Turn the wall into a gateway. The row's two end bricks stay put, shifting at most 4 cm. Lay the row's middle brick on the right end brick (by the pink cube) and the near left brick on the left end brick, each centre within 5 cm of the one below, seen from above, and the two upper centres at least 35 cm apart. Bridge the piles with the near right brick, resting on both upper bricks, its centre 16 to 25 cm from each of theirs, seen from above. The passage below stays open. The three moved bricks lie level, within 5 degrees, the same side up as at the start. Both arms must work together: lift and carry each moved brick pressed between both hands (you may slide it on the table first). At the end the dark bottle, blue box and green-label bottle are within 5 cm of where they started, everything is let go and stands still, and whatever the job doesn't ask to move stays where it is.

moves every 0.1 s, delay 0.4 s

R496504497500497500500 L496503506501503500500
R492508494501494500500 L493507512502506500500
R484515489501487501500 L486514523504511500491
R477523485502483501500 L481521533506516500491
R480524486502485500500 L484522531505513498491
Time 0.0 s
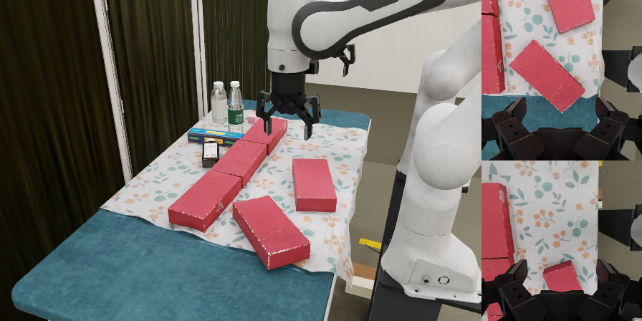C529 R572600583501600499592499461085e680515539 L526602469503600498592496461085e631515423

R479528485502484499500 L482525535506514497492
R477529485502482499500 L480525537507516496492
R478527487502482499500 L479522537507515497493
R476529485502481499500 L477523539507516497492
R475530485503480499500 L475525541507517497493
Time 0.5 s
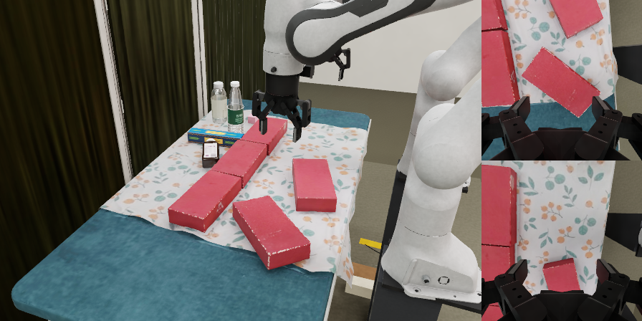C529 R567603579498600501597502475085e678514541 L521605476499600501586501449076e627513424

R477528486503482499500 L477523538507516497492
R476530486503481499500 L476525539507516497492
R475530486503480499500 L475526541507517497493
R477528487503481499500 L477524538506516498493
R476529486504481499500 L476525539506516498492
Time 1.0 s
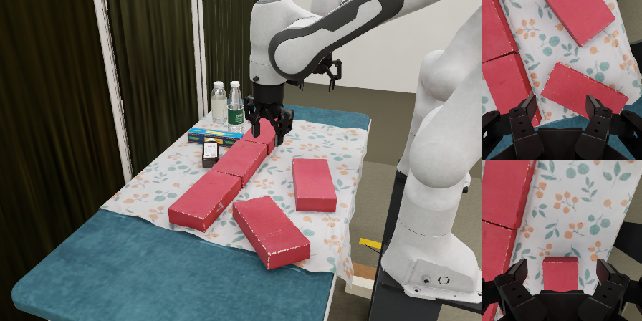C529 R558611573497600502600503497085e671511545 L514612487500600509574506433061e614509428

R474529486504480499500 L475526541507517498492
R475526487503481499500 L476524538507516498493
R473527486503481499500 L475526539507516499492
R471527486503480500500 L473527540507517499493
R472526487503481500500 L476525537506516499492
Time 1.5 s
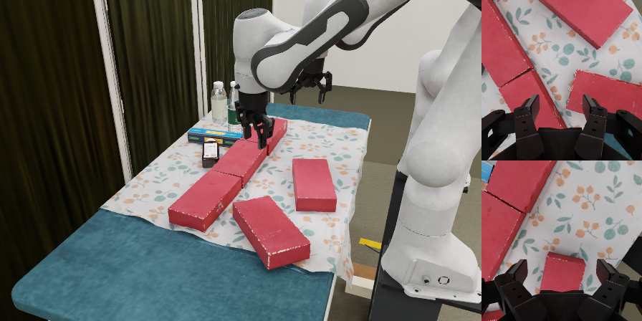C529 R550621566494600505598505522085e660508548 L506619501503598517556512418046e598508436

R472528485503481499500 L474526539506516499493
R471529484503480499500 L473527541507517499493
R472527485503481499500 L475525538506515499493
R471528485503481500500 L474527540506516500492
R470529484503480500500 L475528542507517500492
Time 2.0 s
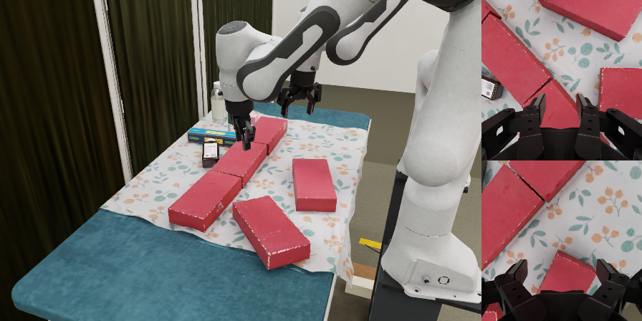C529 R543628561492600505591505541085e650507550 L499626512507597523539519410039e586509445

R473527485503481500500 L478525540507516499493
R472528484503481500500 L477526542507516499492
R470529483503480500500 L476527542507517498493
R472528484503481500500 L478524539507516498492
R471529483502481500500 L477525540508517497492
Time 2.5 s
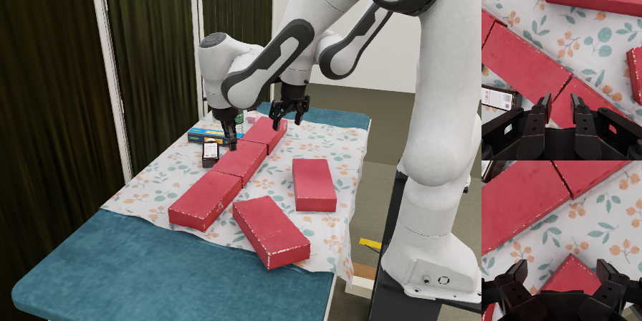C529 R533637554489599507577504563085e636508551 L490633525511595529517527405024e572515456

R471530483502480500500 L476526540508517497492
R472528484502481500500 L478524538508516497493
R474527485502483500500 L479523536507514497493
R477524487502485500500 L482520532507513497494
R480521489502487500500 L485517529506511497494
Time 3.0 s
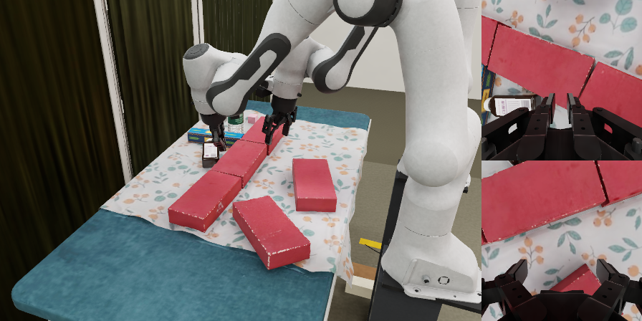C529 R525644548486599507561503579085e624511551 L483641537516593532496533406010e561523464

R483518490501489500500 L488514525506509497500
R485515492501490500500 L490512521505508497500
R488512494501493500500 L494509515504505497500
R490511495501494500500 L495508513504505497490
R491511495501494500500 L496507511504504497497
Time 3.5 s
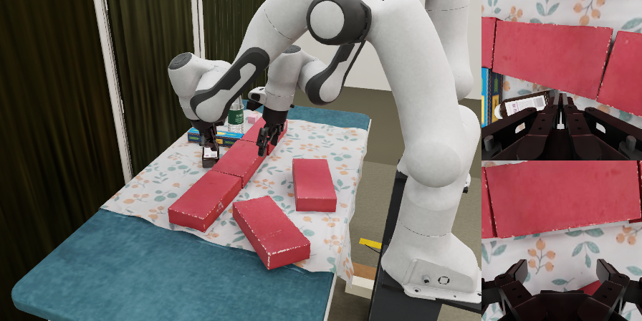C529 R518651544485599506546501589085e615515551 L476647546521592534481538409003e552532469

R491511494501494500500 L496507512504505497497
R490512494500494500500 L496508512504505497500
R490512494500494500500 L496509513503505497500
R491511495500494500500 L496508511503504497500
R493510496500496500500 L498507509502503497499
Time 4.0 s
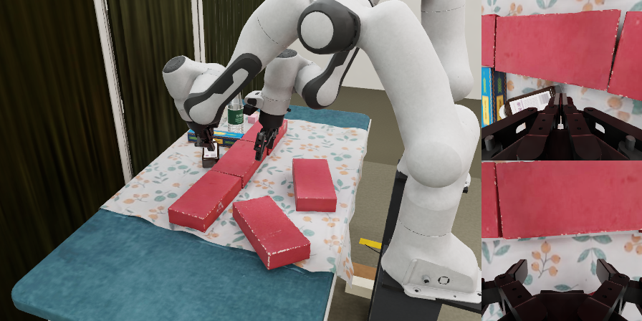C529 R516653542484599506541501591085e611516551 L474648550523591535476540411001e548537471

R494509497500497500500 L499506506502502497499
R495508498 L500505505502502497499
R496507498 L500505504502501497499
R496507498 L501504504502501497499
R497506499 L500504503
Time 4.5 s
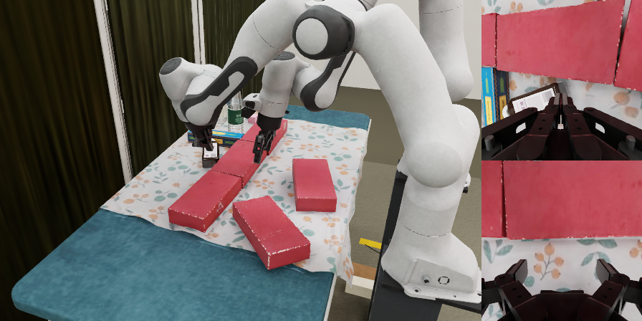C529 R514654541484599506538501593085e609517551 L473649552525590536474541413001e547539472

R497505499 L500504503
R498503500 L500502502
L500500502
R500499502 L501498502
R501498502 L501498501
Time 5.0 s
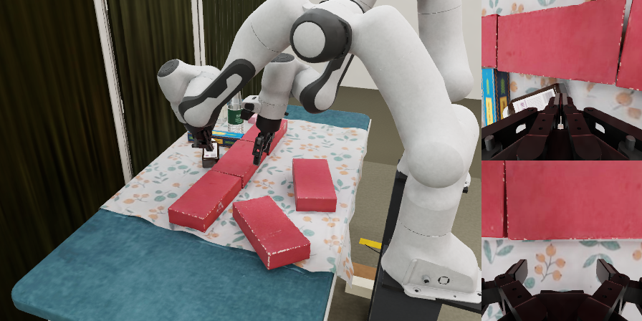C529 R514656540484599506536500593085e608518551 L473650552527589536474543414001e545540472

R501498502
R501498501
R501498501
R501498500
R501498500
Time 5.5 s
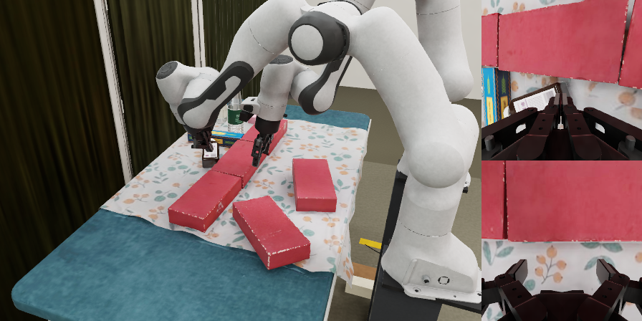C529 R513656541484599505536501593085e607519552 L473651553527589537474544414001e545541472

R501498500
R501498500
R501503500 L501504499
R501507500 L501509498
R501517500 L501518498
R500526499 L501527498
R500534500 L500533498
R500538500 L498535499
R497534501500503500500 L497531500
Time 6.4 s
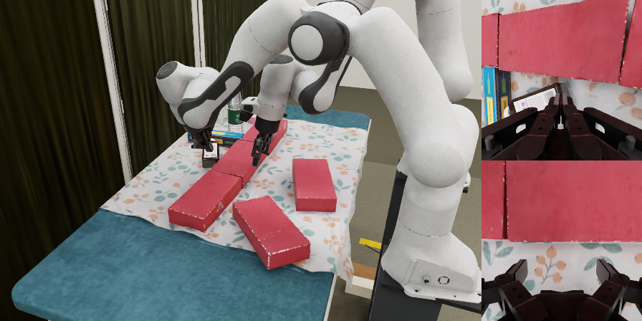C529 R513657540484599506534500594085e606519552 L473652553528589537474544414001e544542472

R494529501500503500500 L497525501
R489520501501503500500 L500516500
R485514502 L503511500
R483508503 L508507498
R483505504 L512506495
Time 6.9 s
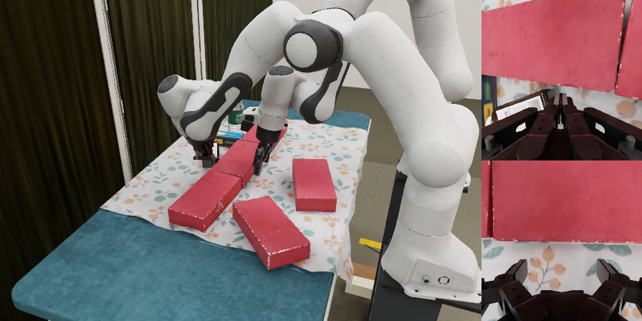C529 R514666541484599505534501594085e601522552 L474661552529589536474544414001e542546473

R490503502 L516505492
R496502501 L519502489
R506503498 L522498487
R512503495 L527496484
R518503492 L531496483
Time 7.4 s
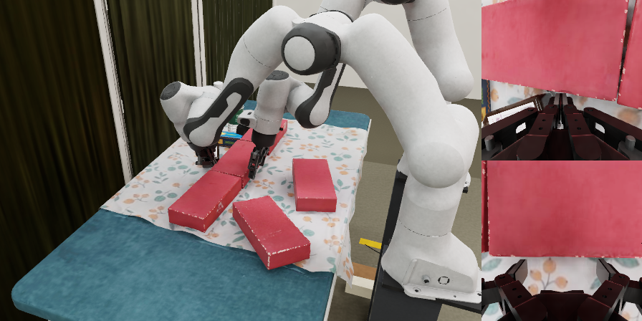C529 R509668541483598504534502594085e597525553 L476666552529588537474544414001e542546474

R521501491 L533497483
R516499494 L529498485
R515498496 L522497487
R513499498501503502500 L516497490
R512500499501503502500 L513497492
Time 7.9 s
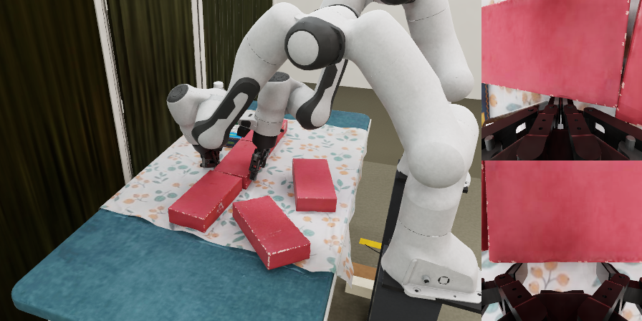C529 R512669540484599505534501594085e597525552 L479666551527589538474545414001e543544473

R512500499501503501500 L508497494
R512499499 L503497496
R512497499 L498496497
R510497499 L497497498
R511496499 L495497499
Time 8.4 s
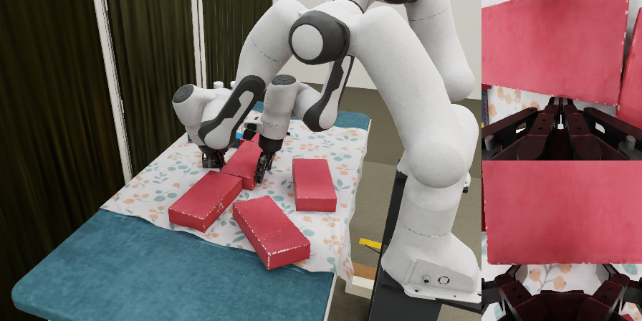C529 R516671538484599505534501594085e598525551 L484666549528589537474544414001e545541472

R511495499 L494498500
R510495500 L494498500
R509495501 L495498501
R508495502 L495498501
R507495502 L495498501
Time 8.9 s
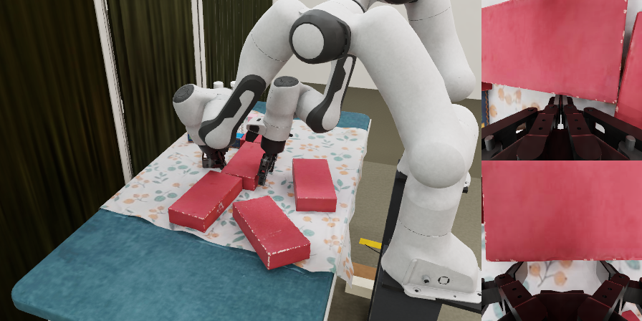C529 R518671537484599505534501594085e598524550 L484665548528588537474544414001e545540471

R506496501 L496499501
R504497500 L497500500
R502498500 L498501499
L499502499
L499502499
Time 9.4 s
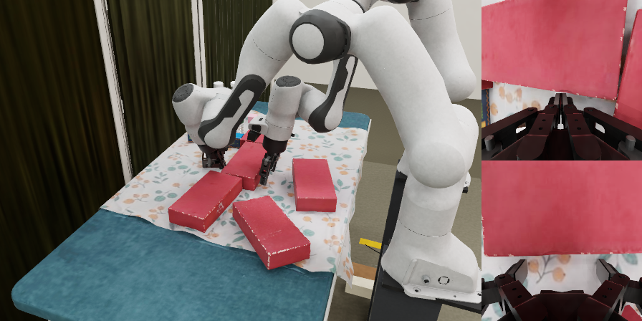C529 R519671537484599506535500594085e599524549 L483665549528588538474544414001e545540471

R499502501 L500502499
R499502500
R499502500
R499502500
R499502500
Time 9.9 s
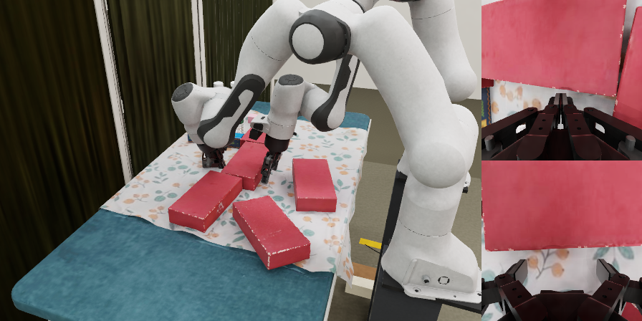C529 R520670537484599506536500593085e601523549 L483664549527589537474544414001e545540471

R499502500
R499502500
R500502502 L501502503501500500499
R501502505 L502502507502500499499
R503502511500499500500 L504502513504499499499
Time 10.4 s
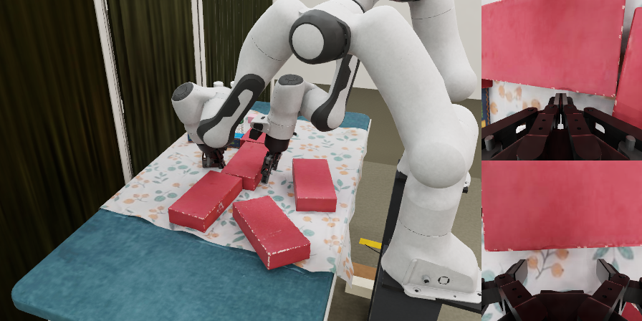C529 R520670537484598506536500593085e601523549 L483664549527589537474544414001e545540471

R505502517 L505503518506499498499
R506501522 L505503524509498497499
R507501525499497500500 L505503528510496497499
R506499524499497500500 L505503527511496497499
R504498522499497500500 L505504524511497498499
R500497515 L506503517509498498499
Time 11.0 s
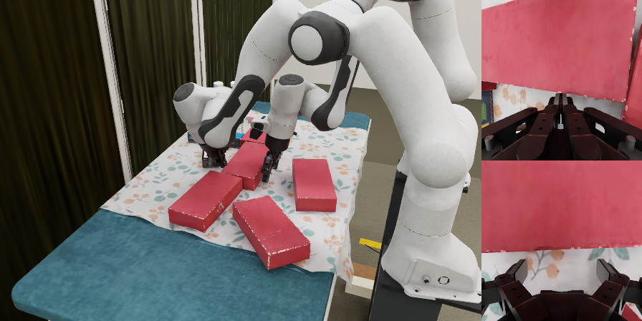C529 R521670540484598507537500593085e601523550 L485665552529587539475546415001e545541471

R497497509 L507502511507499499499
R493494505 L507502505505499500499e496500493
R490491503 L509502502505499501499e497497492
R488489502 L510502498504499501499
R488488503 L511503494
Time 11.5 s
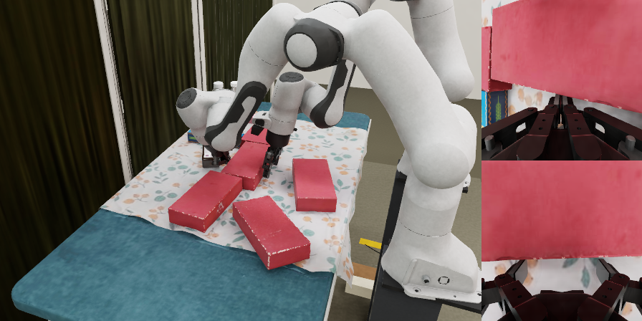C529 R522671549484599506536500593085e601523553 L488665559531583547479554418001e543543471

R491484503 L511501493
R491479503 L513499493
R491471503 L514492493
R491465503 L515485493
R491458503 L515475493e511479487
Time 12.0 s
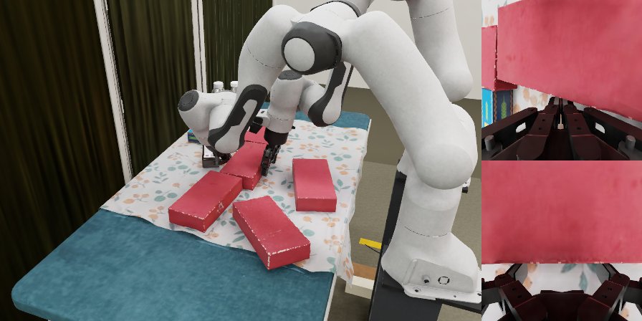C529 R520670549483598506535501594085e601522555 L488665560530582550481556420001e542543469

R492454503 L517467492e514474485
R494454501 L518464491
R496455500 L519464489
R499462499 L521468489498502498499
R501468499 L521473489497503497499
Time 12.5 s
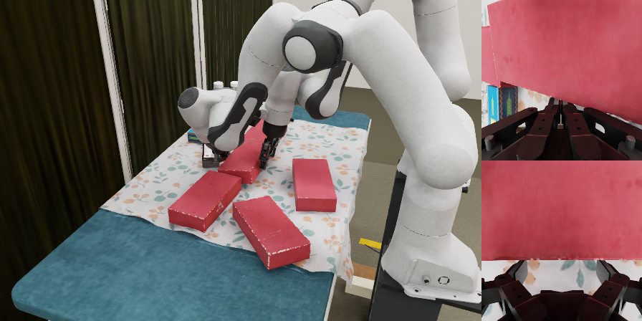C529 R519661550484599506535500594085e607519555 L487660561528581552480558421001e543541468

R502475498 L521479489497503497499
R503481498 L519484490497502497499
R502485498 L518488490498502497499
R502488498 L517491490498502498499
R502490498 L517494490498502498499
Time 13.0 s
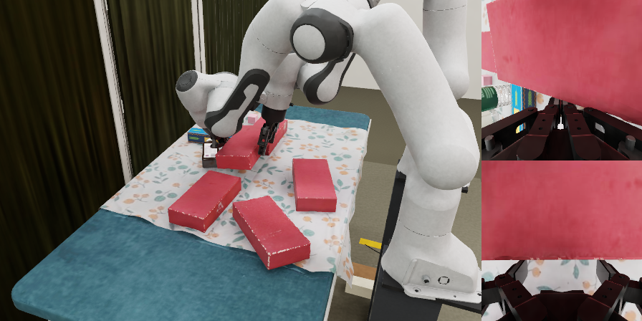C529 R518650550483598507535499594085e615515554 L486648561527581552480558421001e546536465

R502492498 L517496490498502498499
R502492498 L517497490498502498499
R502492498 L517498490498502498499
R502492498 L517498490498502498499
R501492499 L515498491498501498499
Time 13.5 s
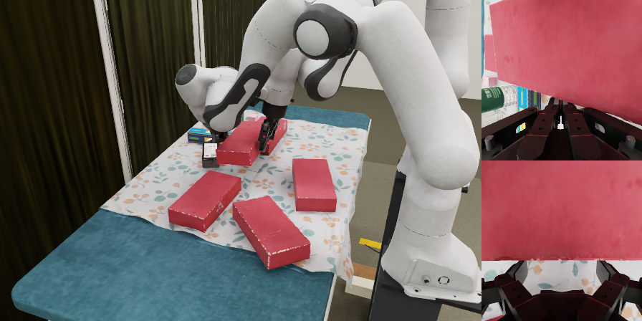C529 R518648550483598507535500594085e617514553 L486646561528581552480558421001e547534464

R499493500 L513498493
R496495501 L511499495
R494496502 L509501496
R493498503 L507503497
R492498503 L507504498
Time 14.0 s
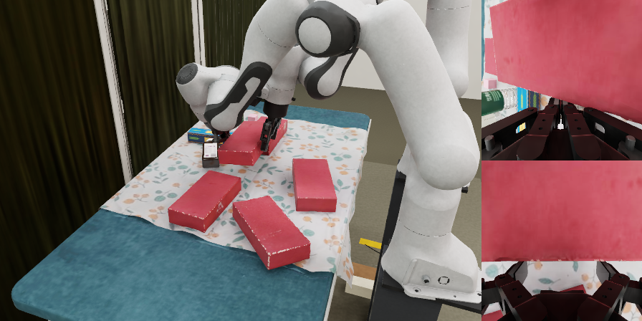C529 R520647549485599505534500594085e618513553 L488645560529581551480557421001e548533463

R492499504 L506504498
R492498504 L506504499
R491498504 L506504499
R491498504 L506504499
R491498504 L506504499
R491498504 L506504499
R491498504 L506504499
R491498504 L506504499
R491498504 L506504499
R491498507 L508505502
R491497511 L510506505
R493496521 L513507514
R494495531 L517508524
R496494543500502502500 L520509537499502499499
R497494553501503503500 L522510547
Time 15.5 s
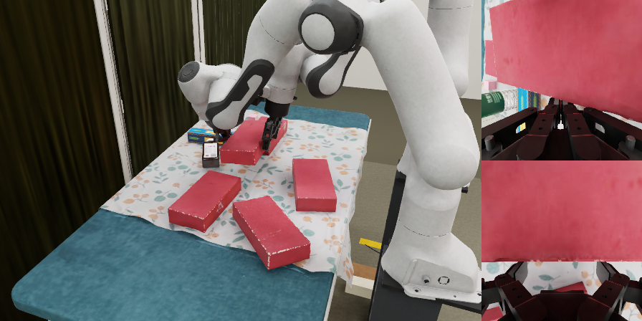C529 R521646549485599505533500594085e620512553 L489644559529581551480557420001e549532464

R494493546501503504500 L519511540500503498499
R493494548501503504500 L519514543500503497499
R493494549500503505500 L518516543499503497499
R490494545500503505500 L515517539499502497499
R491494549500504505500 L516517544499502497499
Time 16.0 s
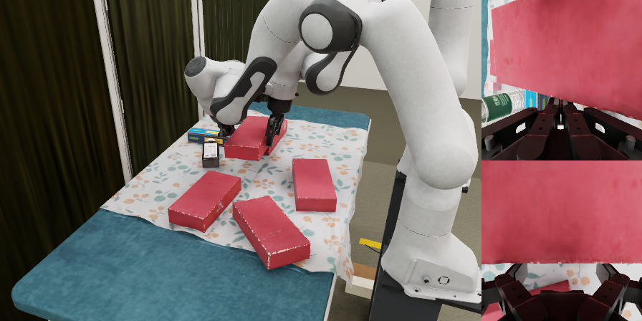C529 R525647558487599505533499595085e622512554 L492642568527582551479557420001e550532466

R492494552501504506500 L517517547499503497499
R490494547501504506500 L515516542499503497499
R491494550501504506500 L516517545499503497499
R491495552501504506500 L516517546499502497499
R490495546501503506500 L515517540499502497499
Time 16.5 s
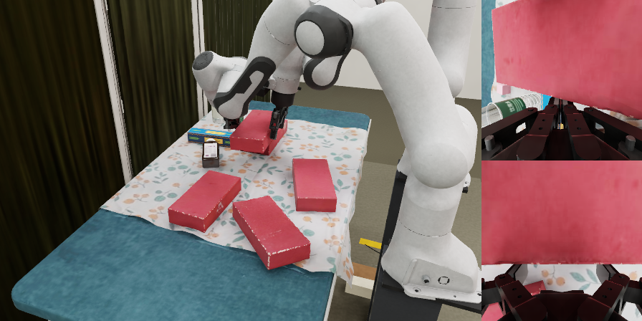C529 R529647571489599505533499594085e624511556 L496642581528582551478557421001e550537473

R490496548501503506500 L515518542499502497499
R490498550501503506500 L515520544499503497499
R489502548501503506500 L514524541499503497499
R488506545502503506500 L513527539498503497499
R486512536502503506500 L510531530498503498499
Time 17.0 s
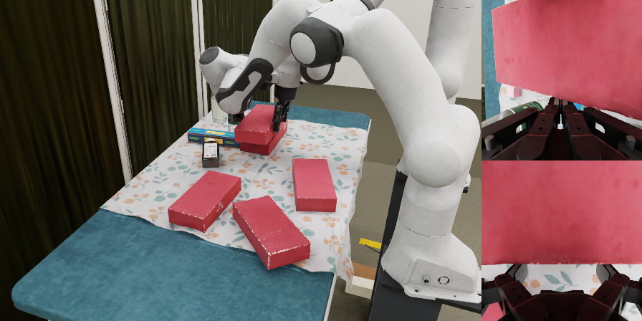C529 R533647586489599505535500594085e625511559 L501643597529581551477557421001e549544480

R483518528502503506500 L507533523498502498499
R481523521501503505500 L504534515498502498499
R480525516501503505500 L503534510498502498499
R480526513501502505500 L501533508
R481526513501502504500 L501531508
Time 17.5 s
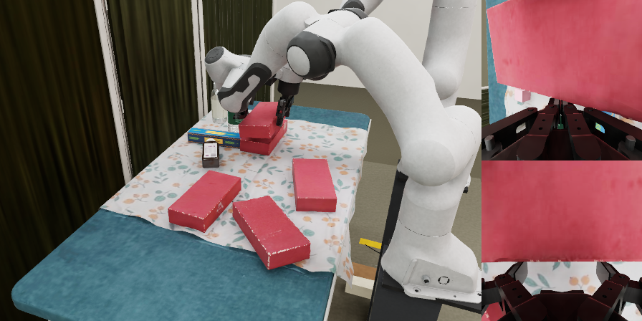C529 R536647597488599505535500594085e625511562 L504646608530581551477558422001e549551486

R485525512501502504500 L499525509
R488525511501502504500 L497520510
R493521509502502503500 L492514512
R498520506502502503500 L488513513
R504516503501502502500 L482512512
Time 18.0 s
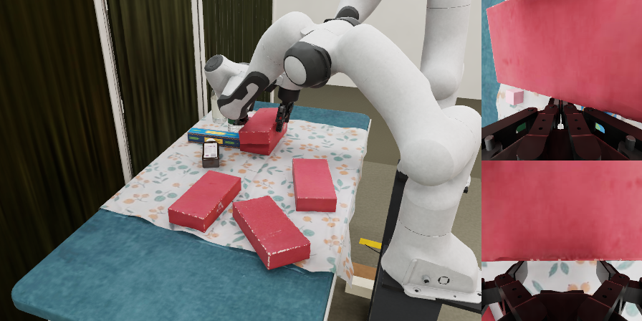C529 R535654598487599504536501593085e620513565 L504653609531581550478557421001e548556489

R509512500 L475512511
R512506497 L475506509
R515499495 L476500508502499502499
R515486495 L481488509502498502499
R514474495 L484478509502498502499
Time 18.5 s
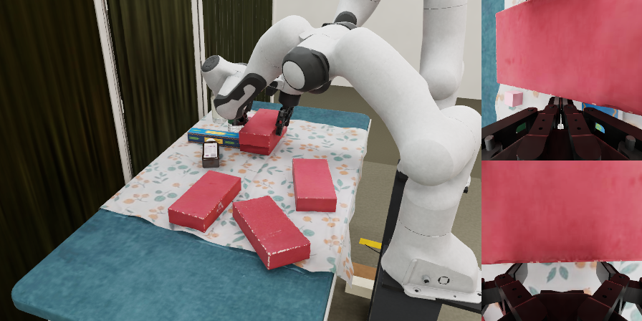C529 R536658599484599505537501593085e618514566 L503653610534581548477556421001e547559490

R513464494 L486469508
R513460494 L487462507
R512465493 L488466505
R511474493 L488473504
R510488494 L488487504
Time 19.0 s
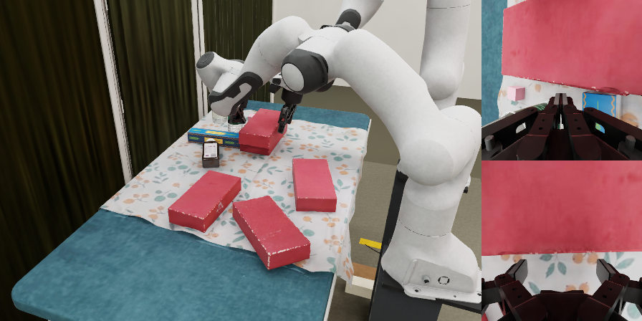C529 R538654599483598506537501593085e622513564 L500649610534581548477557421001e546560490

R509499494 L488498504
R508506495 L488505504
R507509495 L488506504
R506509495 L488506504
R506508496 L489506505
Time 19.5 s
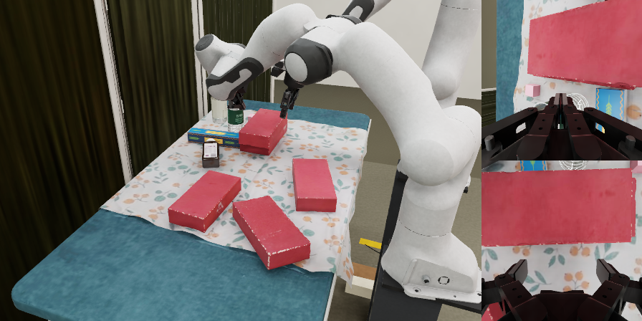C529 R539640599482598507537500593085e633509558 L500636610534581548477557421001e548555488

R504507496 L490506505
R502505497 L492505507
R500503498 L494504508
R499502499 L496503508
R498502500 L497501506
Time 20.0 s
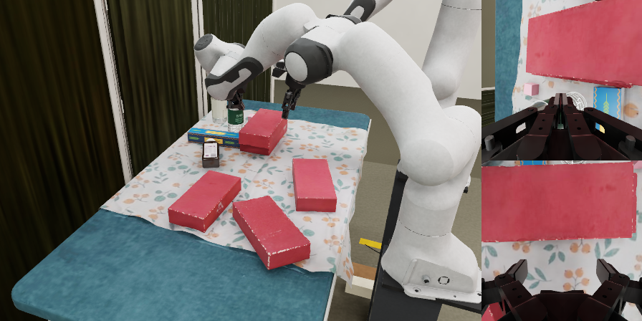C529 R540641598483598506538500593085e634509557 L498637610533581548477556421001e548555488

R498501500 L498500504
R498501500 L499499502
R498501500
R498501500
R498501500
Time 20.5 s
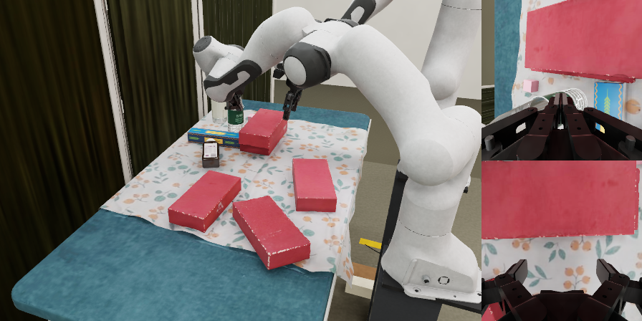C529 R541642597484599506538501593085e633509557 L497638611532581549477557421001e547557489

R498501500
R498501500
R498500500
R497500500
R497500501
R498500501
hold
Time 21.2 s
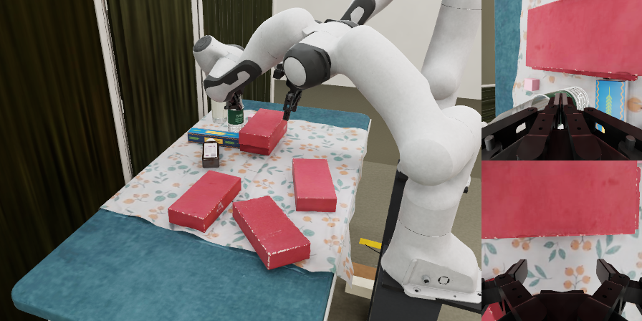C529 R541642597484599506538501593085e633509557 L496638612532581549477557421001e547558490

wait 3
R501499496 L500500489499498499499
R502499492500502500500 L498500480498495498499
R504500485499504499495 L496500465496490496499
R506500480499506498495 L496498453495487494499
R507500478498506498500 L499495450495487493499
R509499477499506498500 L501493447495486492499
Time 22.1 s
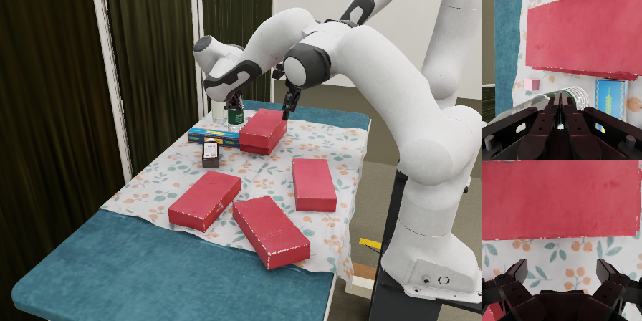C529 R540642597484599506537501593085e633509558 L496638611531581549478557421001e547556488

R510498477499506498500 L503493446496484491499
R511497476499507498500 L504494445496483491499
R512495481499505498500 L506495456497487493499
R512494481499506498492 L507496456497487493499
R512493481499506498492 L507495455497486493499
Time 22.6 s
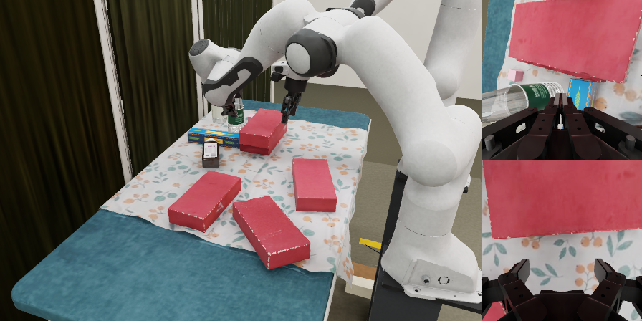C529 R540643591486599504542502591080e632509557 L492639598528583548491552415001e547548483

R512492479499507498493 L507496452496484492499
R511492482500506499500 L507495459497487493499
R511492481500506499500 L507495457498487493499
R511492481500506499500 L507494456498486493499
R511492479500506498500 L507496452497484493499
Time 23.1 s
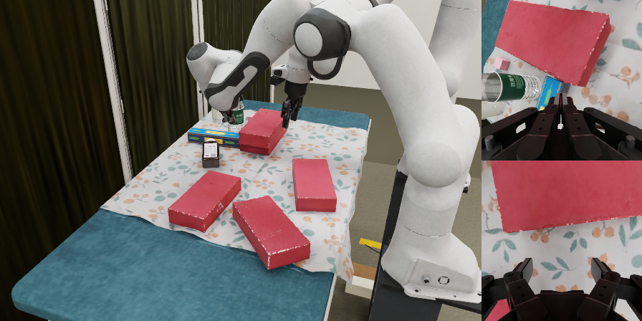C529 R541644585489599502547503588072e632509556 L491639582526584548509547412001e550538475

R511492483500505498500 L507495460498487494499
R510492483500506498492 L509495459498486494499
R509492483500506499492 L509495458498485493499
R507492482499507499494 L509496454497484493499
R507492485500506499500 L509495461498487494499
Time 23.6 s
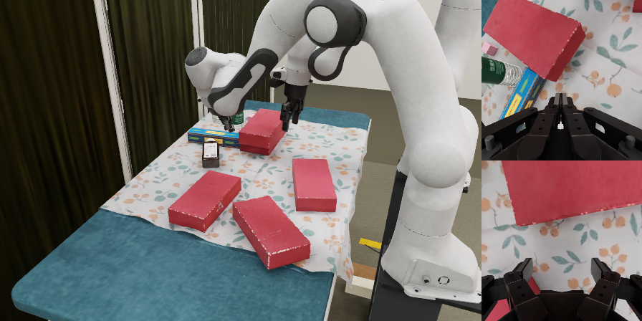C529 R541644578491600501552504586072e632509555 L490640566525585547525541412001e554531469

R506492484500506498500 L509495460498486494499
R504492484500506498500 L510495459498485494499
R502492482500507498500 L511496455498484493499
R502492485500506499500 L511495463499487495499
R501493485500506498492 L511495461499487495499
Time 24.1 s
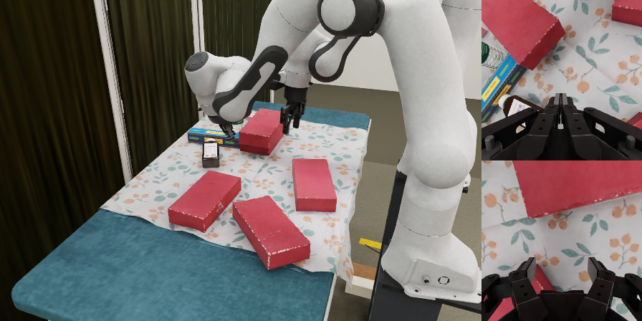C529 R541645572493600499556505583065e633509554 L490640551523586546541534415001e558525463

R500494484499506498492 L512495460498485494499
R498495482499506498493 L512496456498484493499
R498496485499505498500 L511496465499486495499
R497498485499506498500 L512496463499486495499
R495499484499506497500 L514496462498485494499
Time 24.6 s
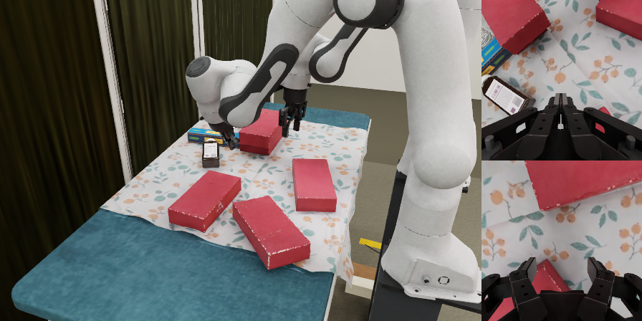C529 R540644566495600498561505579057e632509552 L492640534521587544557526422001e563520457

R493501482499507497500 L515496457498484493499
R494502484499506497500 L513496466499487495499
R492503483499506497492 L514496464499487495499
R492503483498506497492 L515496462498485494499
R490503481498506497493 L517497458498484494499
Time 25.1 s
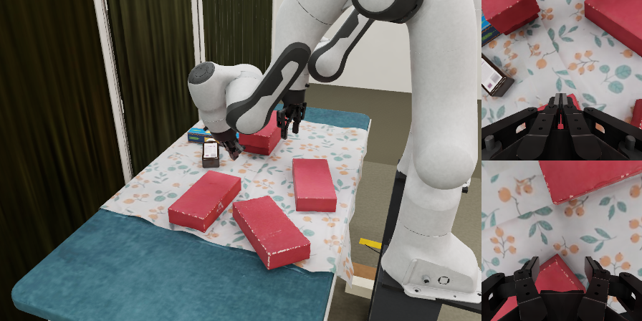C529 R538643560497600497565505576057e632509552 L493641521520588543569519430001e567516453

R492502485499505497500 L515496466498487495499
R491502483499506497500 L516496464498487495499
R489502482499506497500 L517497462497486494499
R487502479499507497500 L518498457496485494499
R490502483499506497500 L516498465497488495499
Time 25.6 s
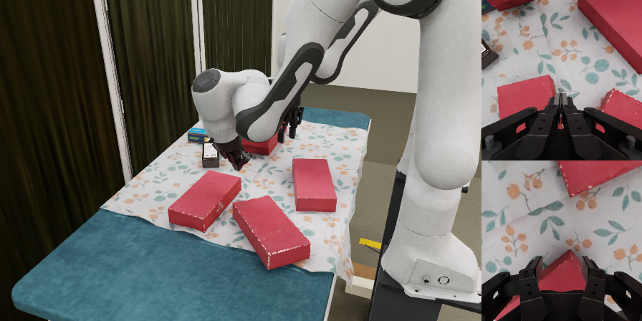C529 R535644554499600494569505572049e628510552 L496642506519589542580511441001e572513448

R489502482499506497492 L518498463497488495499
R488503482499506497492 L519498461496487495499
R485503479499507497493 L521499456495486494499
R489502483499505497500 L518497466497489495499
R487502481499505497500 L519497465497488495499
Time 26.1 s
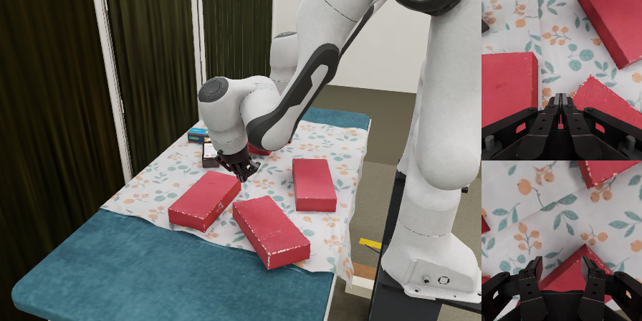C529 R531645547500600492573505568048e624511553 L500643492517589541589503455001e577511444

R485503480499506497500 L520498463496487494499
R483503477499507497500 L522499458495485493499
R480503473499507497492 L525500455495484493499
R479504471499507497492 L526500454496484493499
R478504472499507496493 L527500457496484493499
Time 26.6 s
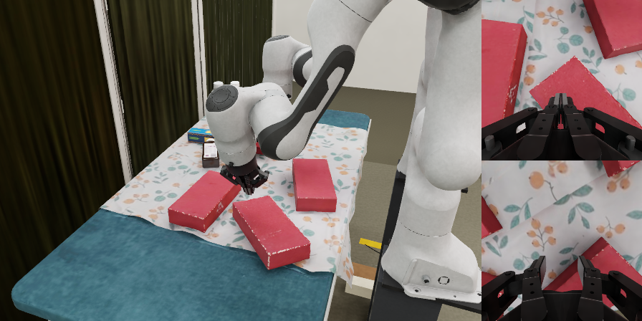C529 R526646539502599490577505564041e618513553 L504644478517590539595495470001e582510440

R477504471499507496500 L528500458496484493499
R476505470500507496500 L528500459495483493499
R476505471500506497500 L527500461495484493499
R475505469500506497492 L528500462495483493499
R474505468500506497492 L529501461496483493499
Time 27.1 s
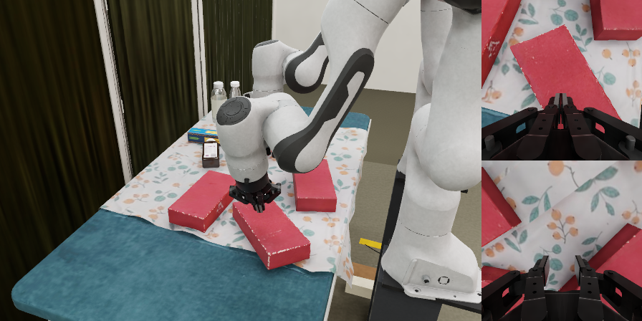C529 R520647528504599486582505557033e611516553 L511647461517592536598486490001e587509437

R475504471501506497493 L527501465496484493499
R476504474501506497500 L526501469497485494499
R478503478502505498500 L523500475497487495499
R481503483502504498500 L520500480497489496499
R484502488503503498500 L517499484498491496499
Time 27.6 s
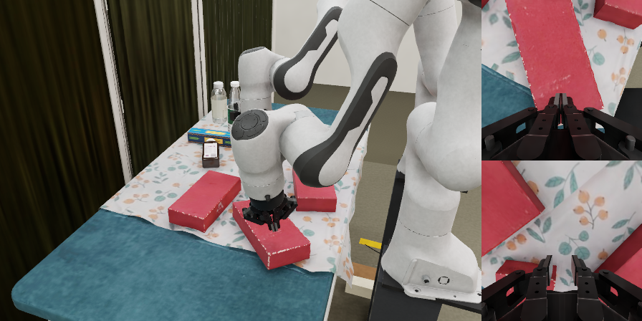C529 R512649514506598482586504551025e602521551 L519649445518593532597477512001e592508434

R487501492503503499500 L515498487498492497499
R490499498503502499500 L511497492499495498499
R492499500504502500495 L511497494500496498499
R493498501504501500495 L510497494500496499499
R493498499504501500500 L511497493499495498499
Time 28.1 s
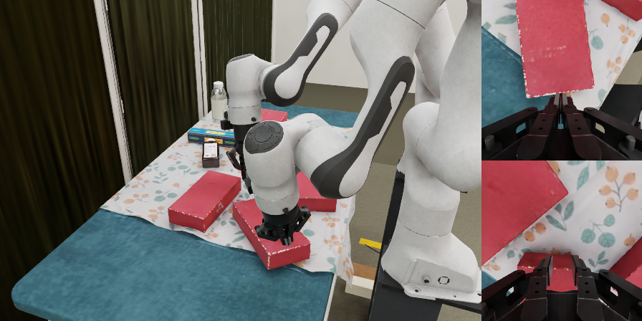C529 R505651504508597479589502546025e595527549 L525651436519593531592472527001e594508432

R493498498504501499500 L511497493499495498499
R492498498504502499500 L511497493499495498499
R493499500504502500500 L510497494500496499499
R494499503504501500500 L509497496
R496499506504501500500 L508496498
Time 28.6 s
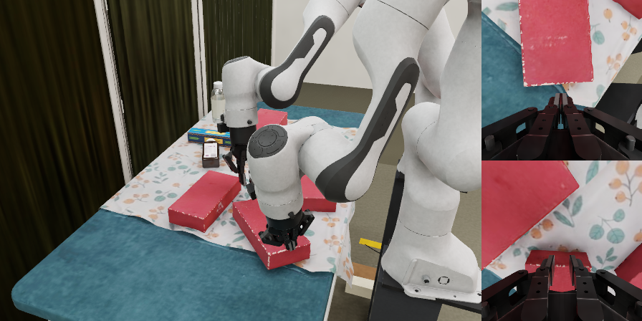C529 R503651500509597478590502544020e593529548 L527652432520593530590471532001e595508432

R496498507504501500500 L507496500
R497497508504501500500 L506496500
R497497508504500500500 L506496500
R498497507504500500500 L506496500
R499498505 L506496500
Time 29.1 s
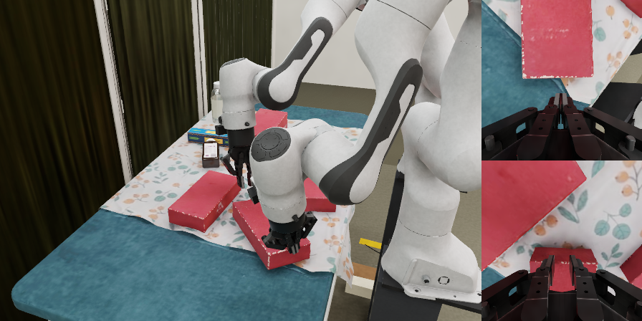C529 R502652498509597477590502543020e592530548 L528652431520593530589470535001e595508432

R500499503 L505496501
L503497501
L502498501
hold
hold
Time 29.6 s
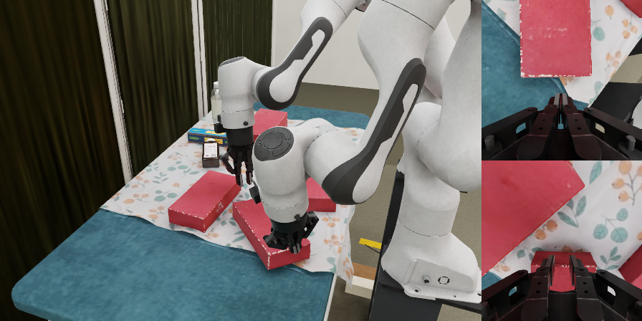C529 R501651500509598481590500543020e592530548 L529652431519593530589470535001e597508432

hold
hold
hold
hold
hold
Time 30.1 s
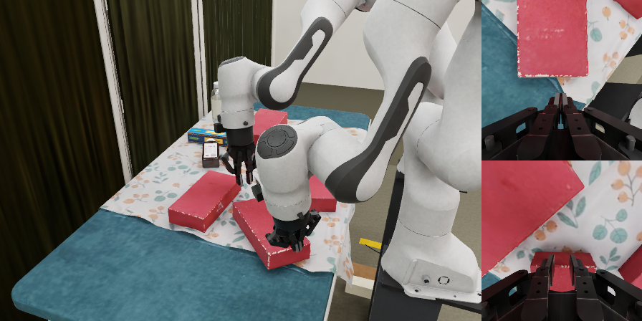C529 R501651500509598481590500543020e591531548 L530651431519593531589470535001e598508432

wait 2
R501504500 L499506500
R501508500 L499510500
R501518499 L498519500
R501526499 L498528501
R500532498 L496535501
R498534497 L495539504
R497531496 L495537506
R497526494 L494532507
R498518491 L491525509
R498512488 L488518511
R499507485500500503500 L485513515
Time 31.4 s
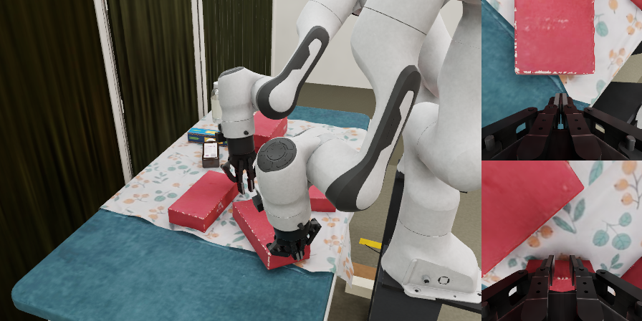C529 R503661501511598481590498543020e588534548 L531659431520593531588469536001e590508432

R500505483500500503500 L483509517
R501504483500501503500 L484507517
R501504484 L484505516
R501501487 L486503513
R501499490 L487500511
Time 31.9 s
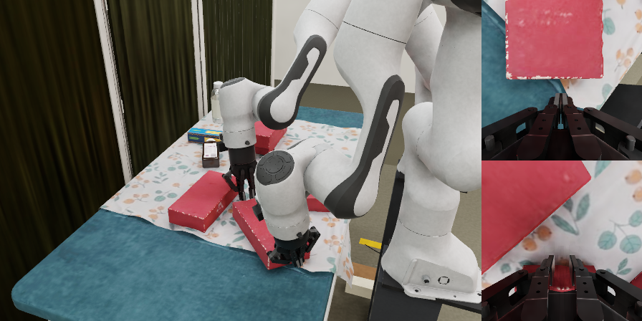C529 R504665498511598481590498544020e586536547 L531664434521593531588468536001e583509432

R501493492 L487494511
R501487492 L487488511
R501477494 L485478513500501501499
R501468496500502502500 L483468515
R501461500500503501500 L480461518501504502499
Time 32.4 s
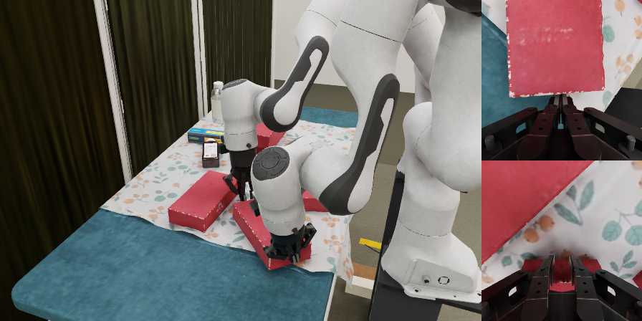C529 R504665495510598481590499543020e586536546 L529664436521593530588469535001e583509433

R503457503500505500500 L478456519501505503499
R505460504499505500500 L480459519501505503499
R506465503498505499500 L482464517501505502499
R507473500498504499500 L485472514501504502499
R509480498497503499500 L488479512500503501499
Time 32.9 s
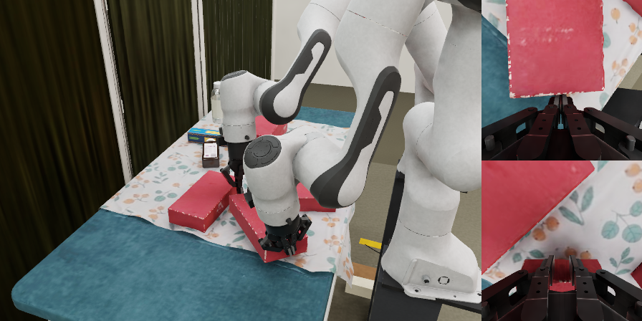C529 R501656497508598482591500541020e589533546 L525656437522593529589468533001e588508433

R509485496497503499500 L491486510
R509488495497502499500 L492489509
R509491494497502499500 L494492508
R509492493496502499500 L494493508
R509493493496502499500 L495494507
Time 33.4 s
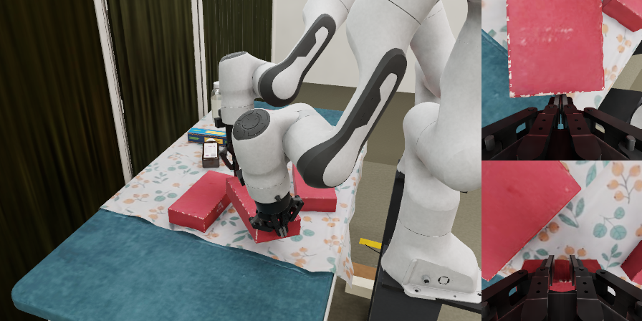C529 R500648500506598484593500537020e593529547 L522647440522593529591469529001e595508433

R509493493497501499500 L495494508
R509493493497501499500 L495494508
R509493493497501499500 L495494508
R509494493497501499500 L495494507
R508495493 L496495507
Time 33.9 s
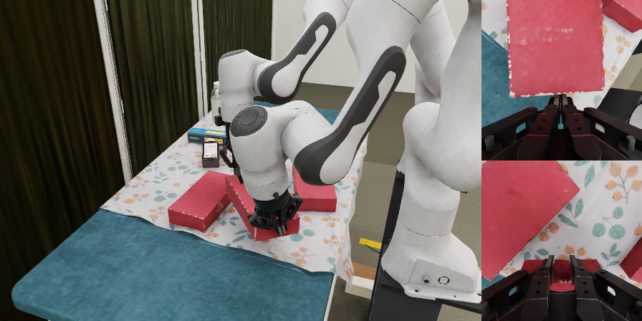C529 R500647501506598483593500536020e594528547 L521646440523593529591469529001e595508434

R507498492 L497496507
R506500491 L497498507
R504502490 L498499506
R504502489498497500500 L498499506
R503502489498497500500 L498499506
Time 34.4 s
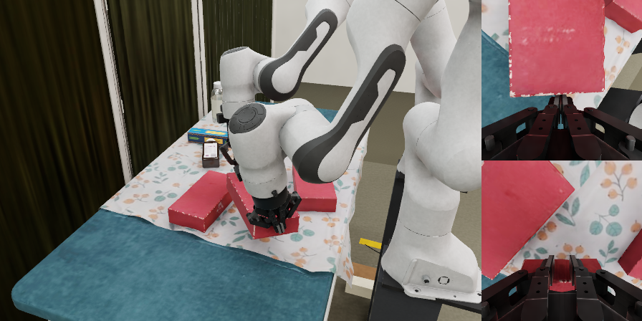C529 R501645502506598482594500533020e595527548 L520645440522593528591470528001e596508434

R503502489498497500500 L497499506
R503502489 L497499506
R503502489 L497499506
R502502489 L497499506
R502502489 L497499506
R502502489 L497499506
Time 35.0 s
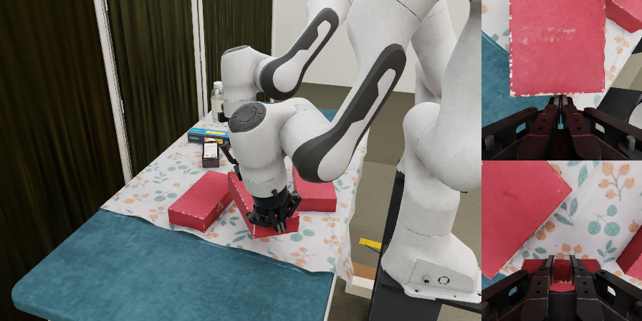C529 R501645502506598482594500534020e596526548 L520645440522593528591470528001e596508434

R501502492499499500500 L493499509501502501499
R501502494499500500500 L490499513501503501499
R498501501499504500500 L479498520501506501499
R496501507498508500500 L470499527501510500499
R493501513498511500500 L461501533501513499499
R492501516498513500500 L456506536501515498499
R492501512499512500500 L458511533502514498499
R491501511499512501500 L458515533502514497499
R489501509499513501500 L457516532502515497499
R489500508498512502500 L458516532502514498499
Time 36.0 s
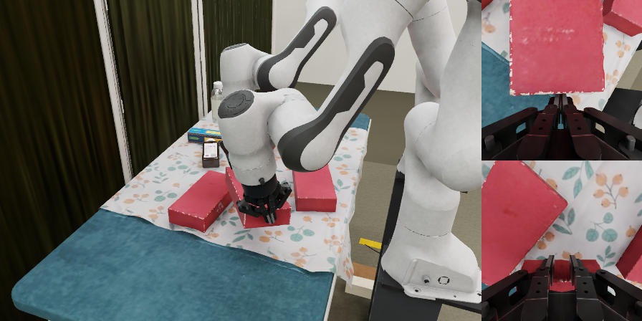C529 R500644508506598481596500526020e596526549 L514641446522594526594472521001e593508435

R488499509498513502500 L457515534502515498499
R487499510498513502500 L457515537502515498499
R487499509499513502500 L458515536502515498499
R486499510499513502500 L458516537502515498499
R485499509499513502500 L457516538502515497499
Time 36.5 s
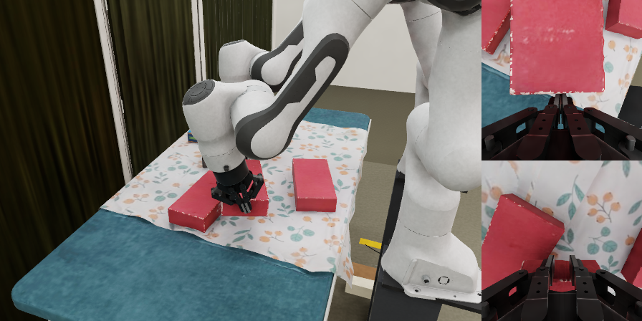C529 R496645520503598481600499509020e597526552 L499641456527594521596472504001e578511438

R484499508499513502500 L459517538502515497499
R482499508499513503500 L458518539502515497499
R480499509499513503500 L458519540503515498499
R480499507498512503500 L462519537503514498499
R479502506498512503500 L462522538503514497499
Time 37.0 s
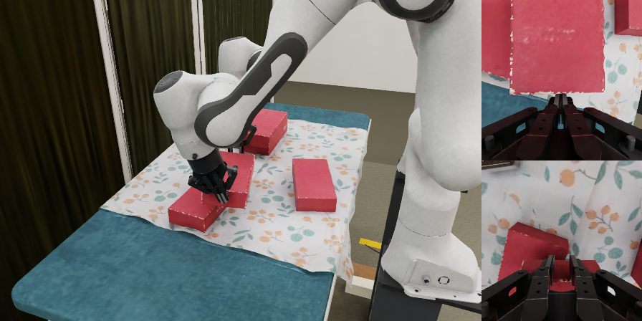C529 R494644529501598481600498494020e597526554 L486640465530594515595471490001e567515441

R478504506498512503500 L463525538502514497499
R478509503499511503500 L467530534502512497499
R478514500499509503500 L473534529503510497499
R479520495499506503500 L482537521503507497499
R480525492499504503500 L489537514503505497499
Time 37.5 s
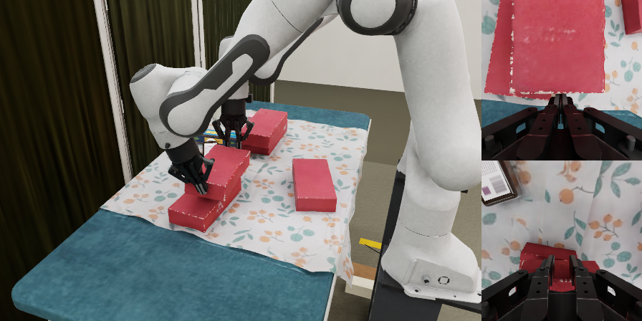C529 R492644537498598481598498478020e597526555 L473641475532594510592471475001e555522446

R481526490499502503500 L494535509502504497499
R482526491499501503500 L497533506502503498499
R483523493499501503500 L496528503502502499499
R485520496499501504500 L495526500503502499499
R486516501499500504500 L492522496503502500499
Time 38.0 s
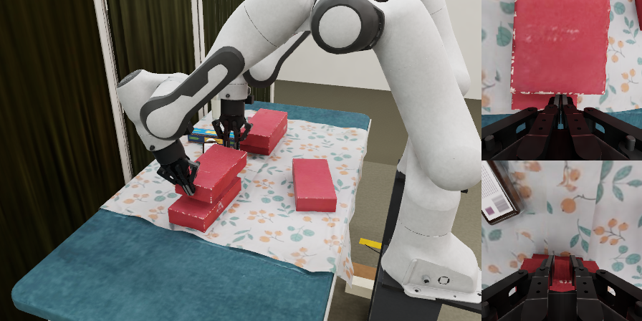C529 R491648541496598482595498469020e595527556 L465647482534594507590470467001e546530449

R489513506499500504500 L490519491503502500499
R491509511500499503500 L488517485503502500499
R493507517500499503500 L487516480
R494501520500499503500 L486511476
R496495522501499503500 L486507474
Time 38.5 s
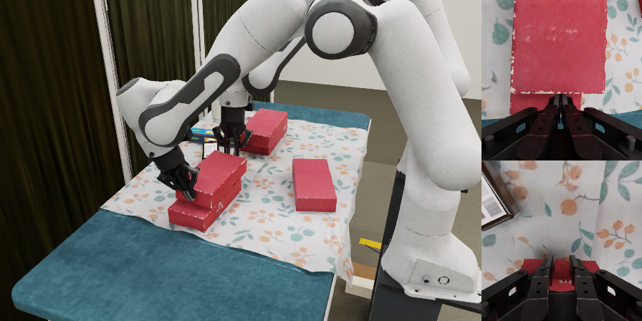C529 R491653541496598481595498468020e593529557 L464651482535593507589469466001e543532449

R496483520501499503500 L488496476
R498472516501498503500 L491485478
R499463512 L493476481
R500458510 L496470483
R500464509 L497474484
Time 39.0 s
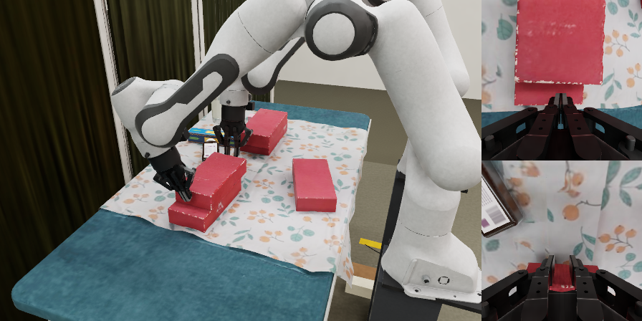C529 R490652545495598480594499467020e594528558 L462649479534594508589470465001e543532448

R500472509 L498481484
R499485509 L499494484
R499496508 L499505484
R498503508 L498511484
R498505508 L498513484
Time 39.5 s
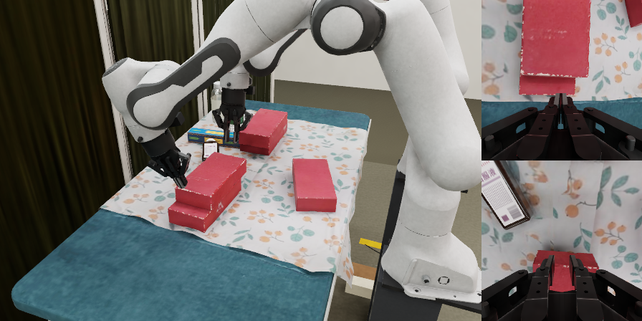C529 R490637546493598480595500468020e600523557 L460636478535593508589470465001e546530447

R497504508 L498514484
R496503508 L498513487
R495503508 L499512492
R496503506 L500508497
R496503503 L500504502
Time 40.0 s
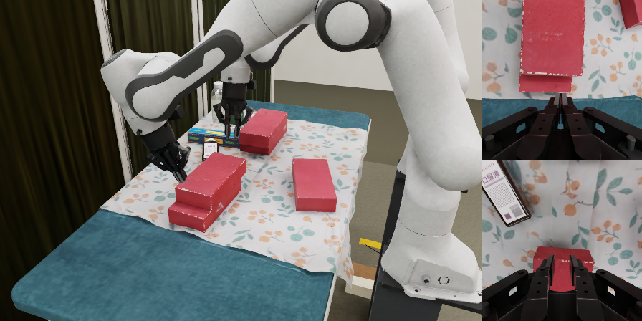C529 R491636546493598480595500468020e602522557 L460634476535593508589470465001e547529447

R496503500 L499500504
R496503499 L498498504
R495503499 L498498504
R495502501 L498498504
R495501502 L499498503
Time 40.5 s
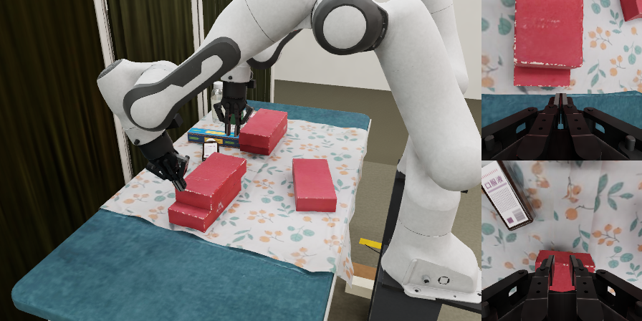C529 R491636548493598480595500469020e602522558 L460637473537593508588469464001e545530446

R496501502 L500498502
R497500502 L500498501
L500498501
L501498501
L501498501
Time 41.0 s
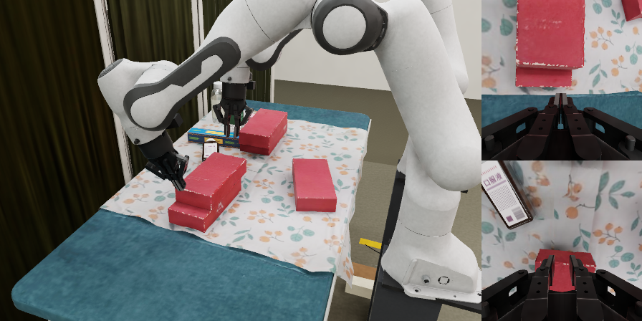C529 R490637548493598480595500469020e601523558 L460637473536593508588470463001e545530446

L501498500
hold
hold
hold
hold
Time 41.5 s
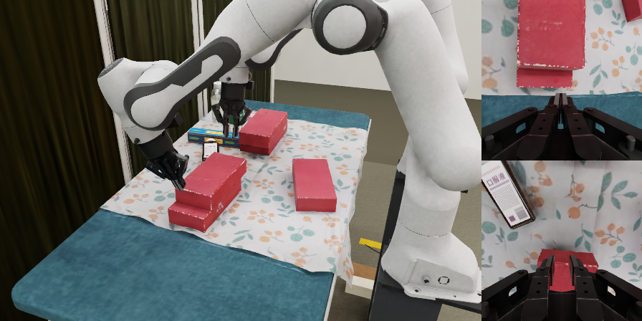C529 R490637548493598480595501469020e601523558 L460637474535593509588470464001e545530446

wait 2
R508500502 L511501500499499499499
R516500503500499499500 L521501501499498498499
R526501505500497499500 L536501503499496498499
R536500506500496500500 L546500505499495497499
R541497506500495500500 L549499505499495498499
R545494506500494501500 L552499505499495498499
R547493504499494501500 L553500505498495499499
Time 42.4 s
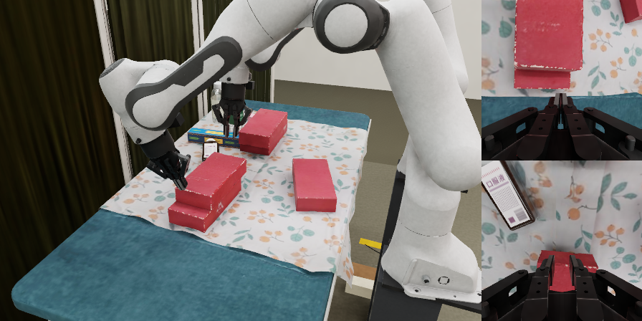C529 R490637549493598480595500469020e601523558 L462637474536593509588469464001e547528446

R548493503499494502500 L554501505498495499499
R540493500498496502500 L544501504498496499499
R540495499498496502500 L543501505499496499499
R541496498497496502500 L544502505499495499499
R543498499497495502500 L547504506499495499499
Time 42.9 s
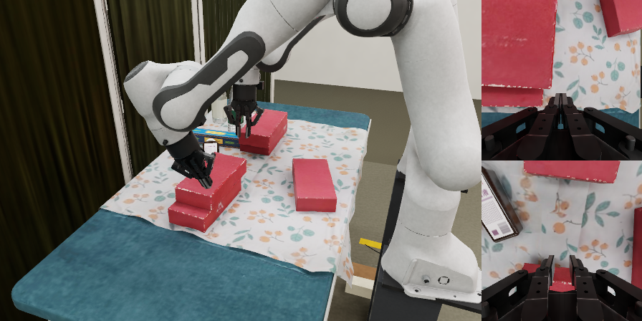C529 R501639553496598482597499475020e606519558 L479638476540591511588464469001e556522446

R538497499497496502500 L540503505499496500499
R539498500498496502500 L541504505498496500499
R540498500498496502500 L543504506498496499499
R542500500498496502500 L547505507498495499499
R537499499498497502500 L539504506499496500499
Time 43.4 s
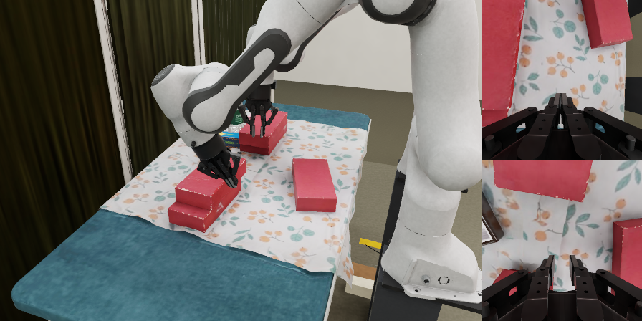C529 R513640555497598482598499481020e614515557 L495639478543589512588461473001e565516445

R538500500498497502500 L540505506499496500499
R539501500497496502500 L541506506499496500499
R541502501497496502500 L545507507498495499499
R536501501498497502500 L538506506498496500499
R537502501498497503500 L539507506498496500499
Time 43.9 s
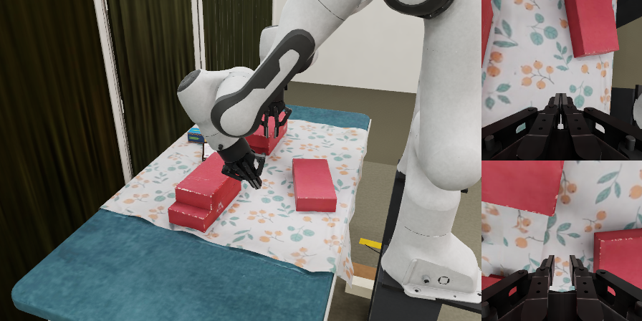C529 R525642558499598482599499487020e621512556 L512641481546588514588458478001e574512444

R538503501498497503500 L540508507499496500499
R541505502498496503500 L544510507499496499499
R536503502499497502500 L537508506498497500499
R535504502499497502500 L535509506498497500499
R531503501498498503500 L531508506498497501499
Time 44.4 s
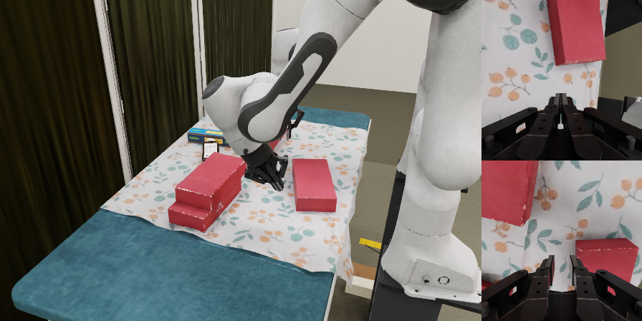C529 R534645559500598481600498492020e625511555 L525644483548586515587455482001e580510443

R529503501498498503500 L529507506499497501499
R527502502498498503500 L526506506
R524501502498498502500 L521505505499498501499
R518498500 L513502504
R516498500498500503500 L510501504
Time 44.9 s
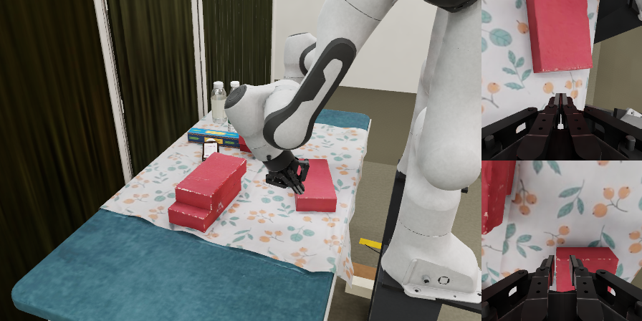C529 R545649560501598481600498497020e629510554 L539648485550585517586452486001e586509443

R514497499498500503500 L509501505
R515498500499500503500 L509501505499499502499
R515498500 L510502506
R515498500 L510502505499499501499
R515498500 L510502505
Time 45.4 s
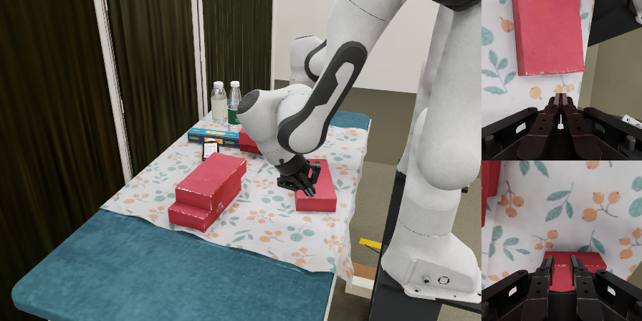C529 R550651561502598481600498500020e631509554 L546650485551584518586451488001e588509443

R514497500498500502500 L508501505
R511496499498500502500 L505500504
R509495499498500503500 L502499504
R508495499498501503500 L501498504
R508495499498501503500 L500498504
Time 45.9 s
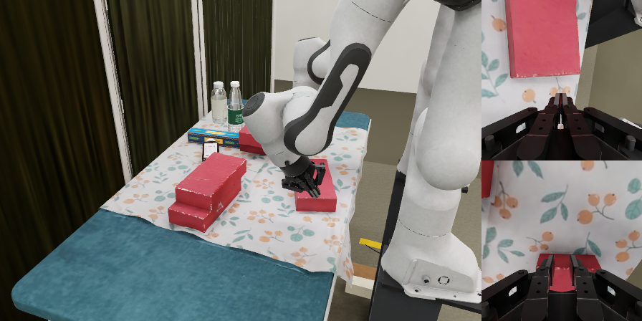C529 R552652562502598481600498500020e632509554 L549652486551584518586450489001e589508443

R508495499498501502500 L500498504
R508495499 L501498504
R506495499 L501498503
R503497499
R501499499
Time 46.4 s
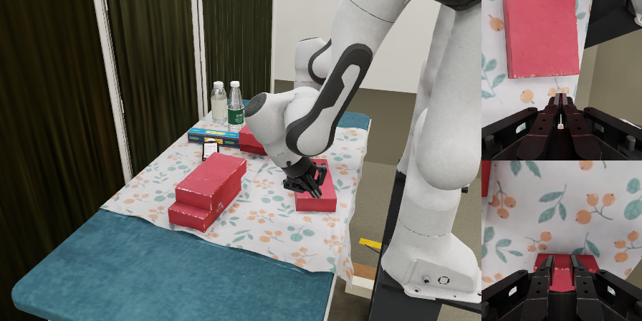C529 R553652562501598480600499500020e633509553 L550652486551584518586450489001e590508443

hold
R499501499
R499502499
R499502499
R499502499
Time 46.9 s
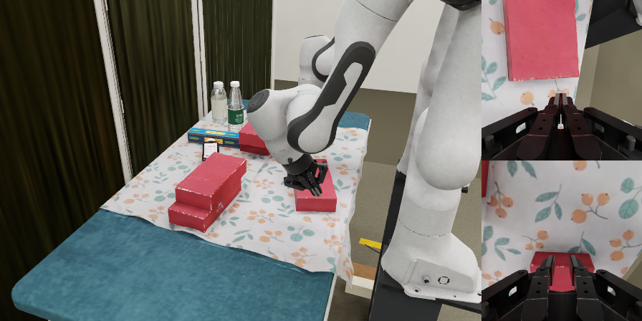C529 R555651562499598480600501500020e636508552 L550651487550585517587451489001e591508443

R499502499
R499502499
R499502499
R498502499
R498501499
R498501499
R497506499 L499505500
R497510499 L499510500
R497519499 L500519500
R496527499 L501528500
R495532499 L502535501
R494534499 L502538502
R494531498 L502535505
R493526497 L502530507
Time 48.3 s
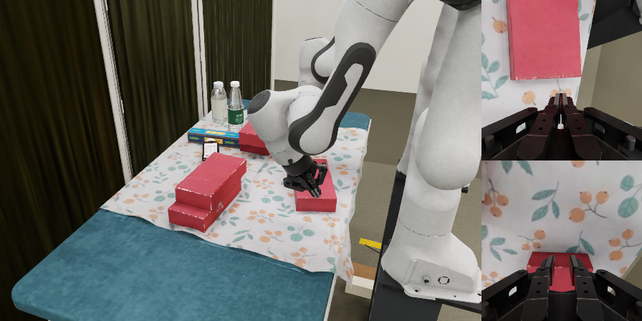C529 R556654561501598478600499500020e632509554 L550653487548586518588453491001e589509444

R493518494 L501522511
R492512491 L499516516
R492506487502499502500 L497511520
R493503485502499503500 L497507523
R493501484502500503500 L497504523
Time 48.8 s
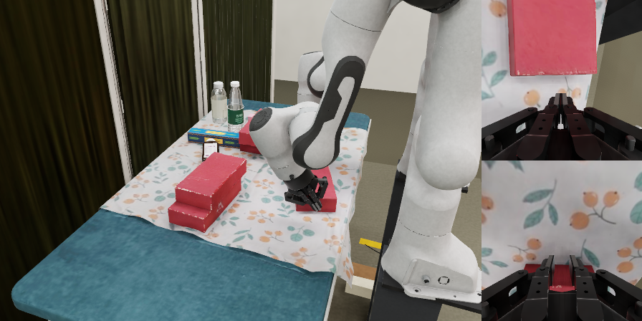C529 R556664561501598478600498500020e623511556 L551663486549586518587452492001e581510447

R494500486 L497502521
R496497489 L497499518
R497495492 L498496515
R498489492 L497490515
R497482492 L496483516
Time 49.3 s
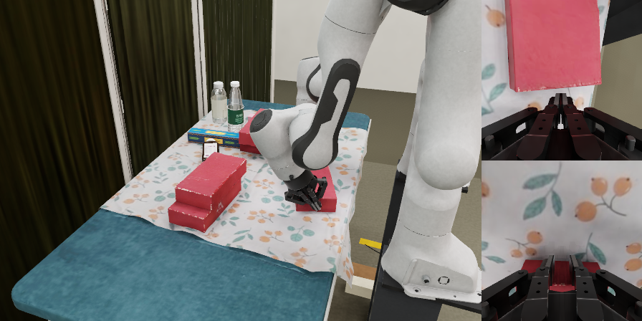C529 R555666556501597478600499501020e620512556 L551665490549585518587452490001e578512449

R494473495501502501500 L491474519
R492465497501503500500 L485465522500503499499
R490459500501503499500 L477459525500505499499
R488456502501504499500 L470456527500506499499
R486456503501504499500 L465455529501507499499
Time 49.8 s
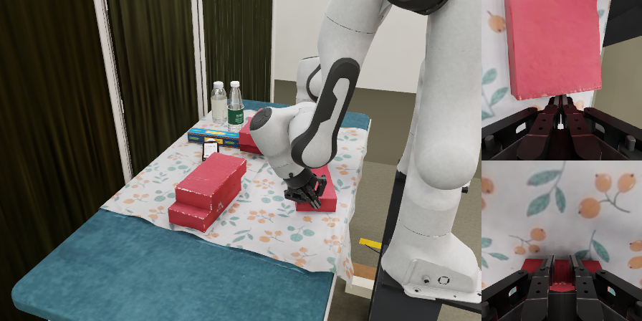C529 R553664556499598478600501500020e622512555 L551663492549585518587452491001e579511449

R485457503501505499500 L463457529501507499499
R485458503501505498500 L463458529500508499499
R485459502501505498500 L464460529500508499499
R486461502501505497500 L465461529500507498499
R486462502501505497500 L466464528499507498499
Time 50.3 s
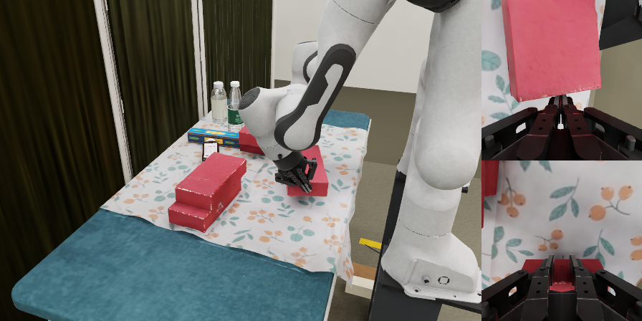C529 R546652562496598479600503495020e628510555 L542651497549586516587452487001e583510447

R489466500501504497500 L469470525499506498499
R491470498501504498500 L472476523499506498499
R495476496501503498500 L478484519499505497499
R498480495501502498500 L482490516499505497499
R501484493502502498500 L486495514498504497499
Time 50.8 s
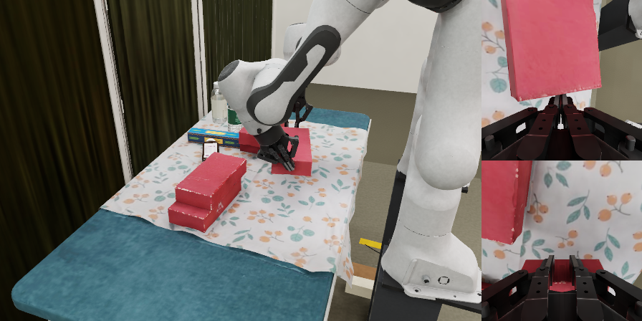C529 R539640567495598478599502489020e632509555 L531637504549586513587454481001e583510447

R502486492502501498500 L488497512498503497499
R504488491502501497500 L491499510498503497499
R505489490502501497500 L493500509498503497499
R505490489502500498500 L494500509498503497499
R505491489 L494500509498502498499
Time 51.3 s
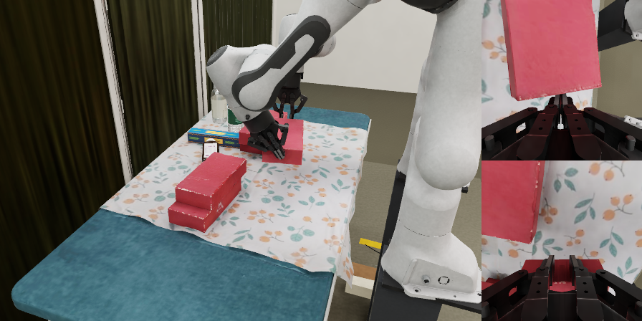C529 R536635570495597478599502486020e633509555 L526632506549586513586454479001e581510447

R505491489 L494500509498502498499
R505491489 L494500509498502498499
R505491489 L494500509498502498499
R505491489 L494500509499502498499
R505491489 L494500509499502498499
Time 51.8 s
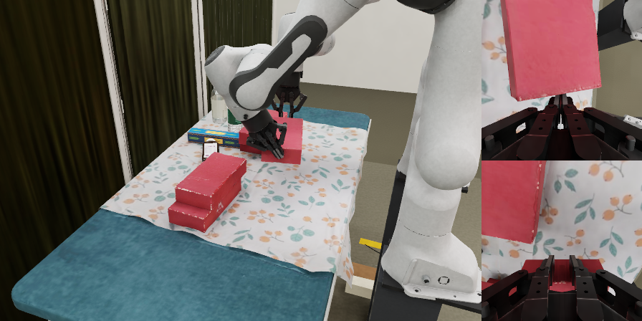C529 R535635570495597478599502486020e633509555 L525632507550586512586453478001e579511448

R505491489 L494500509499502498499
R505491489 L494500509499502498499
R505491489 L494500509499502498499
R505491489 L494500509499502498499
R502491491502501498500 L490500512499503498499
R499491492502501498500 L486499515499504498499
R491491497502503498500 L476499522498505498499
R484492501502504498500 L467500528498507498499
R478494506501505497500 L458501534498508497499
R473497509501506497500 L454503538498508497499
R474500508501505497500 L457505537498508497499
R472502509501505496500 L457506538498508497499
R471502509501506496500 L457506538498508497499
R472500507500505497500 L459505536498508498499
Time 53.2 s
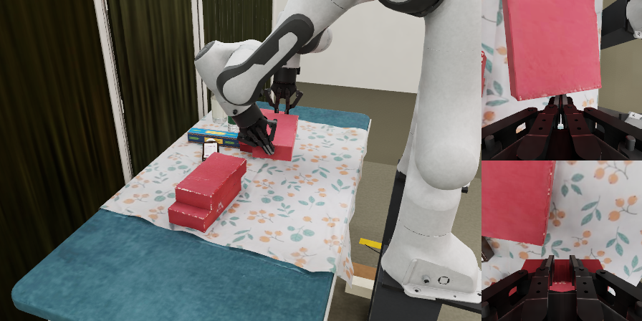C529 R531632573493598479598503481020e631509556 L517631510550586510585454475001e574513450

R470500507500505497500 L458505537498508498499
R469500508500506497500 L457505537498508498499
R473500505501505497500 L463505533498507498499
R474502504501505497500 L464509532498507498499
R474505503501505497500 L464512531497507498499
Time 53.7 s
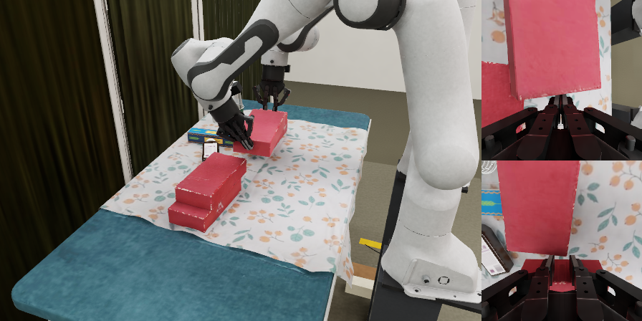C529 R521633581492598480597503474020e623512560 L503631519551586507583453469001e560521456

R477508500501504498500 L469516528497507499499
R480511499500503498500 L474519525498506499499
R485513495 L482522520498504499499
R488514493 L488523515498503499499
R490514491 L493521510498503499499
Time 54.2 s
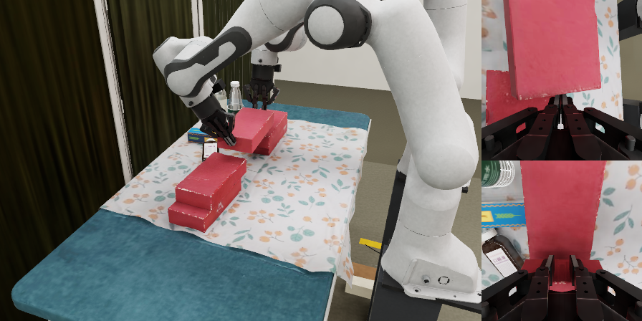C529 R512634587491598480595502468020e615515564 L489633527552585503580453463001e548532462

R491513491 L495520507498503499499
R492509493 L494517504498503500499
R493507496 L492515501498503501499
R495502500 L490512496498503501499
R497500504 L487510492499503502499
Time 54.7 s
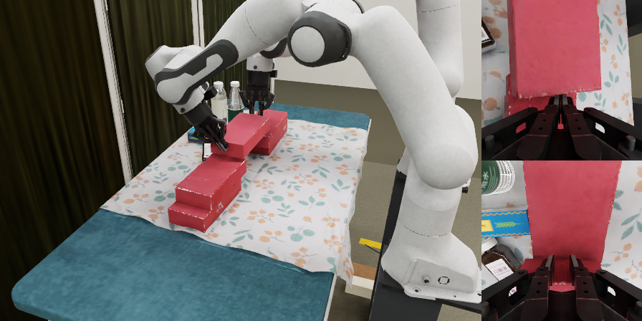C529 R511641589494598479594499466020e610518566 L485640530553584502579451462001e543539465

R499499510 L485508486499503502499
R502498515 L483507481498503502499
R503492518 L483501478498503501499
R504486518 L484495478498503501499
R503474515 L486482480498503501499
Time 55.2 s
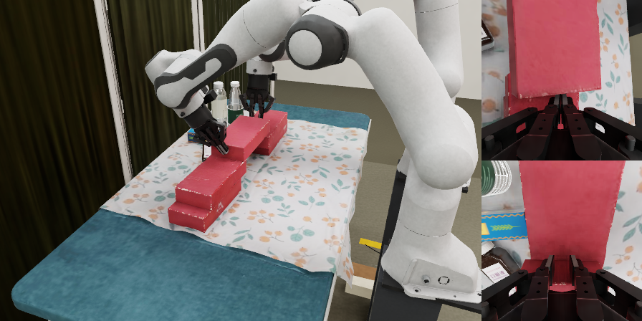C529 R511643589494598479594499466020e609519567 L485641530554584502578451462001e542541466

R503463510 L489470481498503500499
R503451506 L492458483497503500499
R504442504 L493451484497503500499
R506441504502500500540 L494451485497503500540
R507443504503501500540 L495454486497502500540
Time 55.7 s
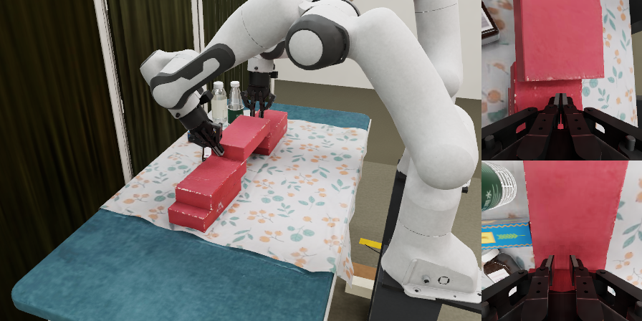C529 R511640595493598479594499466020e610518568 L482639527553585503579452462001e542540465

R508454505503502499540 L495464486497502500540
R509464505504502499540 L495473487497501500540
R509477506504502498540 L495485487496500499540
R508486506504502498528 L496494488496500499540
R508491506504502498517 L496499488496500499538
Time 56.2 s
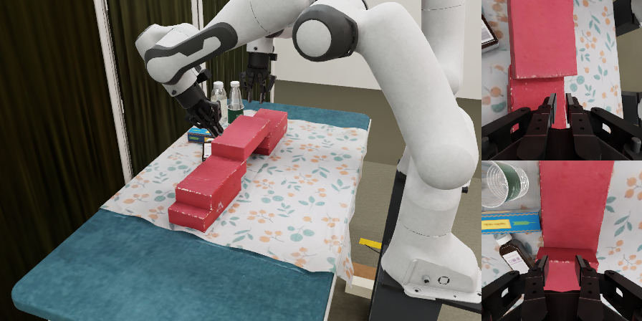C529 R510624595492597477595500468039e616515566 L481623526553585502578453460019e545536463

R508493506504502498506 L496500488496500499527
R508493506504502498500 L496500488496500499515
R508493506504502498500 L496500488496500499500
R507493504503502498500 L495500490497500499500
R505493501 L495501493
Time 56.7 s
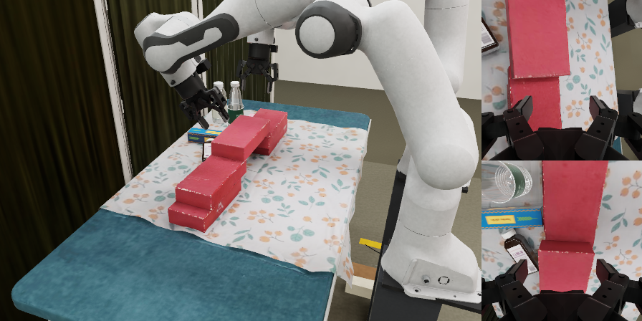C529 R511618594491597477595501468084e619514564 L481617525552585502578453459081e546535462

R503495499 L495502497
R502498498 L497503499
R501501498 L498503501
R501503498 L499503502
R501504499 L500501502
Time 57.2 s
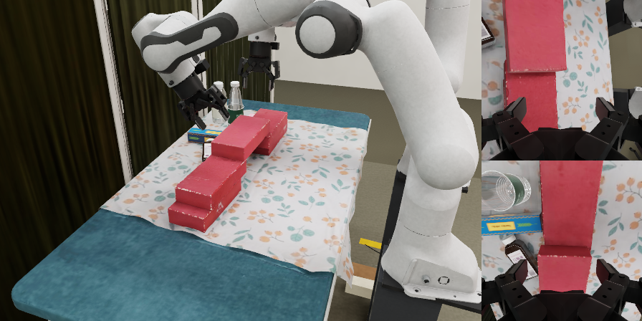C529 R512616597493598481594500466085e619514564 L481617522553585500578451461085e545535462

R501503500
L501499501
L501499501
R498500501 L501499501
R498500501
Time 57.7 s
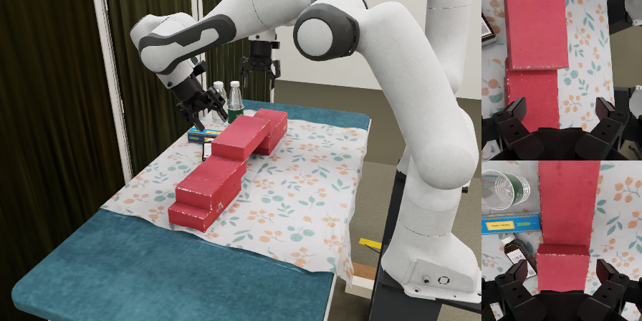C529 R513617596493598481594500466085e620513564 L480618522553585500578451461085e544536463

R498500501
R498500501
R498500501
hold
hold
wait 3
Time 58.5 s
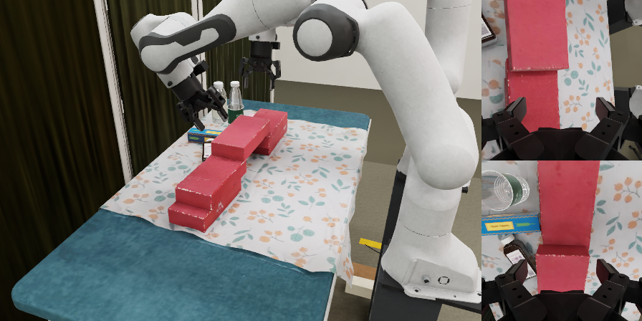C529 R513617596493598481594500466085e620513564 L480617523553585499578451461085e544536463

hold
hold
hold
hold
hold
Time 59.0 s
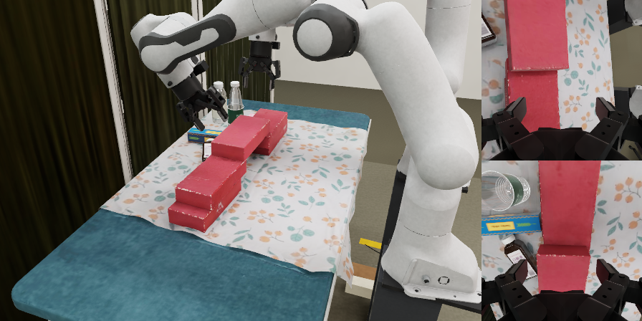C529 R513617596493598481594500466085e620513564 L480617523553585499578451461085e544536463

hold
hold
hold
hold
hold
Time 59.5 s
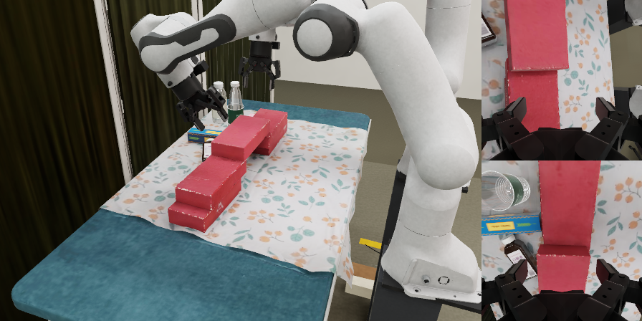C529 R513617596493598481594500466085e620513564 L480617523553585499578451461085e544536463

done
